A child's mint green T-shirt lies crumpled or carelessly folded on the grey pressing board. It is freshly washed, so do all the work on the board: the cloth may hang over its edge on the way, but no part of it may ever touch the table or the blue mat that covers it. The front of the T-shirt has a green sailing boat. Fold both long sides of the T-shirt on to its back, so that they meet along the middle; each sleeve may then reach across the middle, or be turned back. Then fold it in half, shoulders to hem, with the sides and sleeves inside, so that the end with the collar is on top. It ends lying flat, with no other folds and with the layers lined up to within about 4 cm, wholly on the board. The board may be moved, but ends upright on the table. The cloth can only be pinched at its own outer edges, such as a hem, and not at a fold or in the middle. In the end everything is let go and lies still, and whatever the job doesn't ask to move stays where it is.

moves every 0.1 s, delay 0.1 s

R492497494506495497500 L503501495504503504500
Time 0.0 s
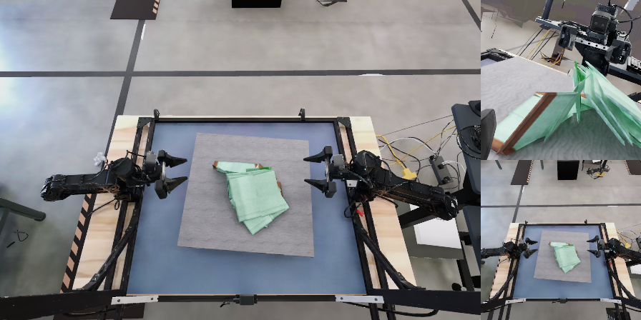C565 R561710340400505508492494401080 L457706337598493518515468406080

R484494489512490494500 L505502490507506507500
R476489482520484491491 L508499484512509506491
R470489478524481488491 L510498481516511503491
R468489476526479487489 L511498480517512503489
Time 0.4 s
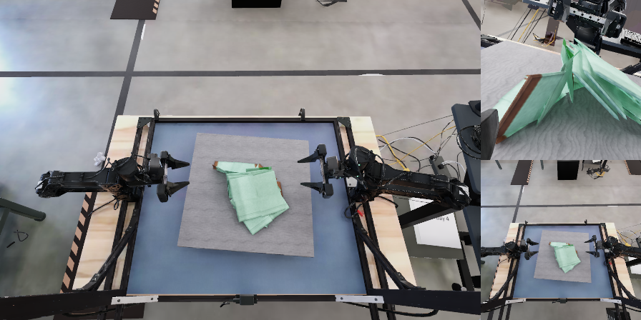C565 R554707335401515494508513401075 L460709333600500509509480402075

R468490477526480488494 L511499479517512504494
R468493477525480488491 L511499479516512505491
R468495477525480487494 L511498480516511505494
R469496478526479487491 L512498480516511506490
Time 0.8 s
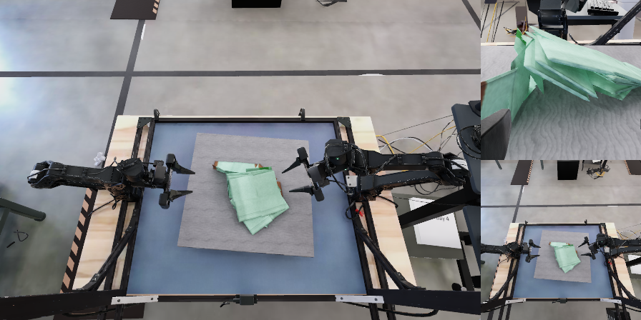C565 R541704326411539475541540418063 L464710325599508493493503400063

R469498478526479487494 L512498479517512506493
R469501478526480487491 L511498481517512505491
R469503479526480488493 L511499480516512505494
R469506479526480487490 L512499480516512506491
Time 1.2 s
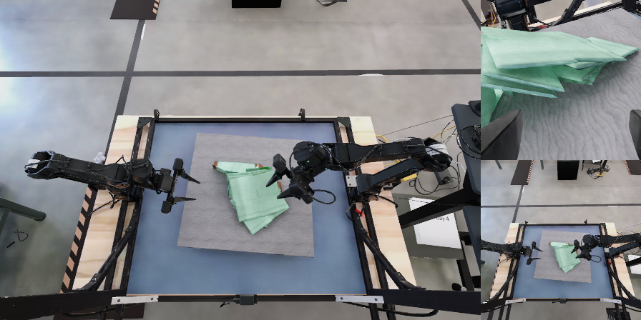C565 R528703317430564469570554452052 L468711317596520480476524406052

R469507479525479487494 L512499480516512506494
R469508478525479487491 L512499480517511506491
R469510480526480488494 L511499480516511506493
R469511479526479488491 L512498480516511506490
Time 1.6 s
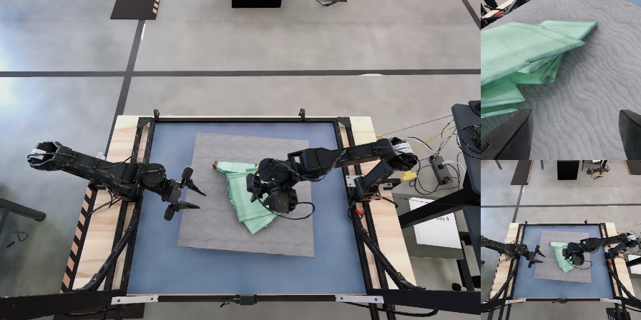C565 R514707306454586479588547500040 L473714309587539471455542421040

R469512480526479487494 L512499481516512506494
R476510484520484490494 L510499485513509504494
R483507489514489493500 L507498489509507502500
R491503496507495497500 L504497494504503501500
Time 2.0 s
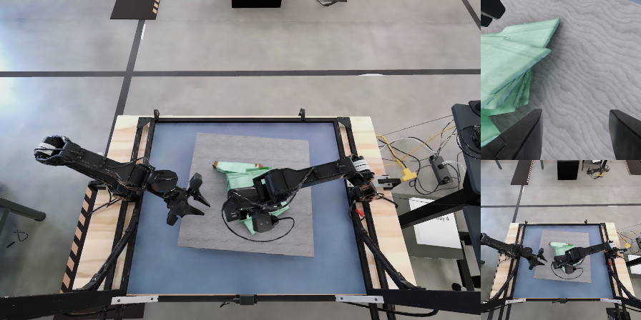C565 R504712299471595496590529532032 L476715303580551468442550436031

R497501499503498499500 L502496498
L502495499
L502495500
L502496499
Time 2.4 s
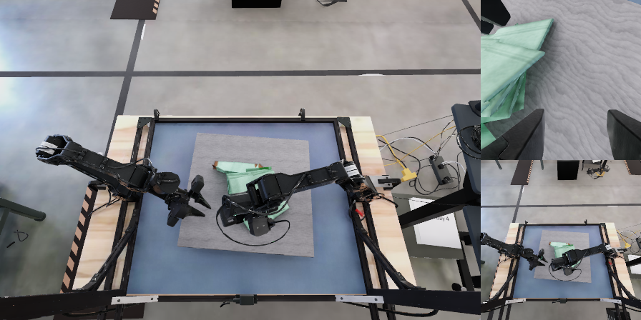C565 R503712299472596497590527535032 L476715302579552468441551437031

L501496499
L501497500
L501498500
hold
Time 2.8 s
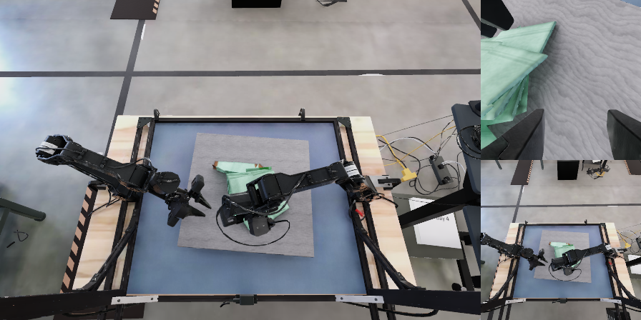C565 R503712299472596497590527535032 L476714302579552468441551437031

hold
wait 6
R500504501
R501509500502500500500
R501515501503501501495
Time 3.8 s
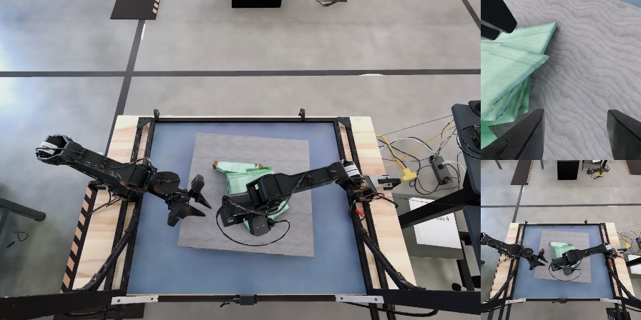C565 R503713299472596498590527535032 L477714302579552468441551437031

R501518502504501501495
R500517503503501501500
R500514502502500501500
R500509501
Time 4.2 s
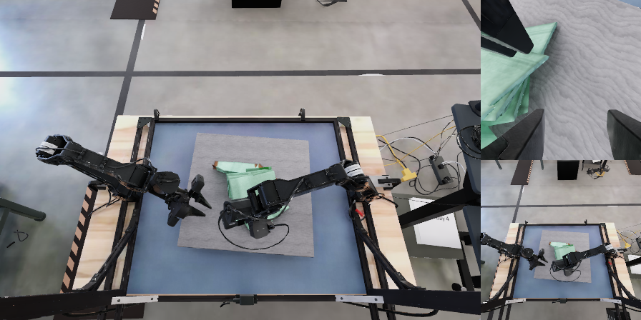C565 R503720300471596502589527536027 L477714302579552468441551437031

R500506502
R500503501
R500502501
hold
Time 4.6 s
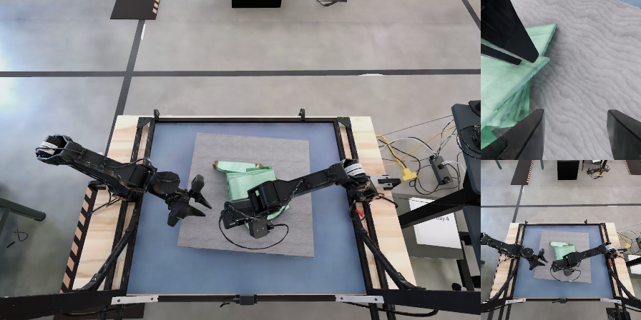C565 R503722301470595503589527536027 L477714302579552468441551437031

hold
hold
hold
hold
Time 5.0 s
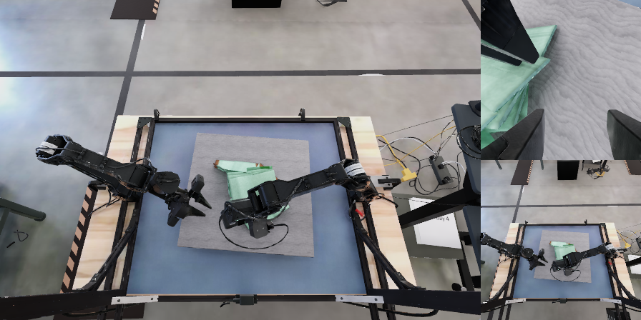C565 R503722301470595503589527536027 L477714302579552468441551437031

hold
hold
hold
hold
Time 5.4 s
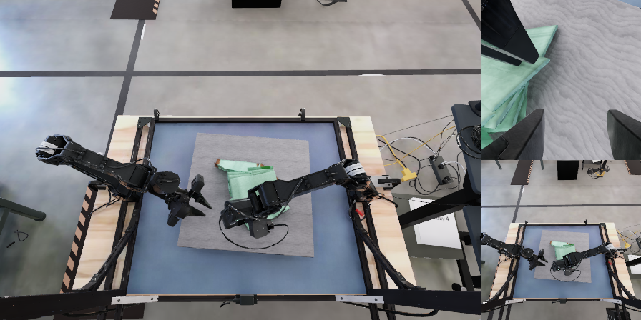C565 R503722301470595502589527536027 L477714302579552468441551437031

hold
hold
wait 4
R500500501500500500474
R500500500500500500474
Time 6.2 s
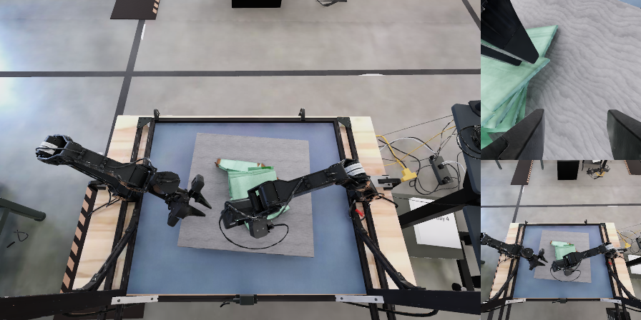C565 R504722301470595503589527536015 L477714302579552468441551437031

R500500500500500500486
R499500500500500500490
R500499500500500500490
R500499500500500500490
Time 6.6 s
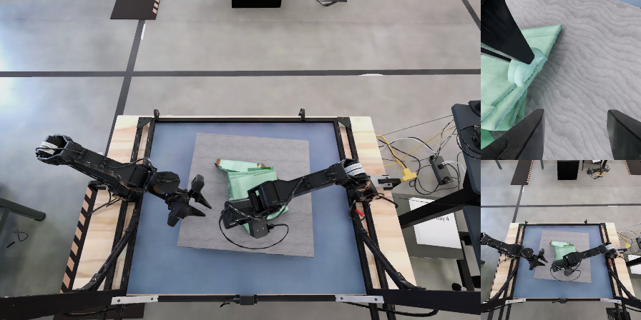C565 R503722301470595502589527536011 L477714302579552468441551437031

hold
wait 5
R500500500500500500514
R500500500500500500508
R500500500500500500506
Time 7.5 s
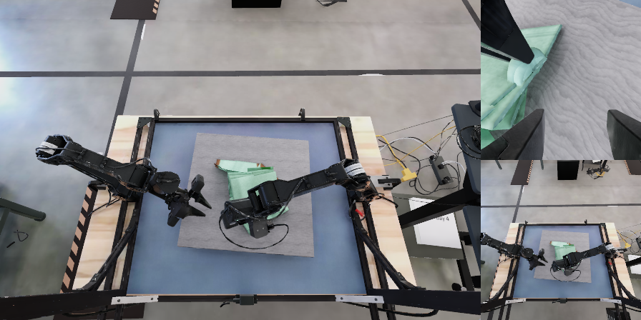C565 R504722301470595503589527536016 L477714302579552468441551437031

hold
hold
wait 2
R499502500
R498503501
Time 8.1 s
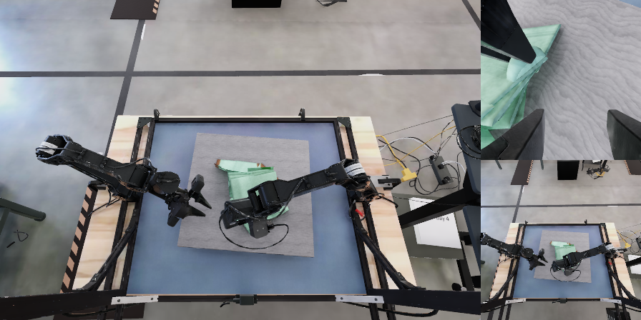C565 R504722301470595503589527536019 L477714302579552468441551437031

R498502501
hold
hold
hold
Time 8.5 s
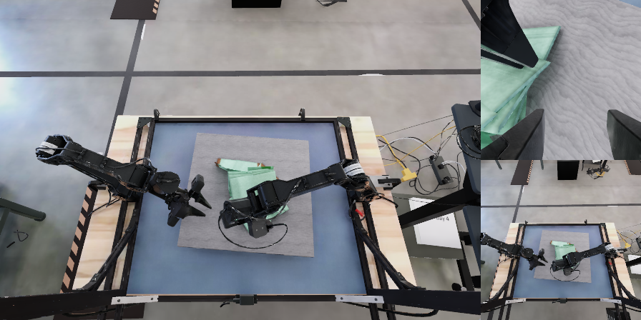C565 R503723301470595503589527536019 L477714302579552468441551437031

hold
hold
hold
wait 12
R500499500500500500481
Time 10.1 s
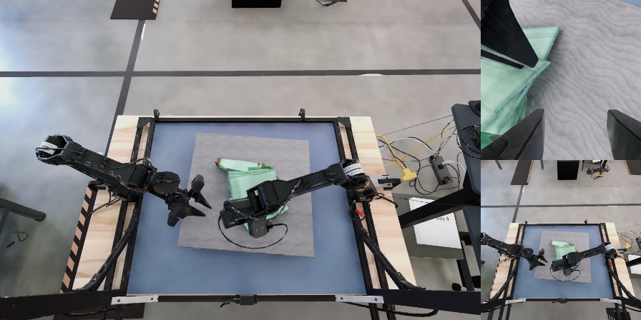C565 R503723301470595503589527536019 L477714302579552468441551437031

R500500500500500500481
R500499500500500500490
R500500500500500500490
R500500500500500500490
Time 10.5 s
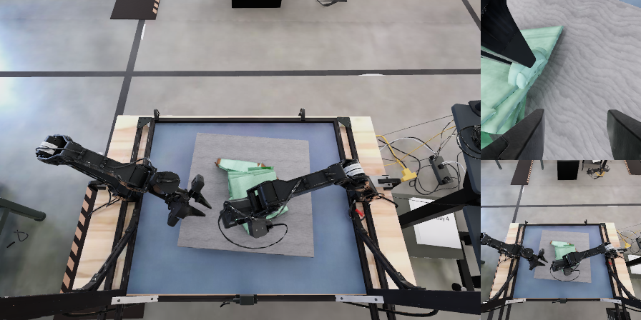C565 R503723301471596503589527536012 L477714302579552468441551437031

hold
hold
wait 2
R501492501494500500490
R503484501488500500490
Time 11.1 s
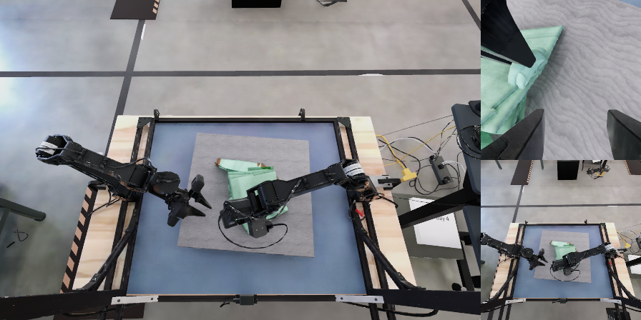C565 R503722301471596501590527535012 L477714302579552468441551437031

R507474502480499500490
R510469503476498500490
R515469505475499504490
R518472506476500507490
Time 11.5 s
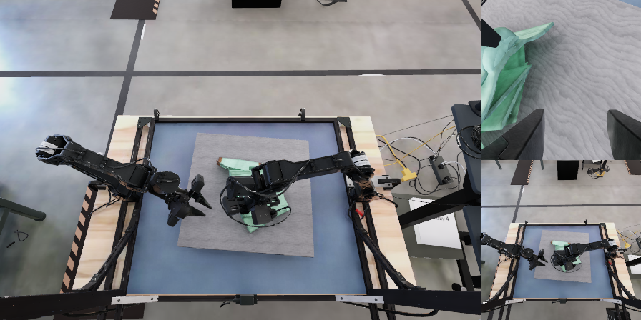C565 R506713303470592476589536527012 L477714302579552468441551437031

R522474507477501510490
R524473507476501510490
R527477509478502510490
R529480510480502510490
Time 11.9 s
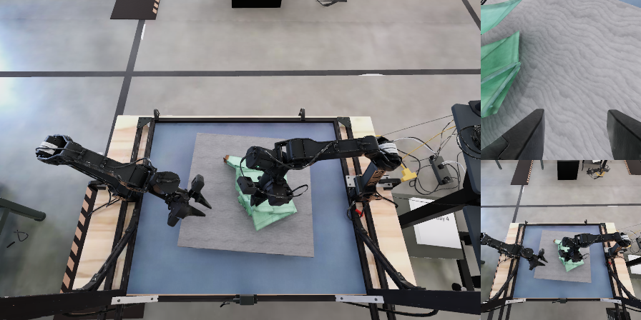C565 R516700306457572446583555508012 L477714302579552468441551437031

R531485512482504510490
R532487512484504511490
R526491510488504508490
R519494507491502505490
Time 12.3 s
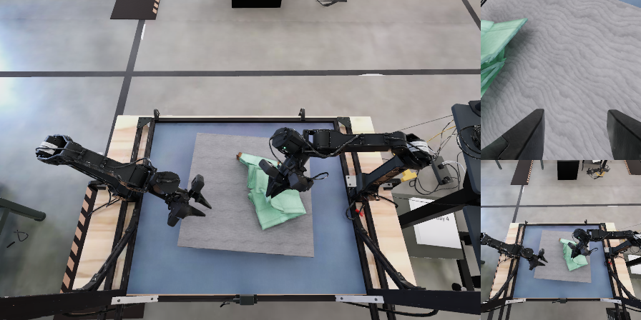C565 R526695311445554436575565491012 L477714302579552468441551437031

R509496503495501503490
R503498501
hold
hold
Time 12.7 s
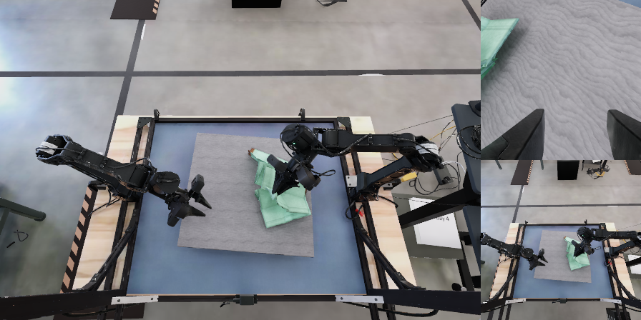C565 R530694312442548434572567486012 L477714302579552468441551437031

hold
hold
hold
hold
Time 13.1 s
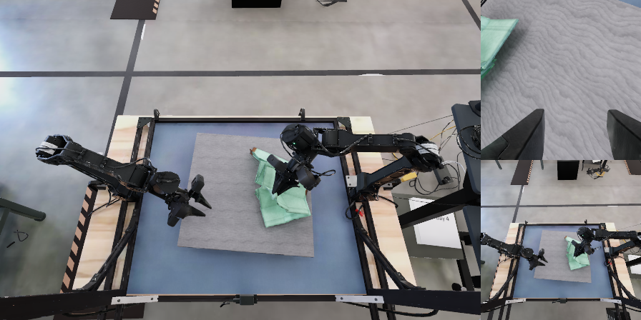C565 R530694312442548434572568486012 L477714302579552468441551437031

hold
hold
hold
hold
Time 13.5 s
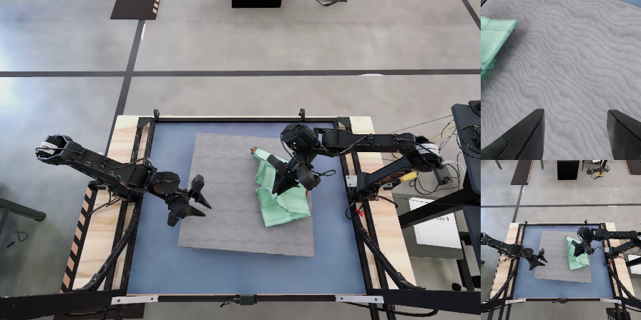C565 R530694312442548434572568486012 L477714302579552468441551437031

hold
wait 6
L511501499504501502500
L522502497509502505500
L535503496514502509500
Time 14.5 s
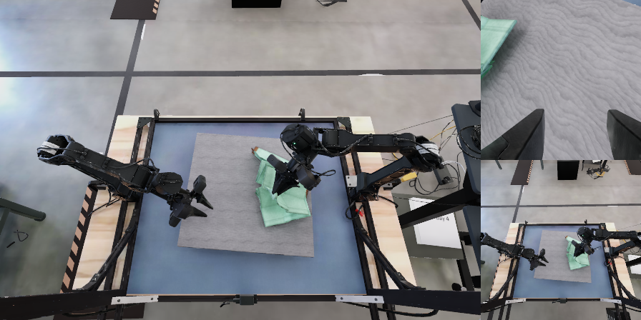C565 R530694312442548434572567485012 L479714302578554468439552439031

L542504495517502511500
L546504494519502512500
L546504494519502511500
L546504495518502511500
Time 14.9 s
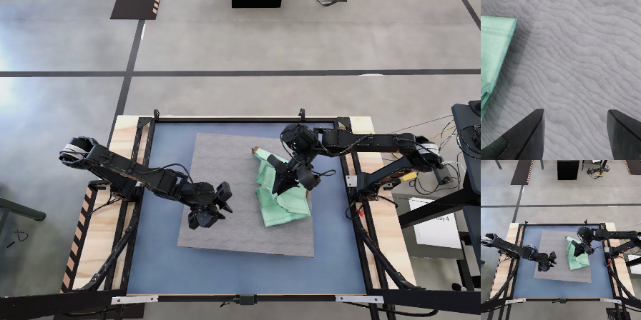C565 R530694312442548434572567485012 L496716300567572481429554454031

L545504495518503512500
L545504495519503512500
L545503495519502512500
L542505495518502511500
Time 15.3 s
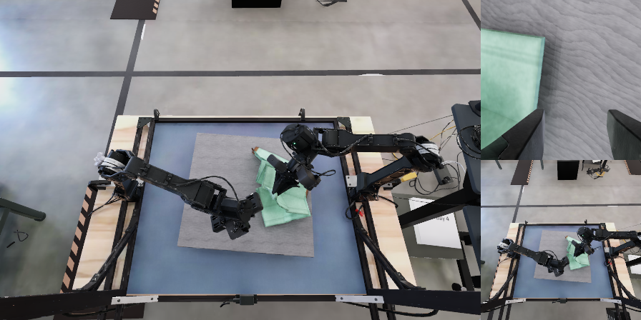C565 R530694312442548434572567485012 L517718298551586501417550474031

L539506496516502511500
L523511497509501507500
L507514499504500503500
L501513500
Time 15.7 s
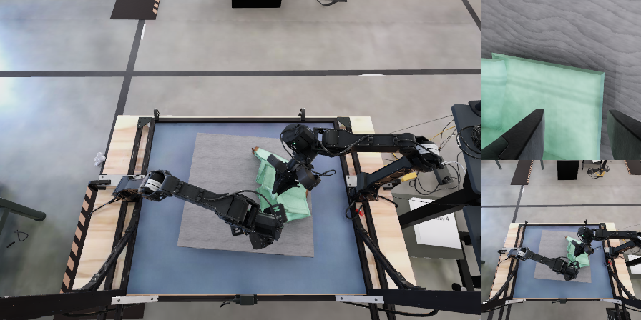C565 R530694312442548434572567485012 L527723297542590513412544482031

L501507500
L499504500
L499502500
hold
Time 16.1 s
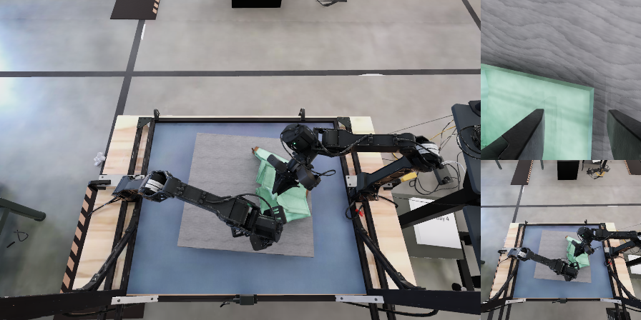C565 R530694312442548434572567485012 L526725297542590514412544483031

hold
hold
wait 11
L500500500499500500470
L500499500500501500470
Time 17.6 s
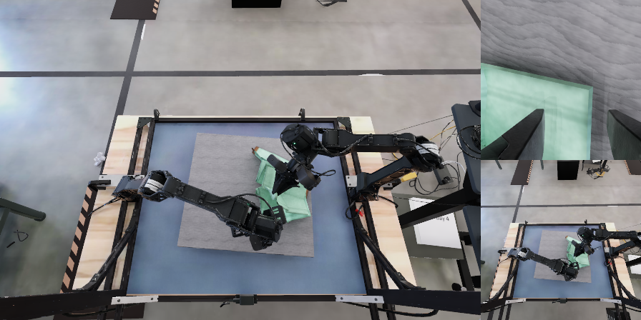C565 R530694312442548434572567485011 L526725297542590514412544482019

L501500500500500500482
L501499500500500500489
L500500501500500500489
L500500500500500500489
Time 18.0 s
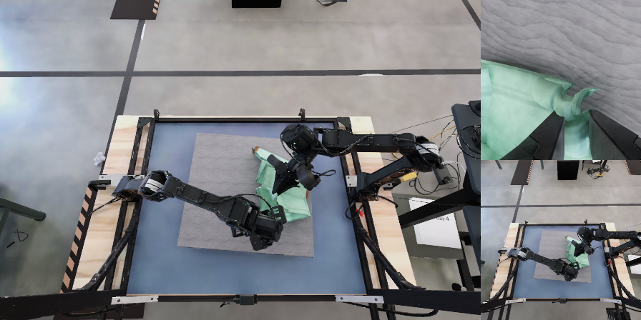C565 R530694312442548434572567485012 L526725297542590513412544482012

hold
hold
hold
hold
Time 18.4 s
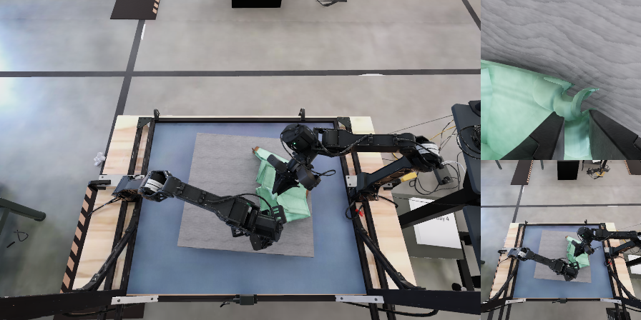C565 R530694312442548434572567485011 L526725297542590513412544482012

hold
R497497499499502500490 L491497500497501498490
R494494498498504501490 L482492500495501495490
R490490497496506502490 L472488501493501492490
R488488497495507503490 L466485501491502491490
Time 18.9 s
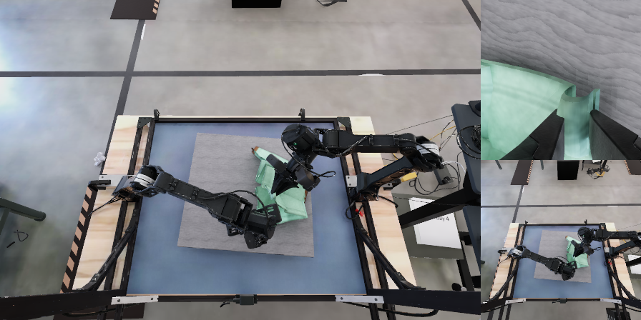C565 R527692312438546436571568480012 L520722297548588508414548481012

R487487496495508503490 L463485501490502490490
R487487495495508502490 L463484501490502490490
R491484495493508504490 L463483504488500490490
R495483495492508505490 L464479507486499489490
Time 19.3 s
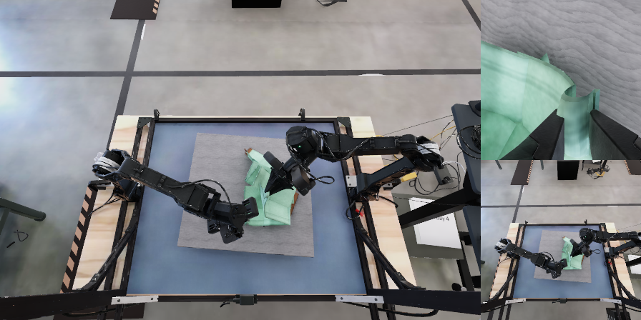C565 R523688310431540440566568469011 L507716297558581496421556477012

R500484501489512507490 L467470508482498487490
R505482502486513509490 L469464510478497486490
R509483502484514511490 L470462511476496485490
R510482503485514511490 L469462511476497485490
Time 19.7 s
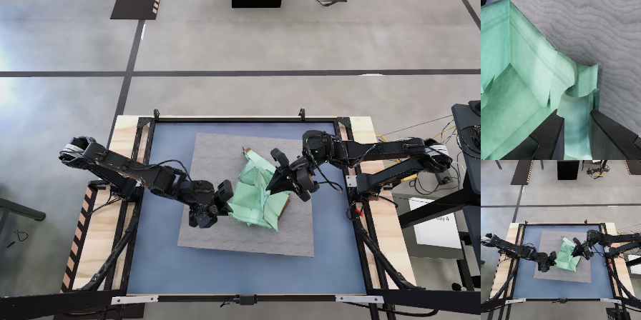C565 R524680310417519448550568446011 L493701301575562477435561454012

R512480504484514510490 L472461513476495486490
R513477506482514510490 L475458515476494486490
R518476509480514509490 L480456517476491488490
R521473513479515508490 L485455520476489490490
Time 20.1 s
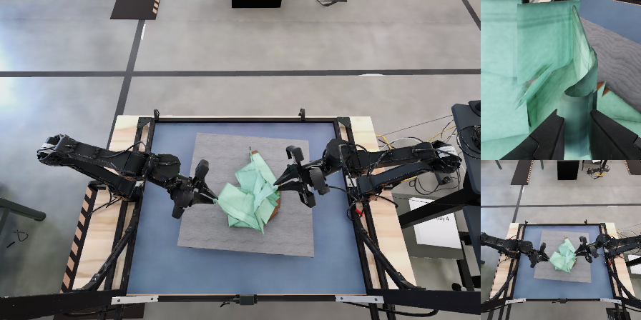C565 R530672312406497465527557423011 L484685306588537468452553430012

R523472513478515508490 L487455521475489492490
R523472513478514509490 L487455521475489492490
R523470514480514507490 L489454520478490493490
R522467516481513505490 L492453520480491495490
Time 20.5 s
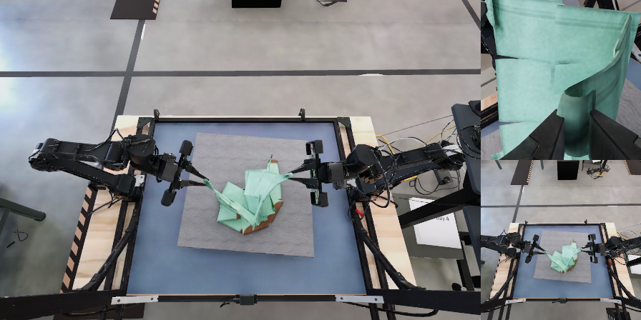C565 R539660317403479488504535406011 L479667314595516474470530409012

R522464516482512504490 L494452521482493497490
R521464518483513503490 L495453520483494498490
R518462515486510502490 L496455517486496499490
R514462514489508501490 L497458514489498499490
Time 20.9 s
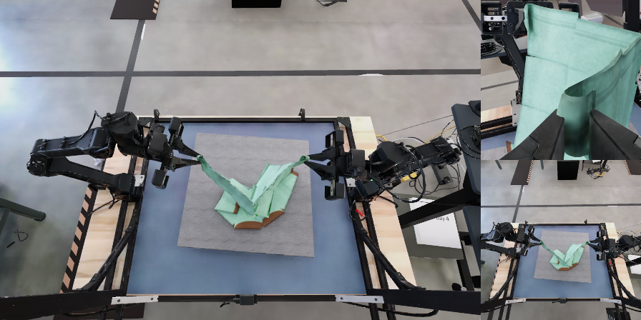C565 R547646323404475511486513402011 L478648322598508481481508402012

R509462509493504501490 L497460511493499500490
R505462508496502500490 L496461508496501500490
R503462508497502500490 L496462506497502500490
R503462506497501500490 L497462506497502500490
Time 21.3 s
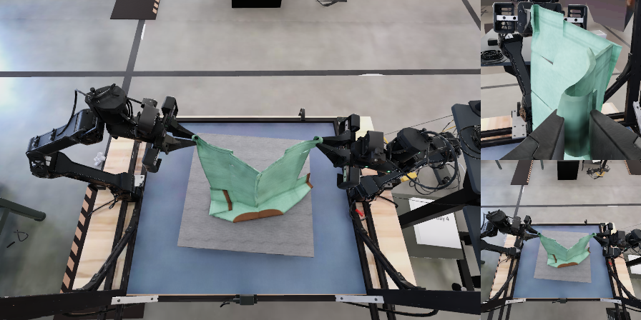C565 R549630326404475516482506402011 L477632326598506481480502402012

R503464506498501500490 L496464506497501500490
R504466506498501500490 L495466505497501500490
R506470505 L494470504
R507473503 L493472504
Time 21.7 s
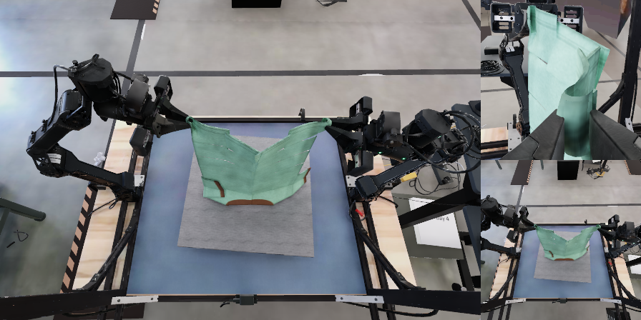C565 R550618328405476518481503402011 L476620328598505479479498402012

R506480503 L494479503
R504485502 L495486501
R502493501 L497494500
R500498500 L499498500
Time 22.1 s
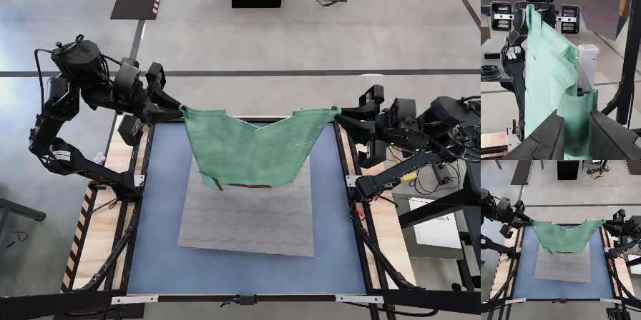C565 R553610329405476518480503402011 L473612329598505479479497402012

hold
hold
hold
hold
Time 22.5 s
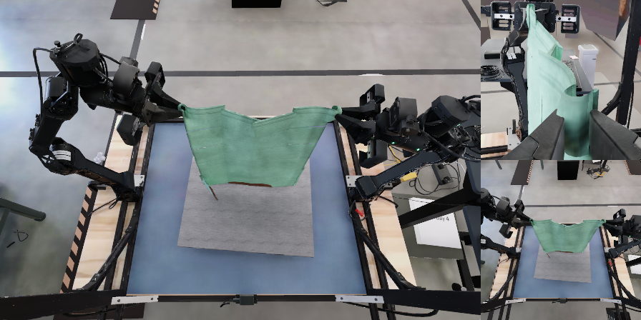C565 R553610329405476518481503402011 L474612329598505479479497402012

hold
hold
hold
hold
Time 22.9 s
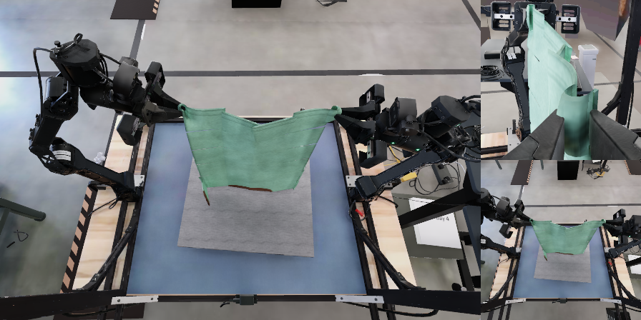C565 R552611329405476518481503402011 L474612329598505479479497402012

hold
hold
hold
hold
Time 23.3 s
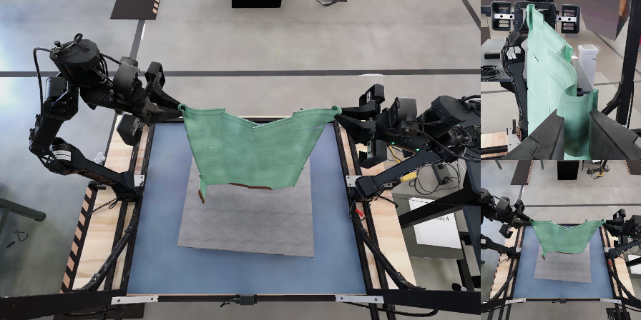C565 R552610329405476518481503402011 L474612329598505479479497402012

hold
hold
hold
hold
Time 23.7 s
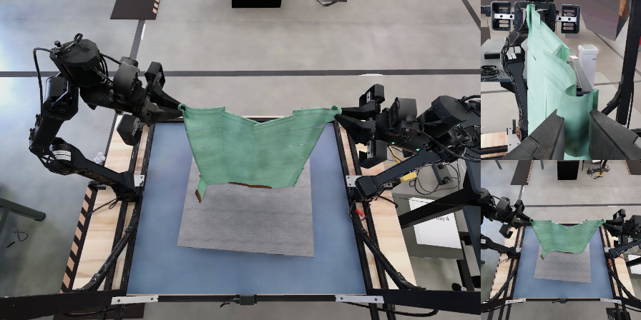C565 R552610329405476518481503402011 L474612329598505479479497402012

hold
hold
hold
hold
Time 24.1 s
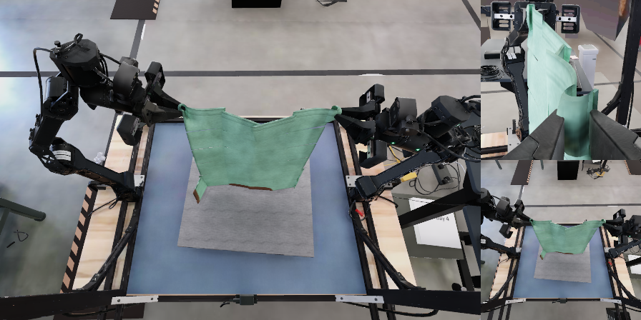C565 R552610329405476518481503402011 L474612329598505479479497402012

hold
hold
hold
hold
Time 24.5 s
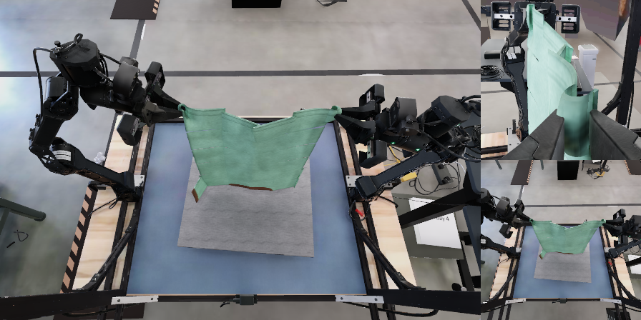C565 R552610329405476518481503402011 L474612329598505479479497402012

hold
hold
hold
hold
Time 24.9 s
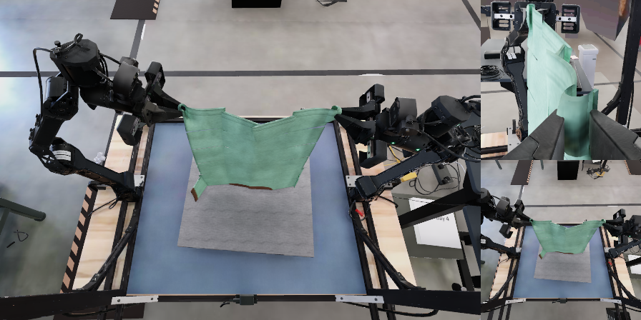C565 R552610329405476518481503402011 L474612329598505479479497402012

hold
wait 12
R500500497 L500499497
R500500493 L500499493
R499499485 L499499486500501499490
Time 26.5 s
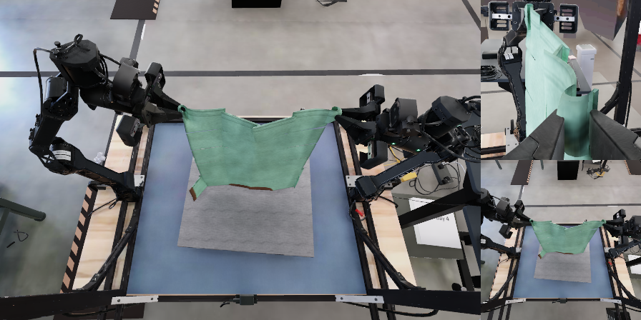C565 R553610328405476518481502402011 L474612327598505478479497402012

R498500479 L498500481
R498500470500499500490 L497500473500501499490
R497500465 L497499468500501499490
R496499455500498500490 L497499460500502499490
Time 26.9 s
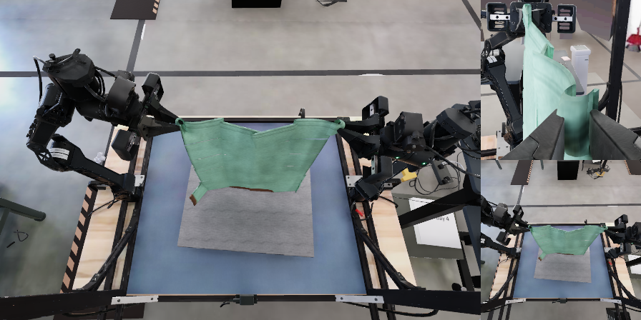C565 R552610316405475517482503402011 L473612316597504476476499403012

R496499450500498500490 L496498454499502498490
R496499441500497500490 L495498446499502498490
R495499436500497500490 L496498441499502498490
R494500430501497500490 L495500436499503498490
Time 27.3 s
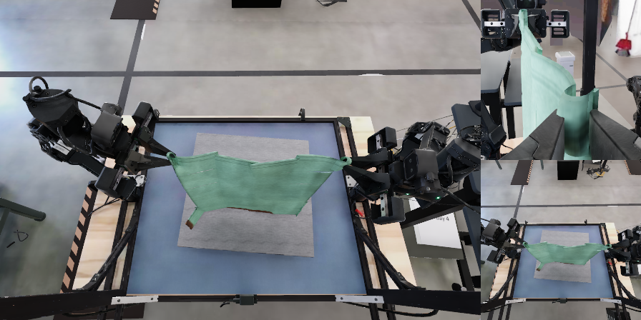C565 R551609292404474513486503401011 L471611294596502473473500404012

R494501427501497500490 L495501434499502497490
R496506432500497500490 L495506439499502497490
R496510440500497500490 L496510446499503497490
R496513455500497500490 L498512461500503498490
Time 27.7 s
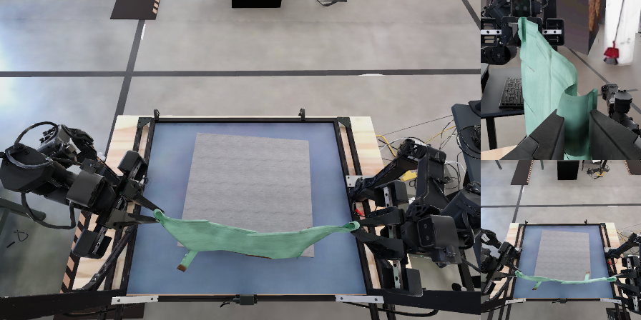C565 R549612265404474509490504401011 L469613268595497469469501405012

R497513467500496500490 L498513471500503498490
R498513484500499500490 L500514488501498504490
R500513496500502501490 L500514499503494511490
R501514514499505501490 L501513518501495508490
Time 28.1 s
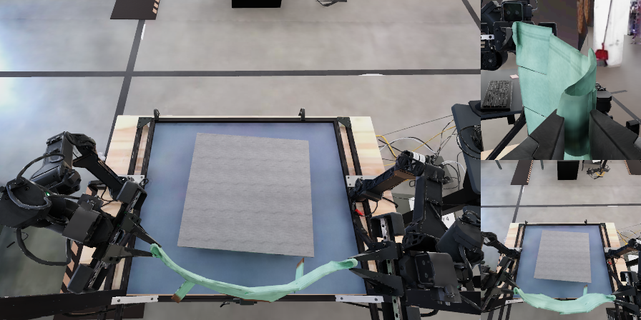C565 R548617257404473507492504400011 L468619261595503470470502405012

R501516526498506500490 L502516528499497503490
R502518542497506499490 L505517542497499500490
R503520553497506499490 L504518553496499500490
R504522561497506499490 L506520562496498500490
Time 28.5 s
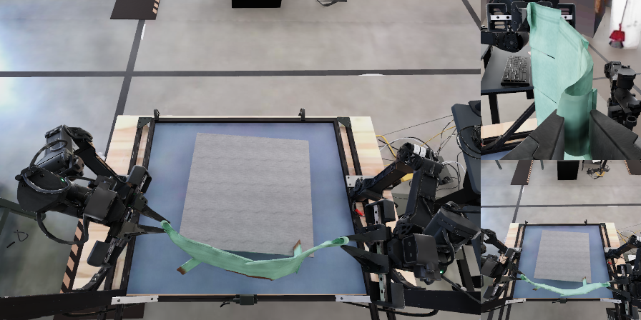C565 R549624272405474516483501401011 L470626278596505473473497404012

R504521566496505500490 L505520564496499500490
R505525566495506500490 L505525565496498501490
R505529564494507499490 L505529563494498501490
R504536561490510497490 L505536560490495503490
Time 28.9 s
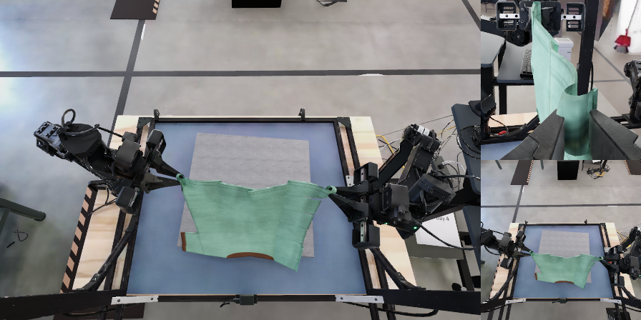C565 R551633299407476527474494404011 L472636305597504477477489403012

R504540560487512497490 L505539558487493504490
R503548555486513497490 L505546554486492504490
R503552553486513497490 L505551553486492504490
R503557548486513496490 L504555548486492504490
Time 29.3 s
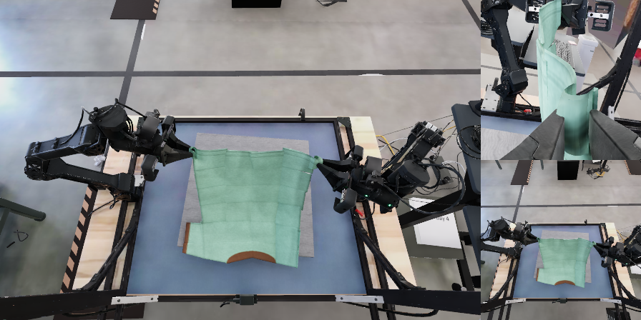C565 R552651322412487546457478412011 L474653328599506486488469406012

R503560545485514497490 L503557545486492503490
R503561542485513497490 L503558541486492503490
R503560542485513497490 L503557539486492504490
R503559539480512492490 L503554536482494505490
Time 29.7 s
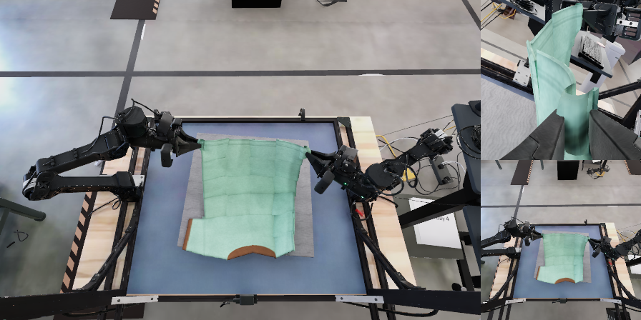C565 R554675340423503563440464429011 L474676345600508497502450413012

R503559538475512489490 L503553535479495506490
R503559535469511486490 L503551532476496506490
R502558532466510485490 L503550531473496507490
R502552528466510486490 L502545527474496507490
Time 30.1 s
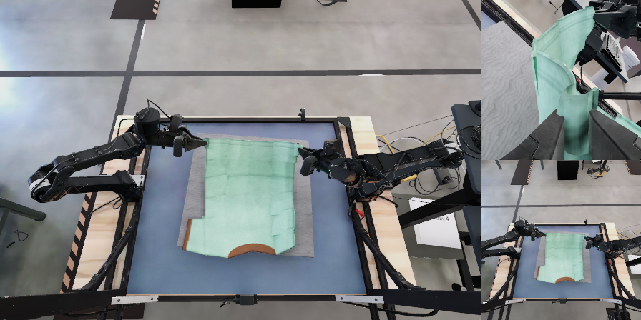C565 R556699355438543566422453458011 L475697358599516500512426434012

R502550526468509486490 L502541524475497507490
R502544521472508487490 L502535520479497506490
R501539518474507488490 L501532517480497505490
R501532515478506490490 L501527514483498504490
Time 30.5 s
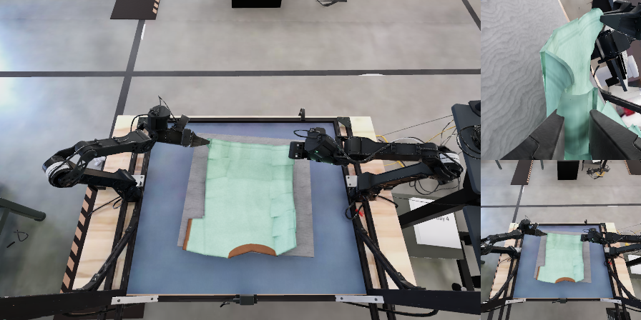C565 R557715363455574550411456485011 L475710365597523499521412458012

R501527514481505492490 L501523512485498504490
R501522510485504493490 L501518510489499503490
R501518508488503494490 L501515508491499502490
R501513506492502496490 L500509506494499501490
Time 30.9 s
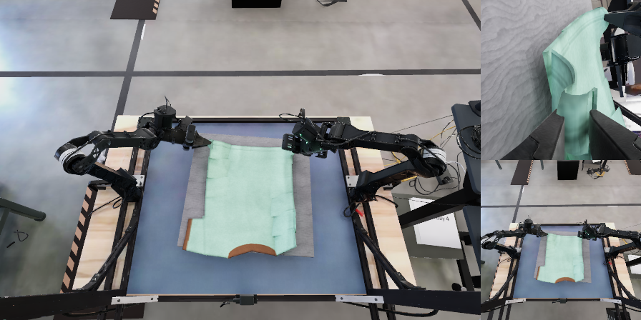C565 R557725368469590531406466504011 L475719370596528497526406478012

R501508504495501498490 L500506504496499501490
R500504501 L501503502
hold
hold
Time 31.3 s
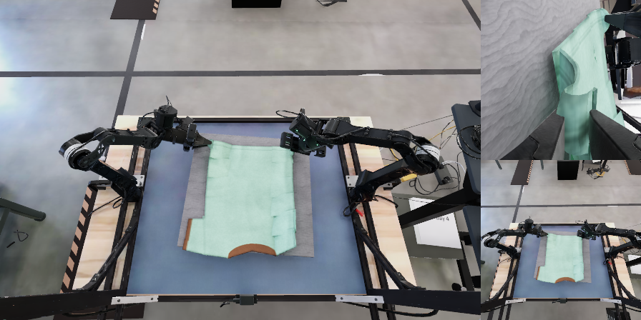C565 R557727369471591528406468507011 L475721371596528496527406481012

hold
hold
R500500500500500499523 L500499501500500500522
R500500500500500499523 L500499501500500500522
R501500500500500500518 L500500501500500500518
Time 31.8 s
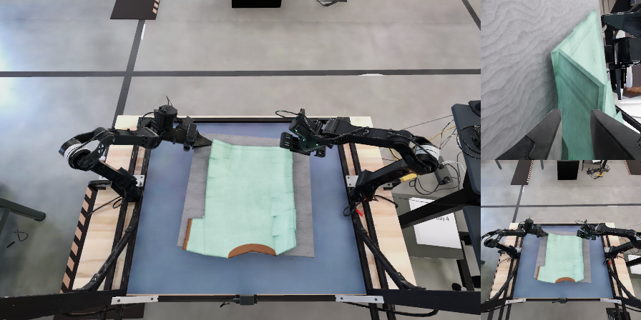C565 R557727369471592528405468506030 L475721371596528496527406482030

hold
hold
hold
hold
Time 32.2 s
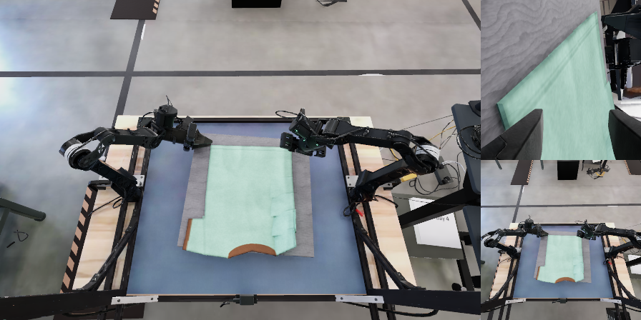C565 R558728369471592528405468507032 L475721371596528496527406482032

hold
hold
R500497500 L495500500
R501493501 L492500500
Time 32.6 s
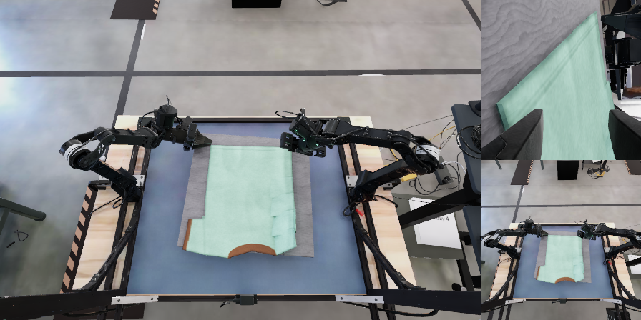C565 R558727369471592528405468507032 L475721371596528496527405482032

R504486495499500501500 L484498496499500501500
R507482489 L479495490499500502500
R512486472496498503500 L479488471497499505500
R515492457494497505500 L482482456496498508500
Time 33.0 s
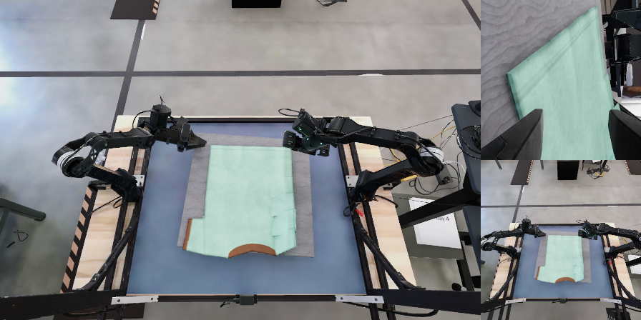C565 R560722366470592527406467506032 L469718368595530496529406483032

R517495450492497506500 L483483449495497509500
R517495450492497506500 L483488450495497509500
R518494451493497506500 L483495449495497509500
R518495450494497505500 L483500449495497509500
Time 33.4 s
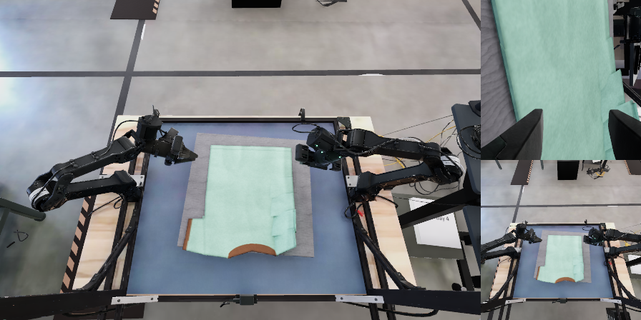C565 R567718344460591515409459505032 L462712345591542496542410490032

R518495451493497505500 L483507450495497509500
R518495452493497506500 L483512451495497509500
R514496462495498505500 L486512462496498507500
R510497473496498503500 L490509473497498505500
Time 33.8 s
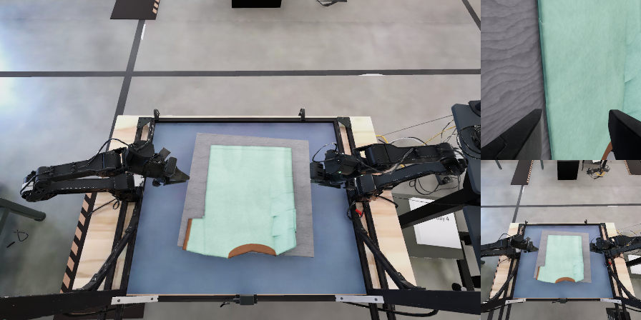C565 R574716325454588506412453506032 L455715327586552497552414497032

R505499488 L495505488
R502500496 L498502496
hold
hold
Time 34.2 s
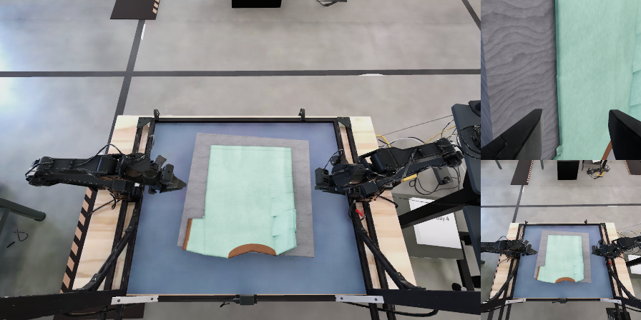C565 R575716322453588505412452505032 L454715324585553497553415498032

hold
hold
R494500498500500495500 L506502496500500508500
R487500495500499490500 L511504493501499516500
R479500492499498485500 L518505489501498525500
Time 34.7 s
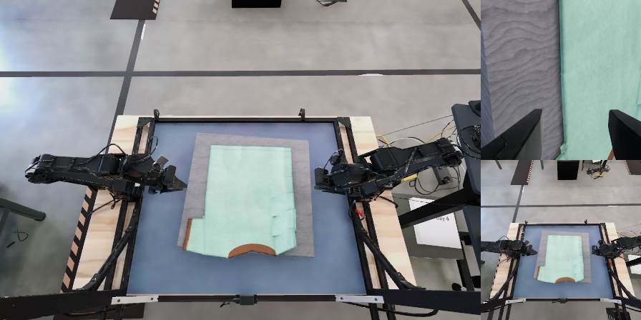C565 R574715322455589505411455505032 L455716322581559497559419497032

R474500490498498481500 L521508487502498531500
R472500489498498480500 L523508486502498533500
R472500489499498480500 L523509486502497534500
R472500490499498479500 L522507486501497533500
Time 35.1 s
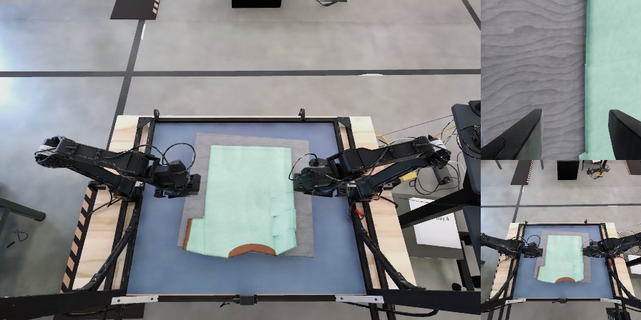C565 R562716318484599502401484503032 L465720317543590501590457498032

R472499490498497479500 L522507485501498534500
R476502491499498481500 L519508488501498529500
R480505492499498483500 L516511490501498525500
R490511496500499487500 L508514494501499514500
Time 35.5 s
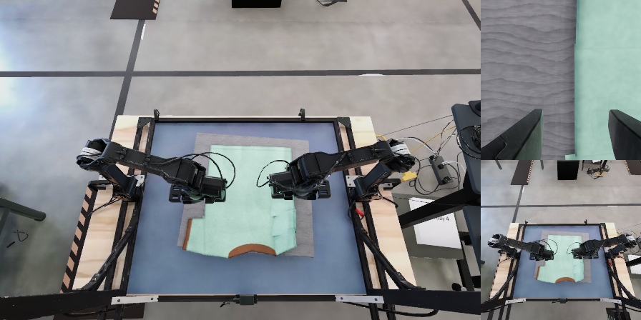C565 R552716314511599501401511501032 L473724312502600504600497500032

R497514499501500491500 L503515498500500504500
R501512500501500495500 L501512499
R500508500 L500508500
R500504500 L500503500
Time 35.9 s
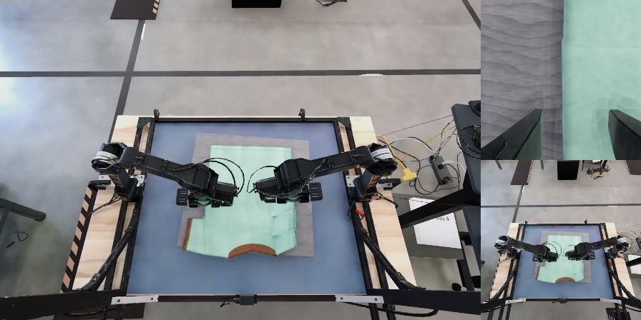C565 R551720314519598501402519500032 L474728311499600503600501501032

R500503500500500499500 L499503500
hold
hold
hold
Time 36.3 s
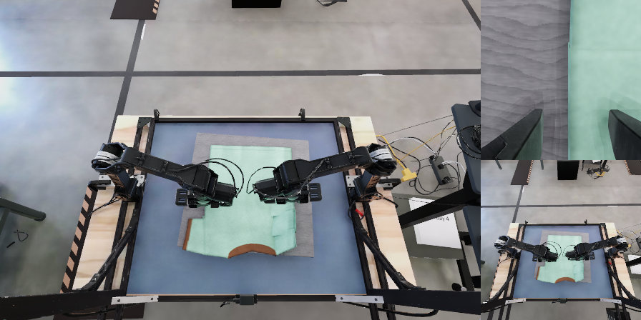C565 R551721314519598501402519500032 L473729311499600503600501501032

hold
R500501500500499499468 L502501500501500500468
R500500500500500500468 L504500499500500500468
R500500500500500500481 L503500499500500500480
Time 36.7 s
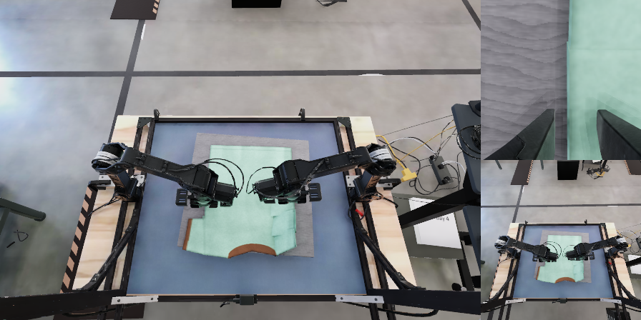C565 R551721314520598501402520500012 L474729311499600504600501500012

R500500500500500500490 L501500499500500501489
R500500500500500500490 L500500500500500500489
R500500500500500500490 L500500500500500500489
hold
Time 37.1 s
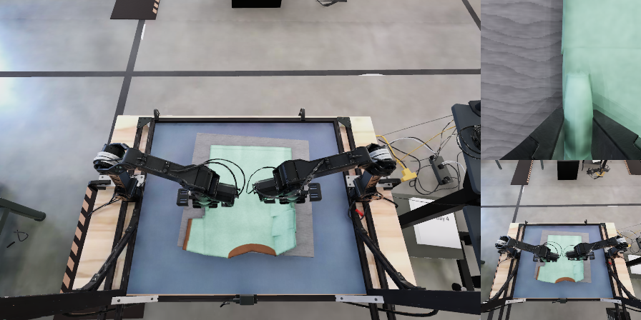C565 R551721314520598501402520500012 L474729311498600504600502501012

hold
hold
R500500500500500503490 L503491500500500501490
R500500499500500507490 L507483500500500502490
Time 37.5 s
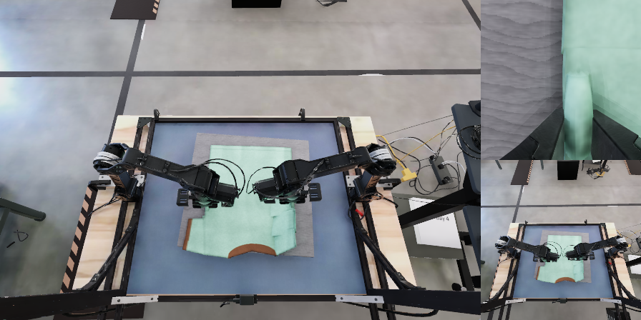C565 R552721314520598501402520500012 L475728311499600504600501501012

R500501500500500511490 L512473500500500503490
R499501500500500513490 L514468500500500503490
R500501500500500514490 L520470500499500498490
R500500500500500515490 L527473499497500492490
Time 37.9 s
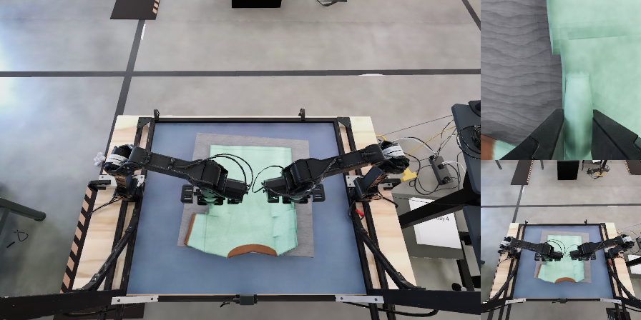C565 R551722314502600501400502500012 L480717311495600504600505501012

R500500500500500516490 L533481499497500490490
R500500500500500516490 L535485499498500490490
R500501500501500515490 L536492500498500492490
R500501500500501514490 L537496499498500493490
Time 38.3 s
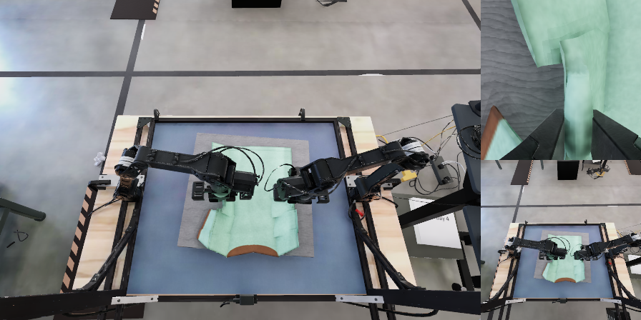C565 R552722313481598502402481499012 L495710311509600500600491501012

R501500500500501513490 L537503500499500495490
R500500501500500512490 L537511500500500496490
R500500501500500507490 L525511500500500497516
L513510501500499499516
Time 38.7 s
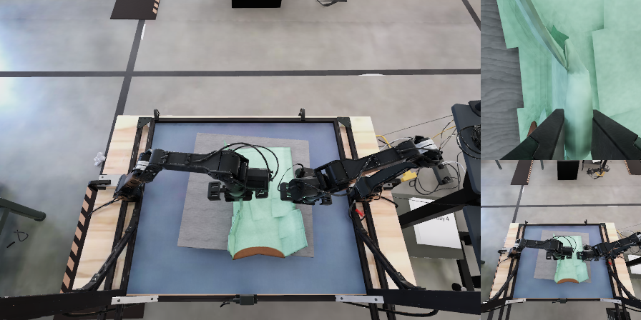C565 R552722314466594502406466500012 L508710310519598498598481502013

L507509500500500500513
L507499500
L505490500499500495500
L505482500499499492500
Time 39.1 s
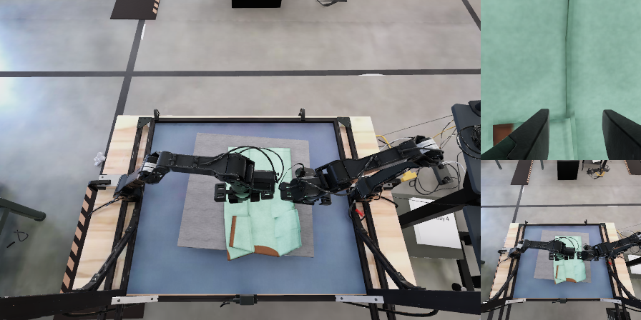C565 R552722314465594502406465500012 L511713311519598498598481502026

L501486500504507491500
L498494500509514490500
L494506501514521490500
L492511501517525490500
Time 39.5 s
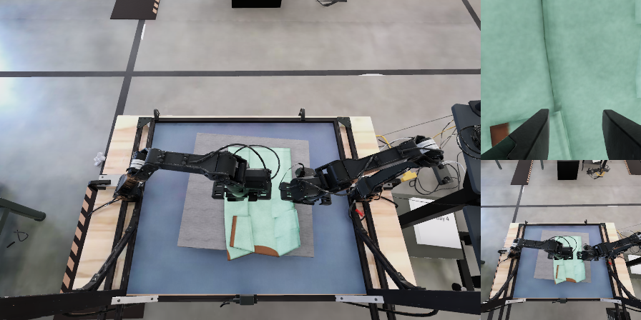C565 R552722314465594502406465500012 L510709311533595502593468484026

L491514501518527491500
L491513501519528491500
L491513500519527490500
L491513500519527490500
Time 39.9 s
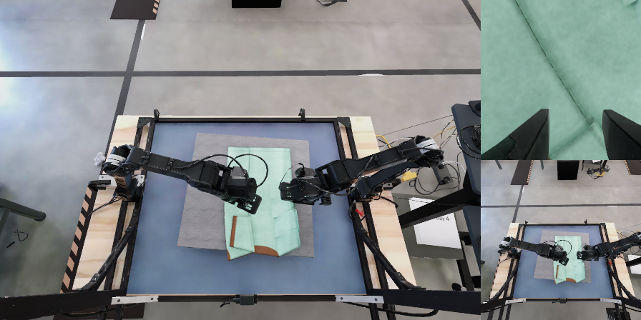C565 R552722314465594502406465500012 L506714311545589509577466446026

L491513501518527490500
L492513501518527490500
L491513500519527490500
L491512500519527490500
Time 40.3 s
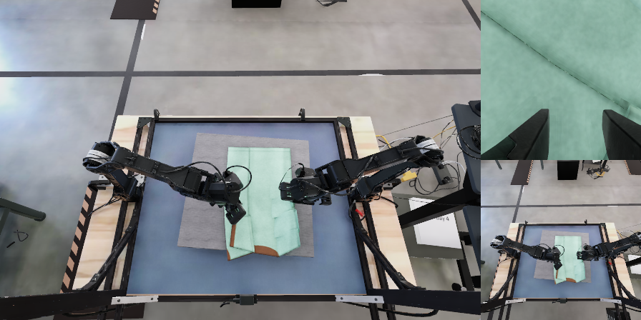C565 R552722314465594502406465500012 L502720311562578508541477412026

L491513500519527491500
L492513500519527490500
L493516499514520493500
L495517500509513495500
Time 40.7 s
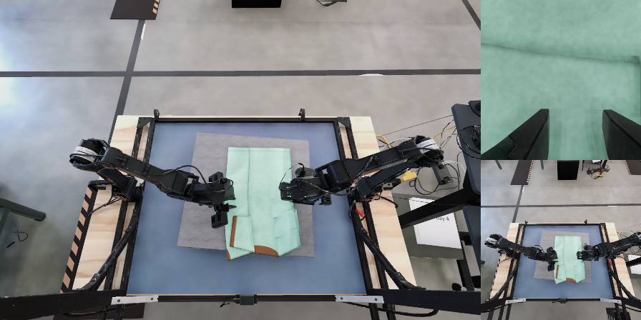C565 R552722314465594502406465500012 L498726311573569501504497400026

R499499500500500492490 L498514500503506498500
R498497499500500485490 L499512500
R498495499500500478490 L500508500
R500496500500500473490 L499507500
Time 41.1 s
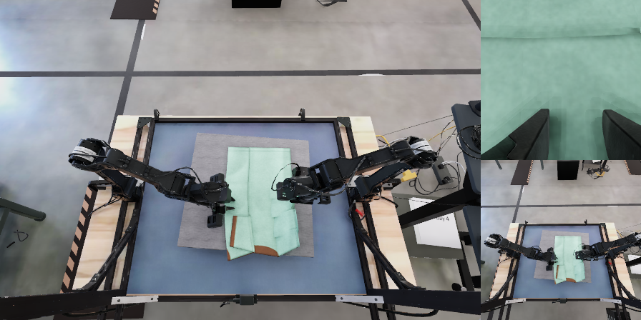C565 R551721313483598502402483500012 L498729312575566498499499400026

R498495500500500477490 L499506500
R499496500500500483490 L498507500
R499499500499500493490 L498506500
L498506500
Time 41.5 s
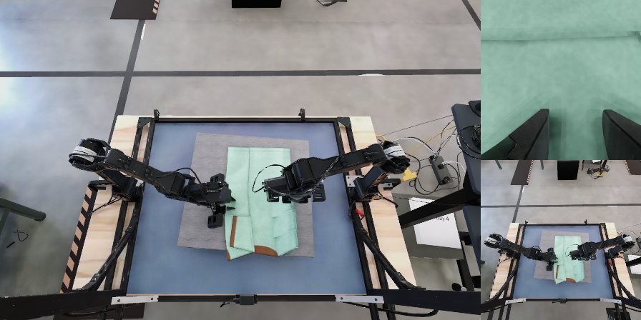C565 R551719314508600502400508500012 L499729312576565499499499400026

L498506501
L498505501
L498505500
L498505500
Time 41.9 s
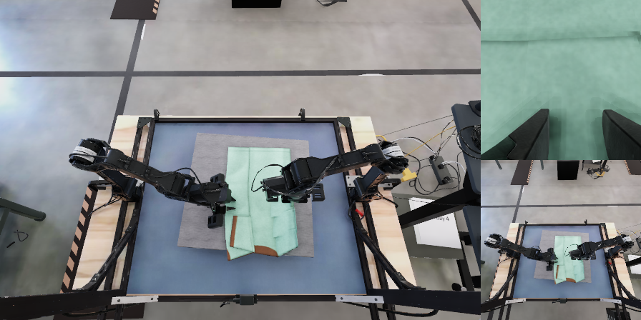C565 R550720314507600501400507501012 L499729312576565499499499400026

L498506500
L498506501
L498505500
L498505501
L498505500
L498505501
L498505500
L497505500
R496494500500500499490 L498505500
R492489500500500498490 L498505500
R484483500500500501490 L498504501
R479480500499500504490 L498504501
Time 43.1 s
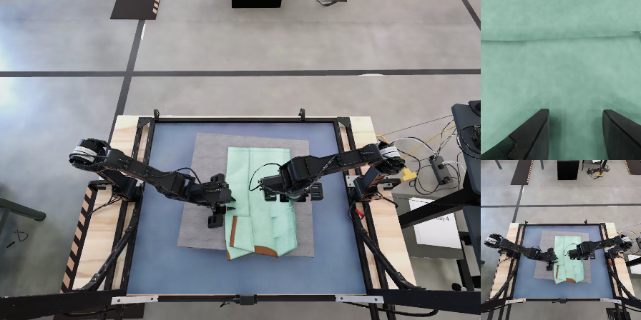C565 R547716314508600501400508500012 L499729312576565499499499400026

R472481500498500507490 L498505501
R469483500498500508490 L498505501
R466490500498500507490 L498504500
R463495500498500506490 L498504500
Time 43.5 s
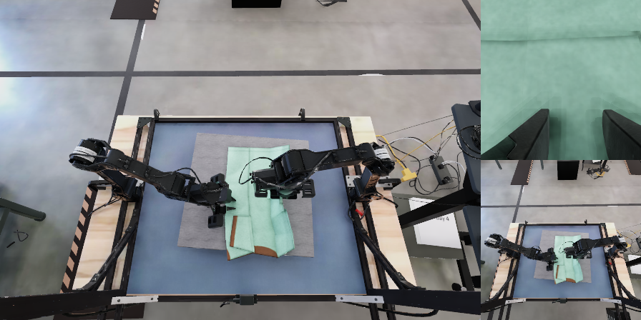C565 R535709314497600499400497500012 L499729312575566499499499400026

R464503500499500504490 L497504500
R465508500 L498503500
R473509500500500501490 L498504500
R481505500 L499504501
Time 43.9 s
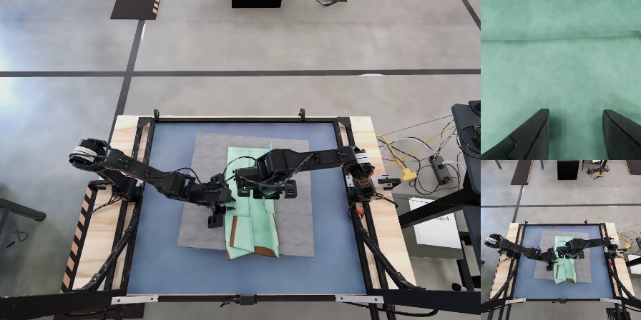C565 R523711313494600497400494501012 L499729312576566499499499400026

R488502500500500502516 L499503501
R492501500500501502516 L498503500
R493494501500501504514 L498502500
R494488501499500505500 L498501500
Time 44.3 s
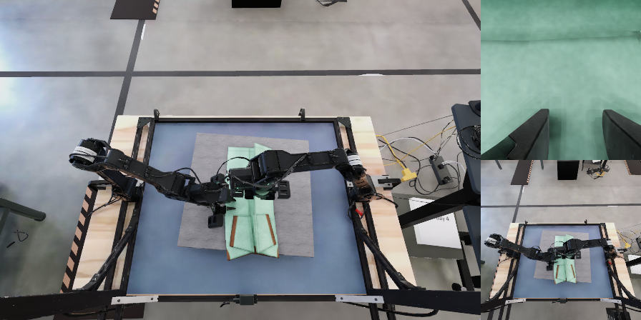C565 R518712313491600497400491501027 L499729312576566499499499400026

R499485499501496507500 L496498499
R503484497503492509500 L494495498
R513494492509482509500 L489493494501500502500
R520504489514475509500 L485492492501500503500
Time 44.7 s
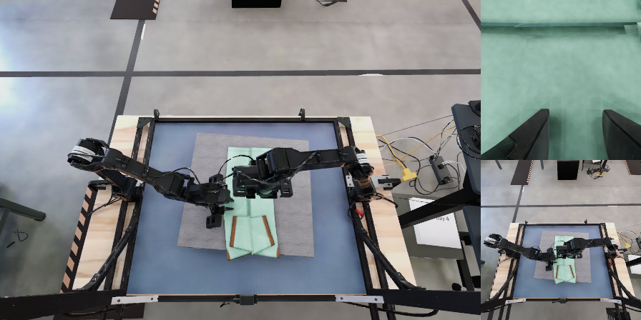C565 R520707312481598500403481488027 L496729311573568499499499400026

R524508487516471509500 L483490491500501502500
R525507488516471509500 L484489491500501502500
R525507488516471510500 L484489490
R524507488516471510500 L484489490500500502500
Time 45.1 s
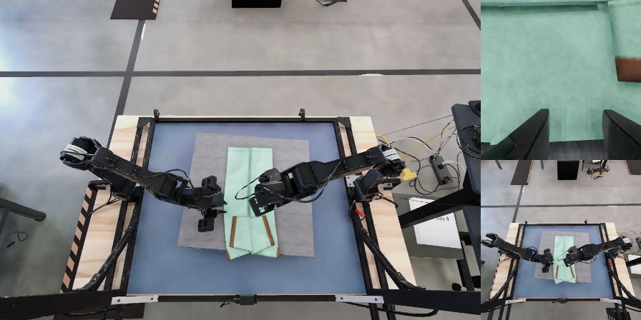C565 R530710308466594509420476445027 L489725307570571499498500400026

R524507488516471510500 L484489491
R524507488516471509500 L484489491500500502500
R524507488516471509500 L484489491
R524507488516471509500 L484489491500501502500
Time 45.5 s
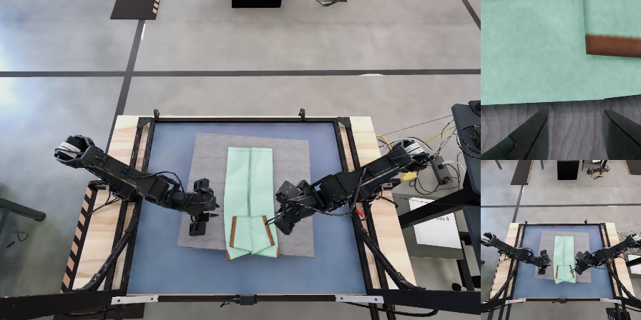C565 R540713303450586510453483413027 L482721303568573499498500400026

R524507487516471510500 L484489491
R525507487516471510500 L484489491499500501500
R519505490512478508500 L487491493500500501500
R514504493509484505500 L491493495
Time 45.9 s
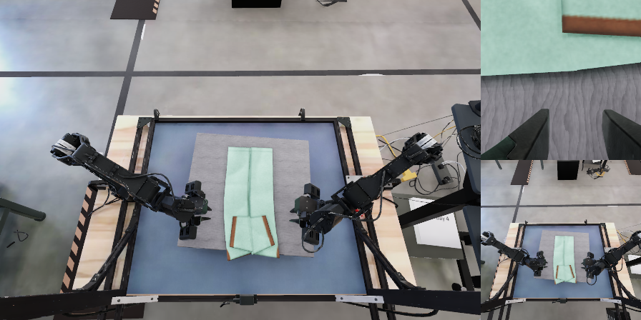C565 R549715298437577504492499400027 L476718299567575498497500400026

R506501497504493502500 L496496498
L499497499
L500498500
hold
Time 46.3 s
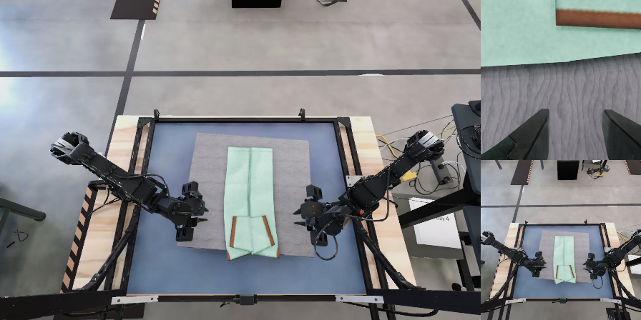C565 R550715298435576503498502400027 L475717299566575498497500400026

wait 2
R495502492 L508500491499497500500
R489503484500501499500 L514502482499494501500
R482504475500502498500 L522503471500490502500
R479505469500503498500 L527504465500488502500
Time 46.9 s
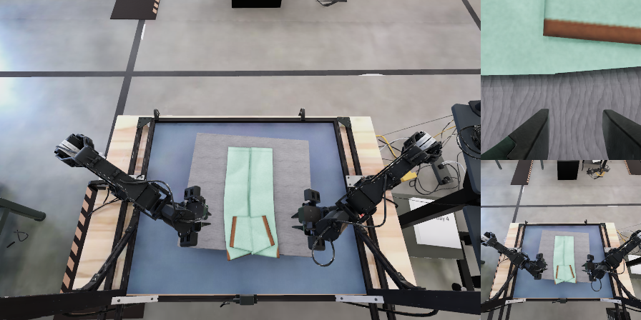C565 R548716294436577503498502400027 L479717294566575502503500400026

R478506467500503498500 L529505462499487502500
R477506467499503498500 L529505463499487502500
R477506468499504498500 L528505462500487502500
R477506467500504498500 L528505462500487502500
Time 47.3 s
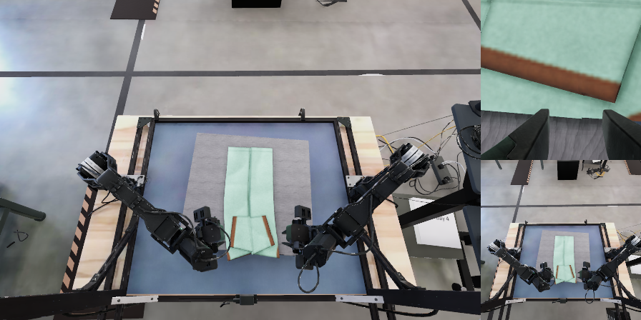C565 R538719279439579506493502400027 L492720277562577515522501403026

R481509472500503498500 L524508469499489502500
R485511478 L519511475499491502500
R492515489 L511515487500495501500
R497517495 L504517495
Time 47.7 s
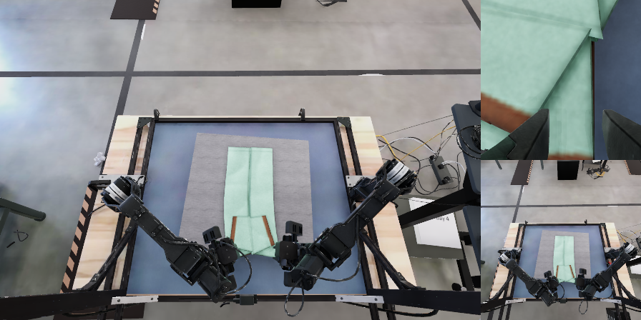C565 R532724270440580508490503401027 L500725267557579523535501406026

R500514500 L500513499
R500509500 L500508500
R500504500 L499504500
R500503500 L500503500
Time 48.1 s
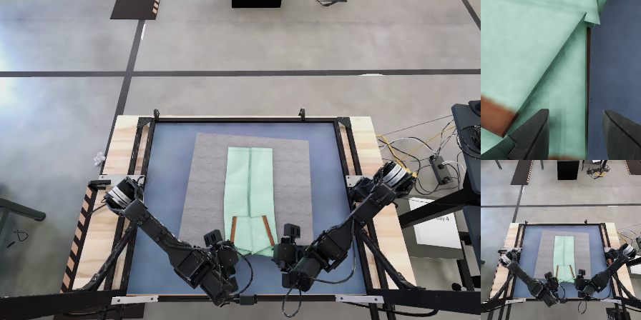C565 R532728270440580508490502401027 L500729267558579523535502406026

hold
hold
hold
hold
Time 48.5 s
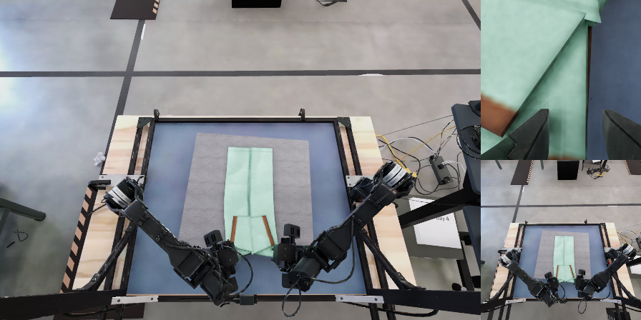C565 R532729270440580508490502401027 L500729267558578523535501406026

R500500500500501499473 L499500500500500500474
R500500500500501499473 L499500500500500500474
R499499500500500500485 L500501500500500500486
R499500499500500500489 L500500500500500500489
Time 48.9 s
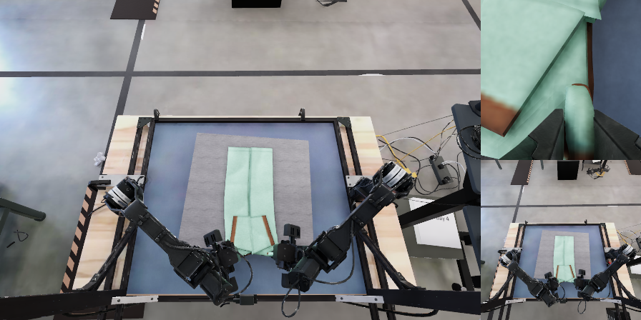C565 R532729270441580508489502401012 L500729267558578523535502406012

R500500499500500500489 L500500500500500500489
R500500500500500500489 L500499500500500500489
hold
hold
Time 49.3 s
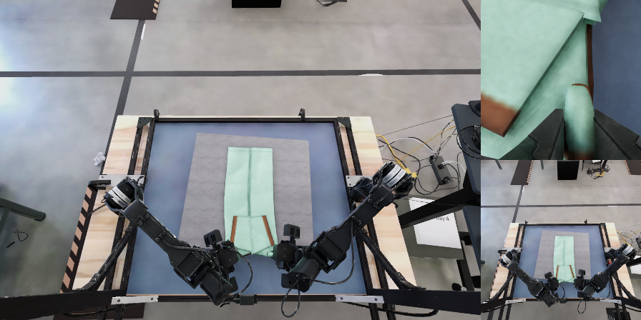C565 R532729270441580509489503401012 L500729267558578523535502406012

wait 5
R500491501496500498490 L500491501495501501490
R500482502491499497490 L500483501491502503490
R499470502486498496490 L500472503486502505490
R500465502483498494490 L500466503483503505490
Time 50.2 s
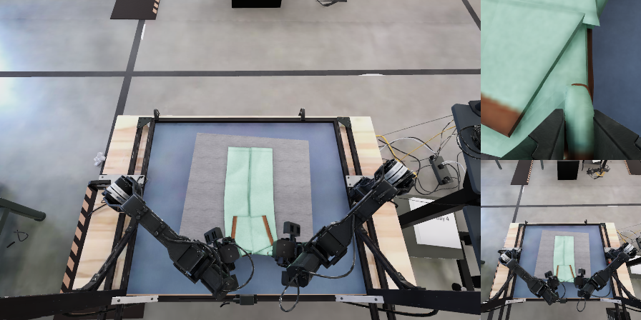C565 R532723271444583499490492401012 L500724267555583513534493406012

R500463505483498494490 L500463506481503505490
R500464507484497494490 L500464507482503505490
R500466512486498496490 L500466512485503503490
R500466515488498498490 L500467515488503501490
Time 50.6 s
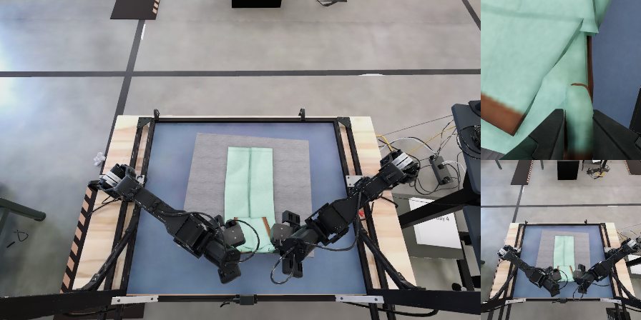C565 R531708274451585479490471405012 L500709270549586490532471410012

R500468518489498498490 L500468518489503501490
R500468519489498498490 L499468519489503501490
R500469520489498498490 L499469521489503501490
R500470521490498499490 L500471522490503500490
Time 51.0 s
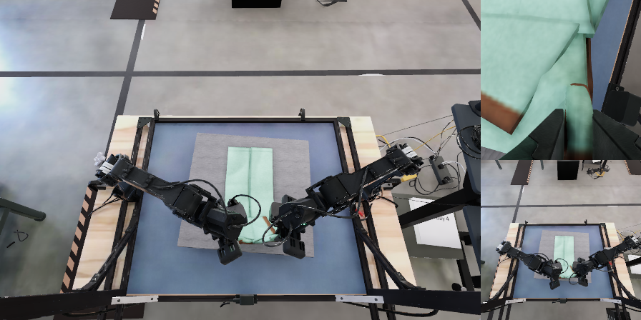C565 R531696281454582466490457410012 L500696278548584475530458414012

R500474525490499499490 L499474525490502500490
R500475527490499499490 L499477528490502500490
R500478529491500499490 L500479530491502500490
R500479530491500500490 L500479530491502499490
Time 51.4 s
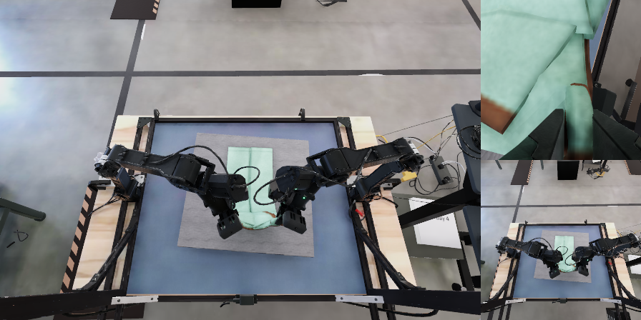C565 R531687290456578455490446417012 L500687287547581463528447420012

R499482531491500500490 L500481531491501499490
R499483531491499500490 L499483532491501499490
R499488532492500500490 L500489534492502499490
R499493534493500500490 L500493535493502499490
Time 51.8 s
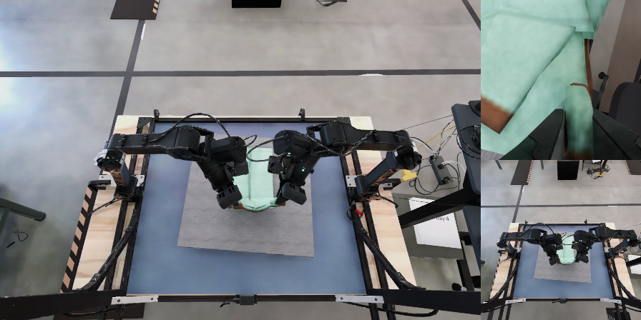C565 R530679304456571444489434425012 L500679302547574451526436428012

R499497535494501500490 L500496536493502500490
R499498535494501500490 L500498537493502500490
R499501535494501500490 L500502536494502499490
R499505534494500500490 L501505535494502499490
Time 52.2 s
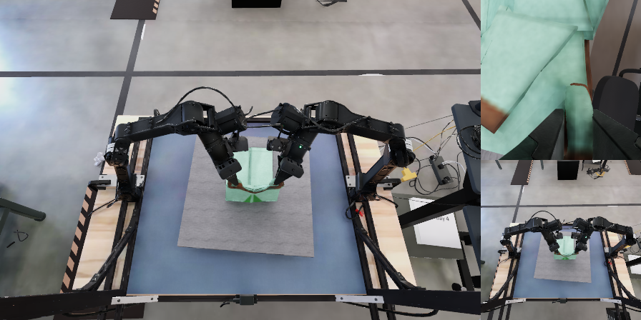C565 R530678319455565439487428432012 L500678317546568443524429434012

R499511532494500500490 L501511534494501499490
R499515531494501501490 L500515533494501499490
R499518531494501501490 L500518533494501499490
R499518531493501500490 L501518532494502499490
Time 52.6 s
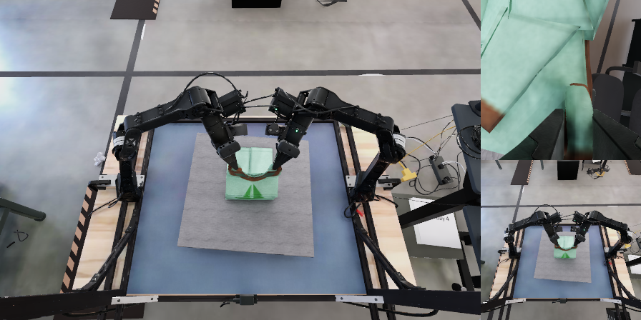C565 R530684332454560434486422439012 L500683331546562437523423441012

R499518530493501500490 L500518531494502499490
R499518529494501500490 L500518530495501498490
R499519526494501501490 L501519528495500498490
R499520524494502501490 L501520525494499498490
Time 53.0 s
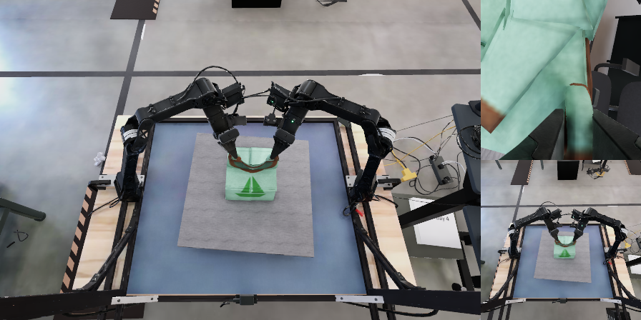C565 R530691343453553430485417447012 L499691343546556431521418447012

R499520523493502501490 L500520524494498498490
R499520522493502501490 L500520524494498498490
R499520522494502502490 L501520524495498498490
R499520522494502502490 L501521524495498497490
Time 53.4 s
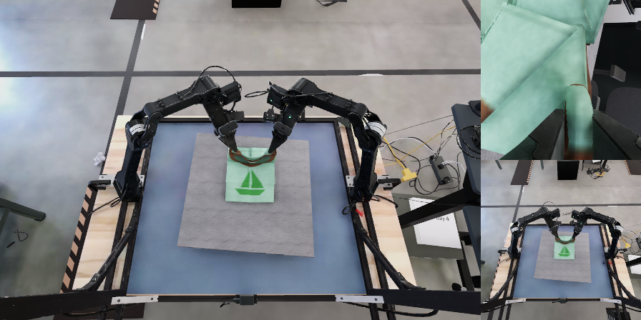C565 R530698351450547427485412454012 L499698352550550429520414454012

R499516518495501501490 L500516518496499498490
R499511513496501501490 L500511513497499499490
R499505505 L500505506
L500501502
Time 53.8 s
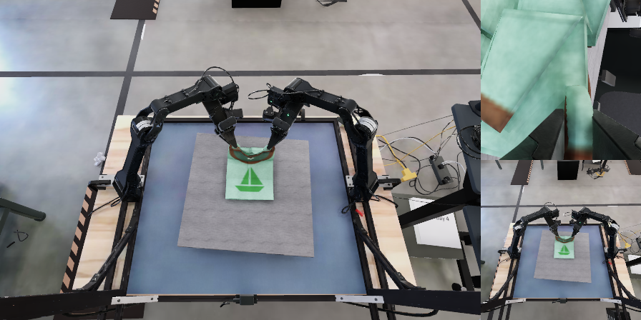C565 R530704358447541425485409461012 L499704358552545427519411459012

hold
hold
hold
hold
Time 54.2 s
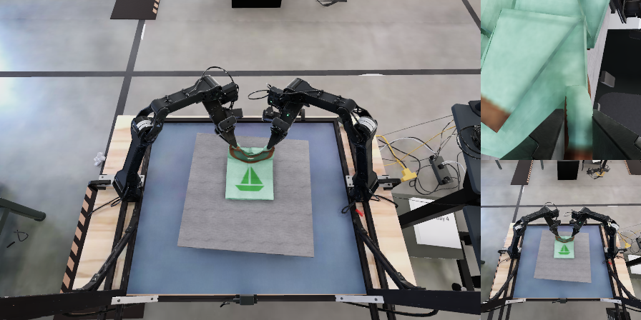C565 R530704358447541425485409461012 L499704358552545427519411459012

R500505505499501500490 L500505505499499499490
R500508509 L500509509
R499514515497503500490 L500513514497498499490
R499515517497503501490 L500516518497497499490
R499517518496503501490 L499517519497497499490
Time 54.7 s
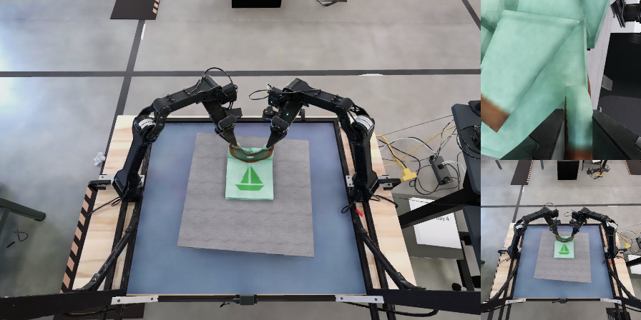C565 R530709362445538426484408464012 L499709363555542427519409462012

R498517519497503501490 L499517519497497499490
R498512514498503501490 L500513514497498500490
R499507509 L500508509
R500503504499501500525 L500503503499500500525
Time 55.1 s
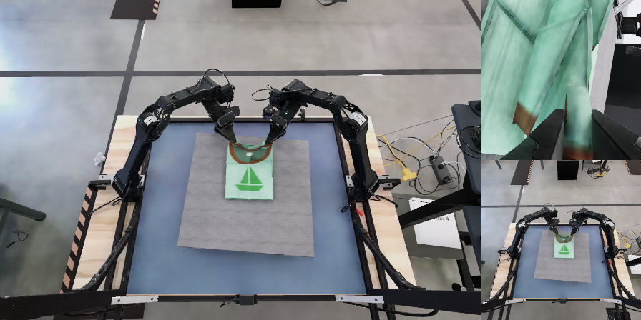C565 R529714368442535427484407468012 L498714369557539428520408466012

R500501501499500500525 L500501501500500500525
R499500500500500500520 L500500500500500500520
hold
hold
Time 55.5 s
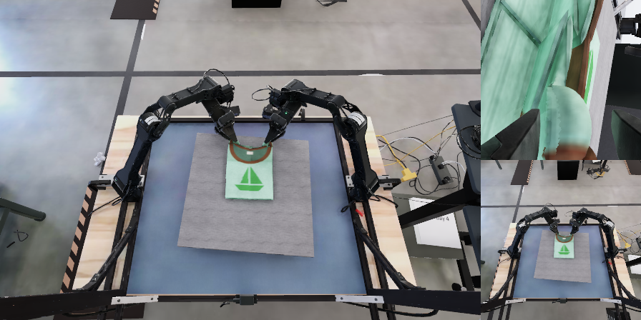C565 R529715368441535427484406468036 L498715369557538428519408466036

hold
hold
hold
hold
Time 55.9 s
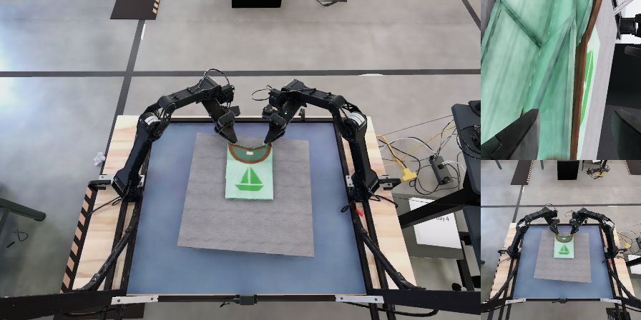C565 R529715368441535427484407468036 L498715369557538428519408466036

hold
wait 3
R501499507500501501500 L501499507501498499500
R501498514501503501500 L501498514501497499500
R505496519502505500500 L497496519502495499500
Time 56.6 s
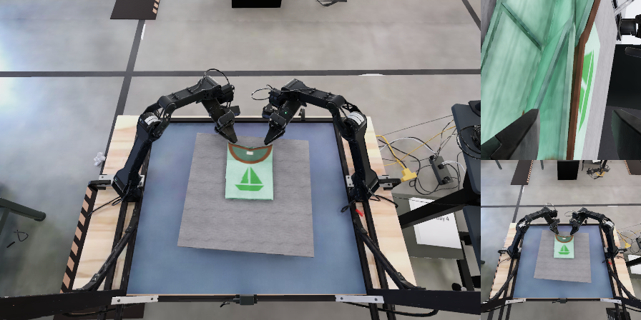C565 R529715370441535427484407468036 L499714371559538429519408466036

R508493519503506500500 L493494521502494499500
R525486508504508501500 L475487509503494499500
R541479497505509501500 L459479497503494499500
R549476490505509500500 L451475490504494499500
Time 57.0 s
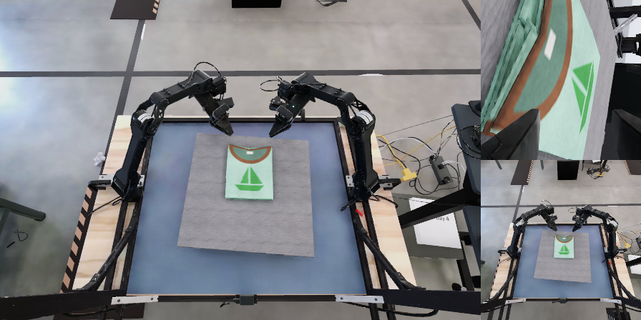C565 R538709375432538437482408465036 L490709375565540436521409465036

R549476490505509500500 L450476490504493499500
R538481492504507500505 L461482492503495499505
R527487494503505500505 L473488495502497499505
R513494497 L487494497
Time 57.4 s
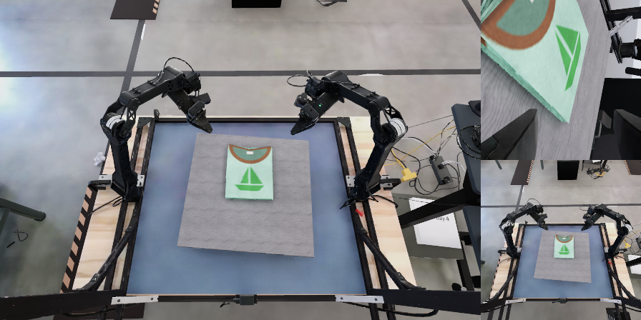C565 R554701372427541446478410461040 L474701372570541442522410462040

R504498499 L496498499
hold
hold
hold
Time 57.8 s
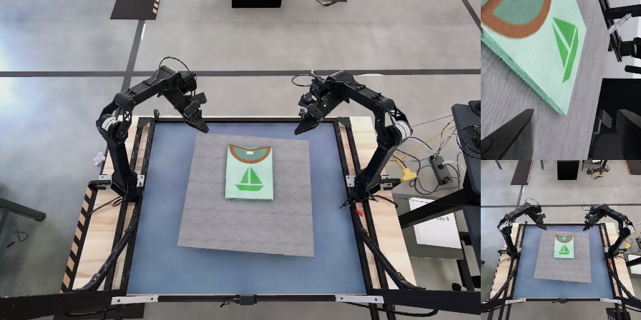C565 R555700371426541447478411461040 L473700372570541442522410462040

hold
hold
hold
hold
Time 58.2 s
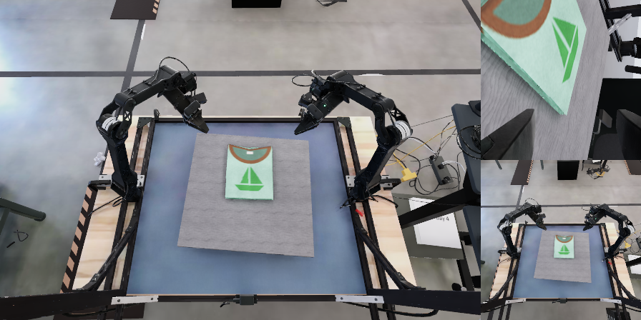C565 R555700371426541447478411461040 L473700372570541442522410462040

hold
hold
hold
hold
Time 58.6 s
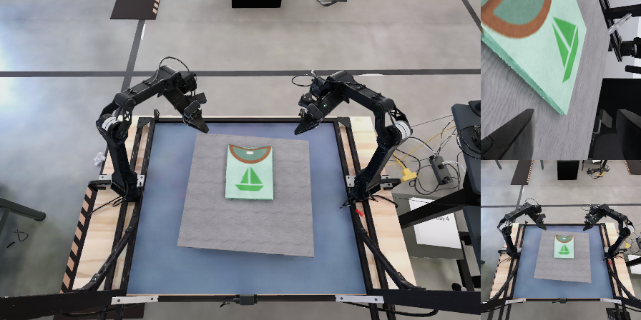C565 R555700371426541447478411461040 L473700372570541442522410462040

hold
hold
hold
hold
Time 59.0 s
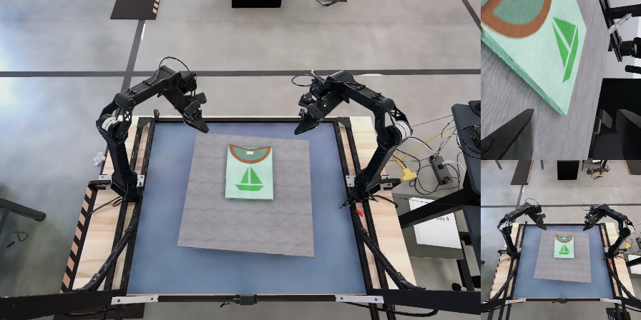C565 R555700371426541447478411461040 L473700372570541442522410462040

done
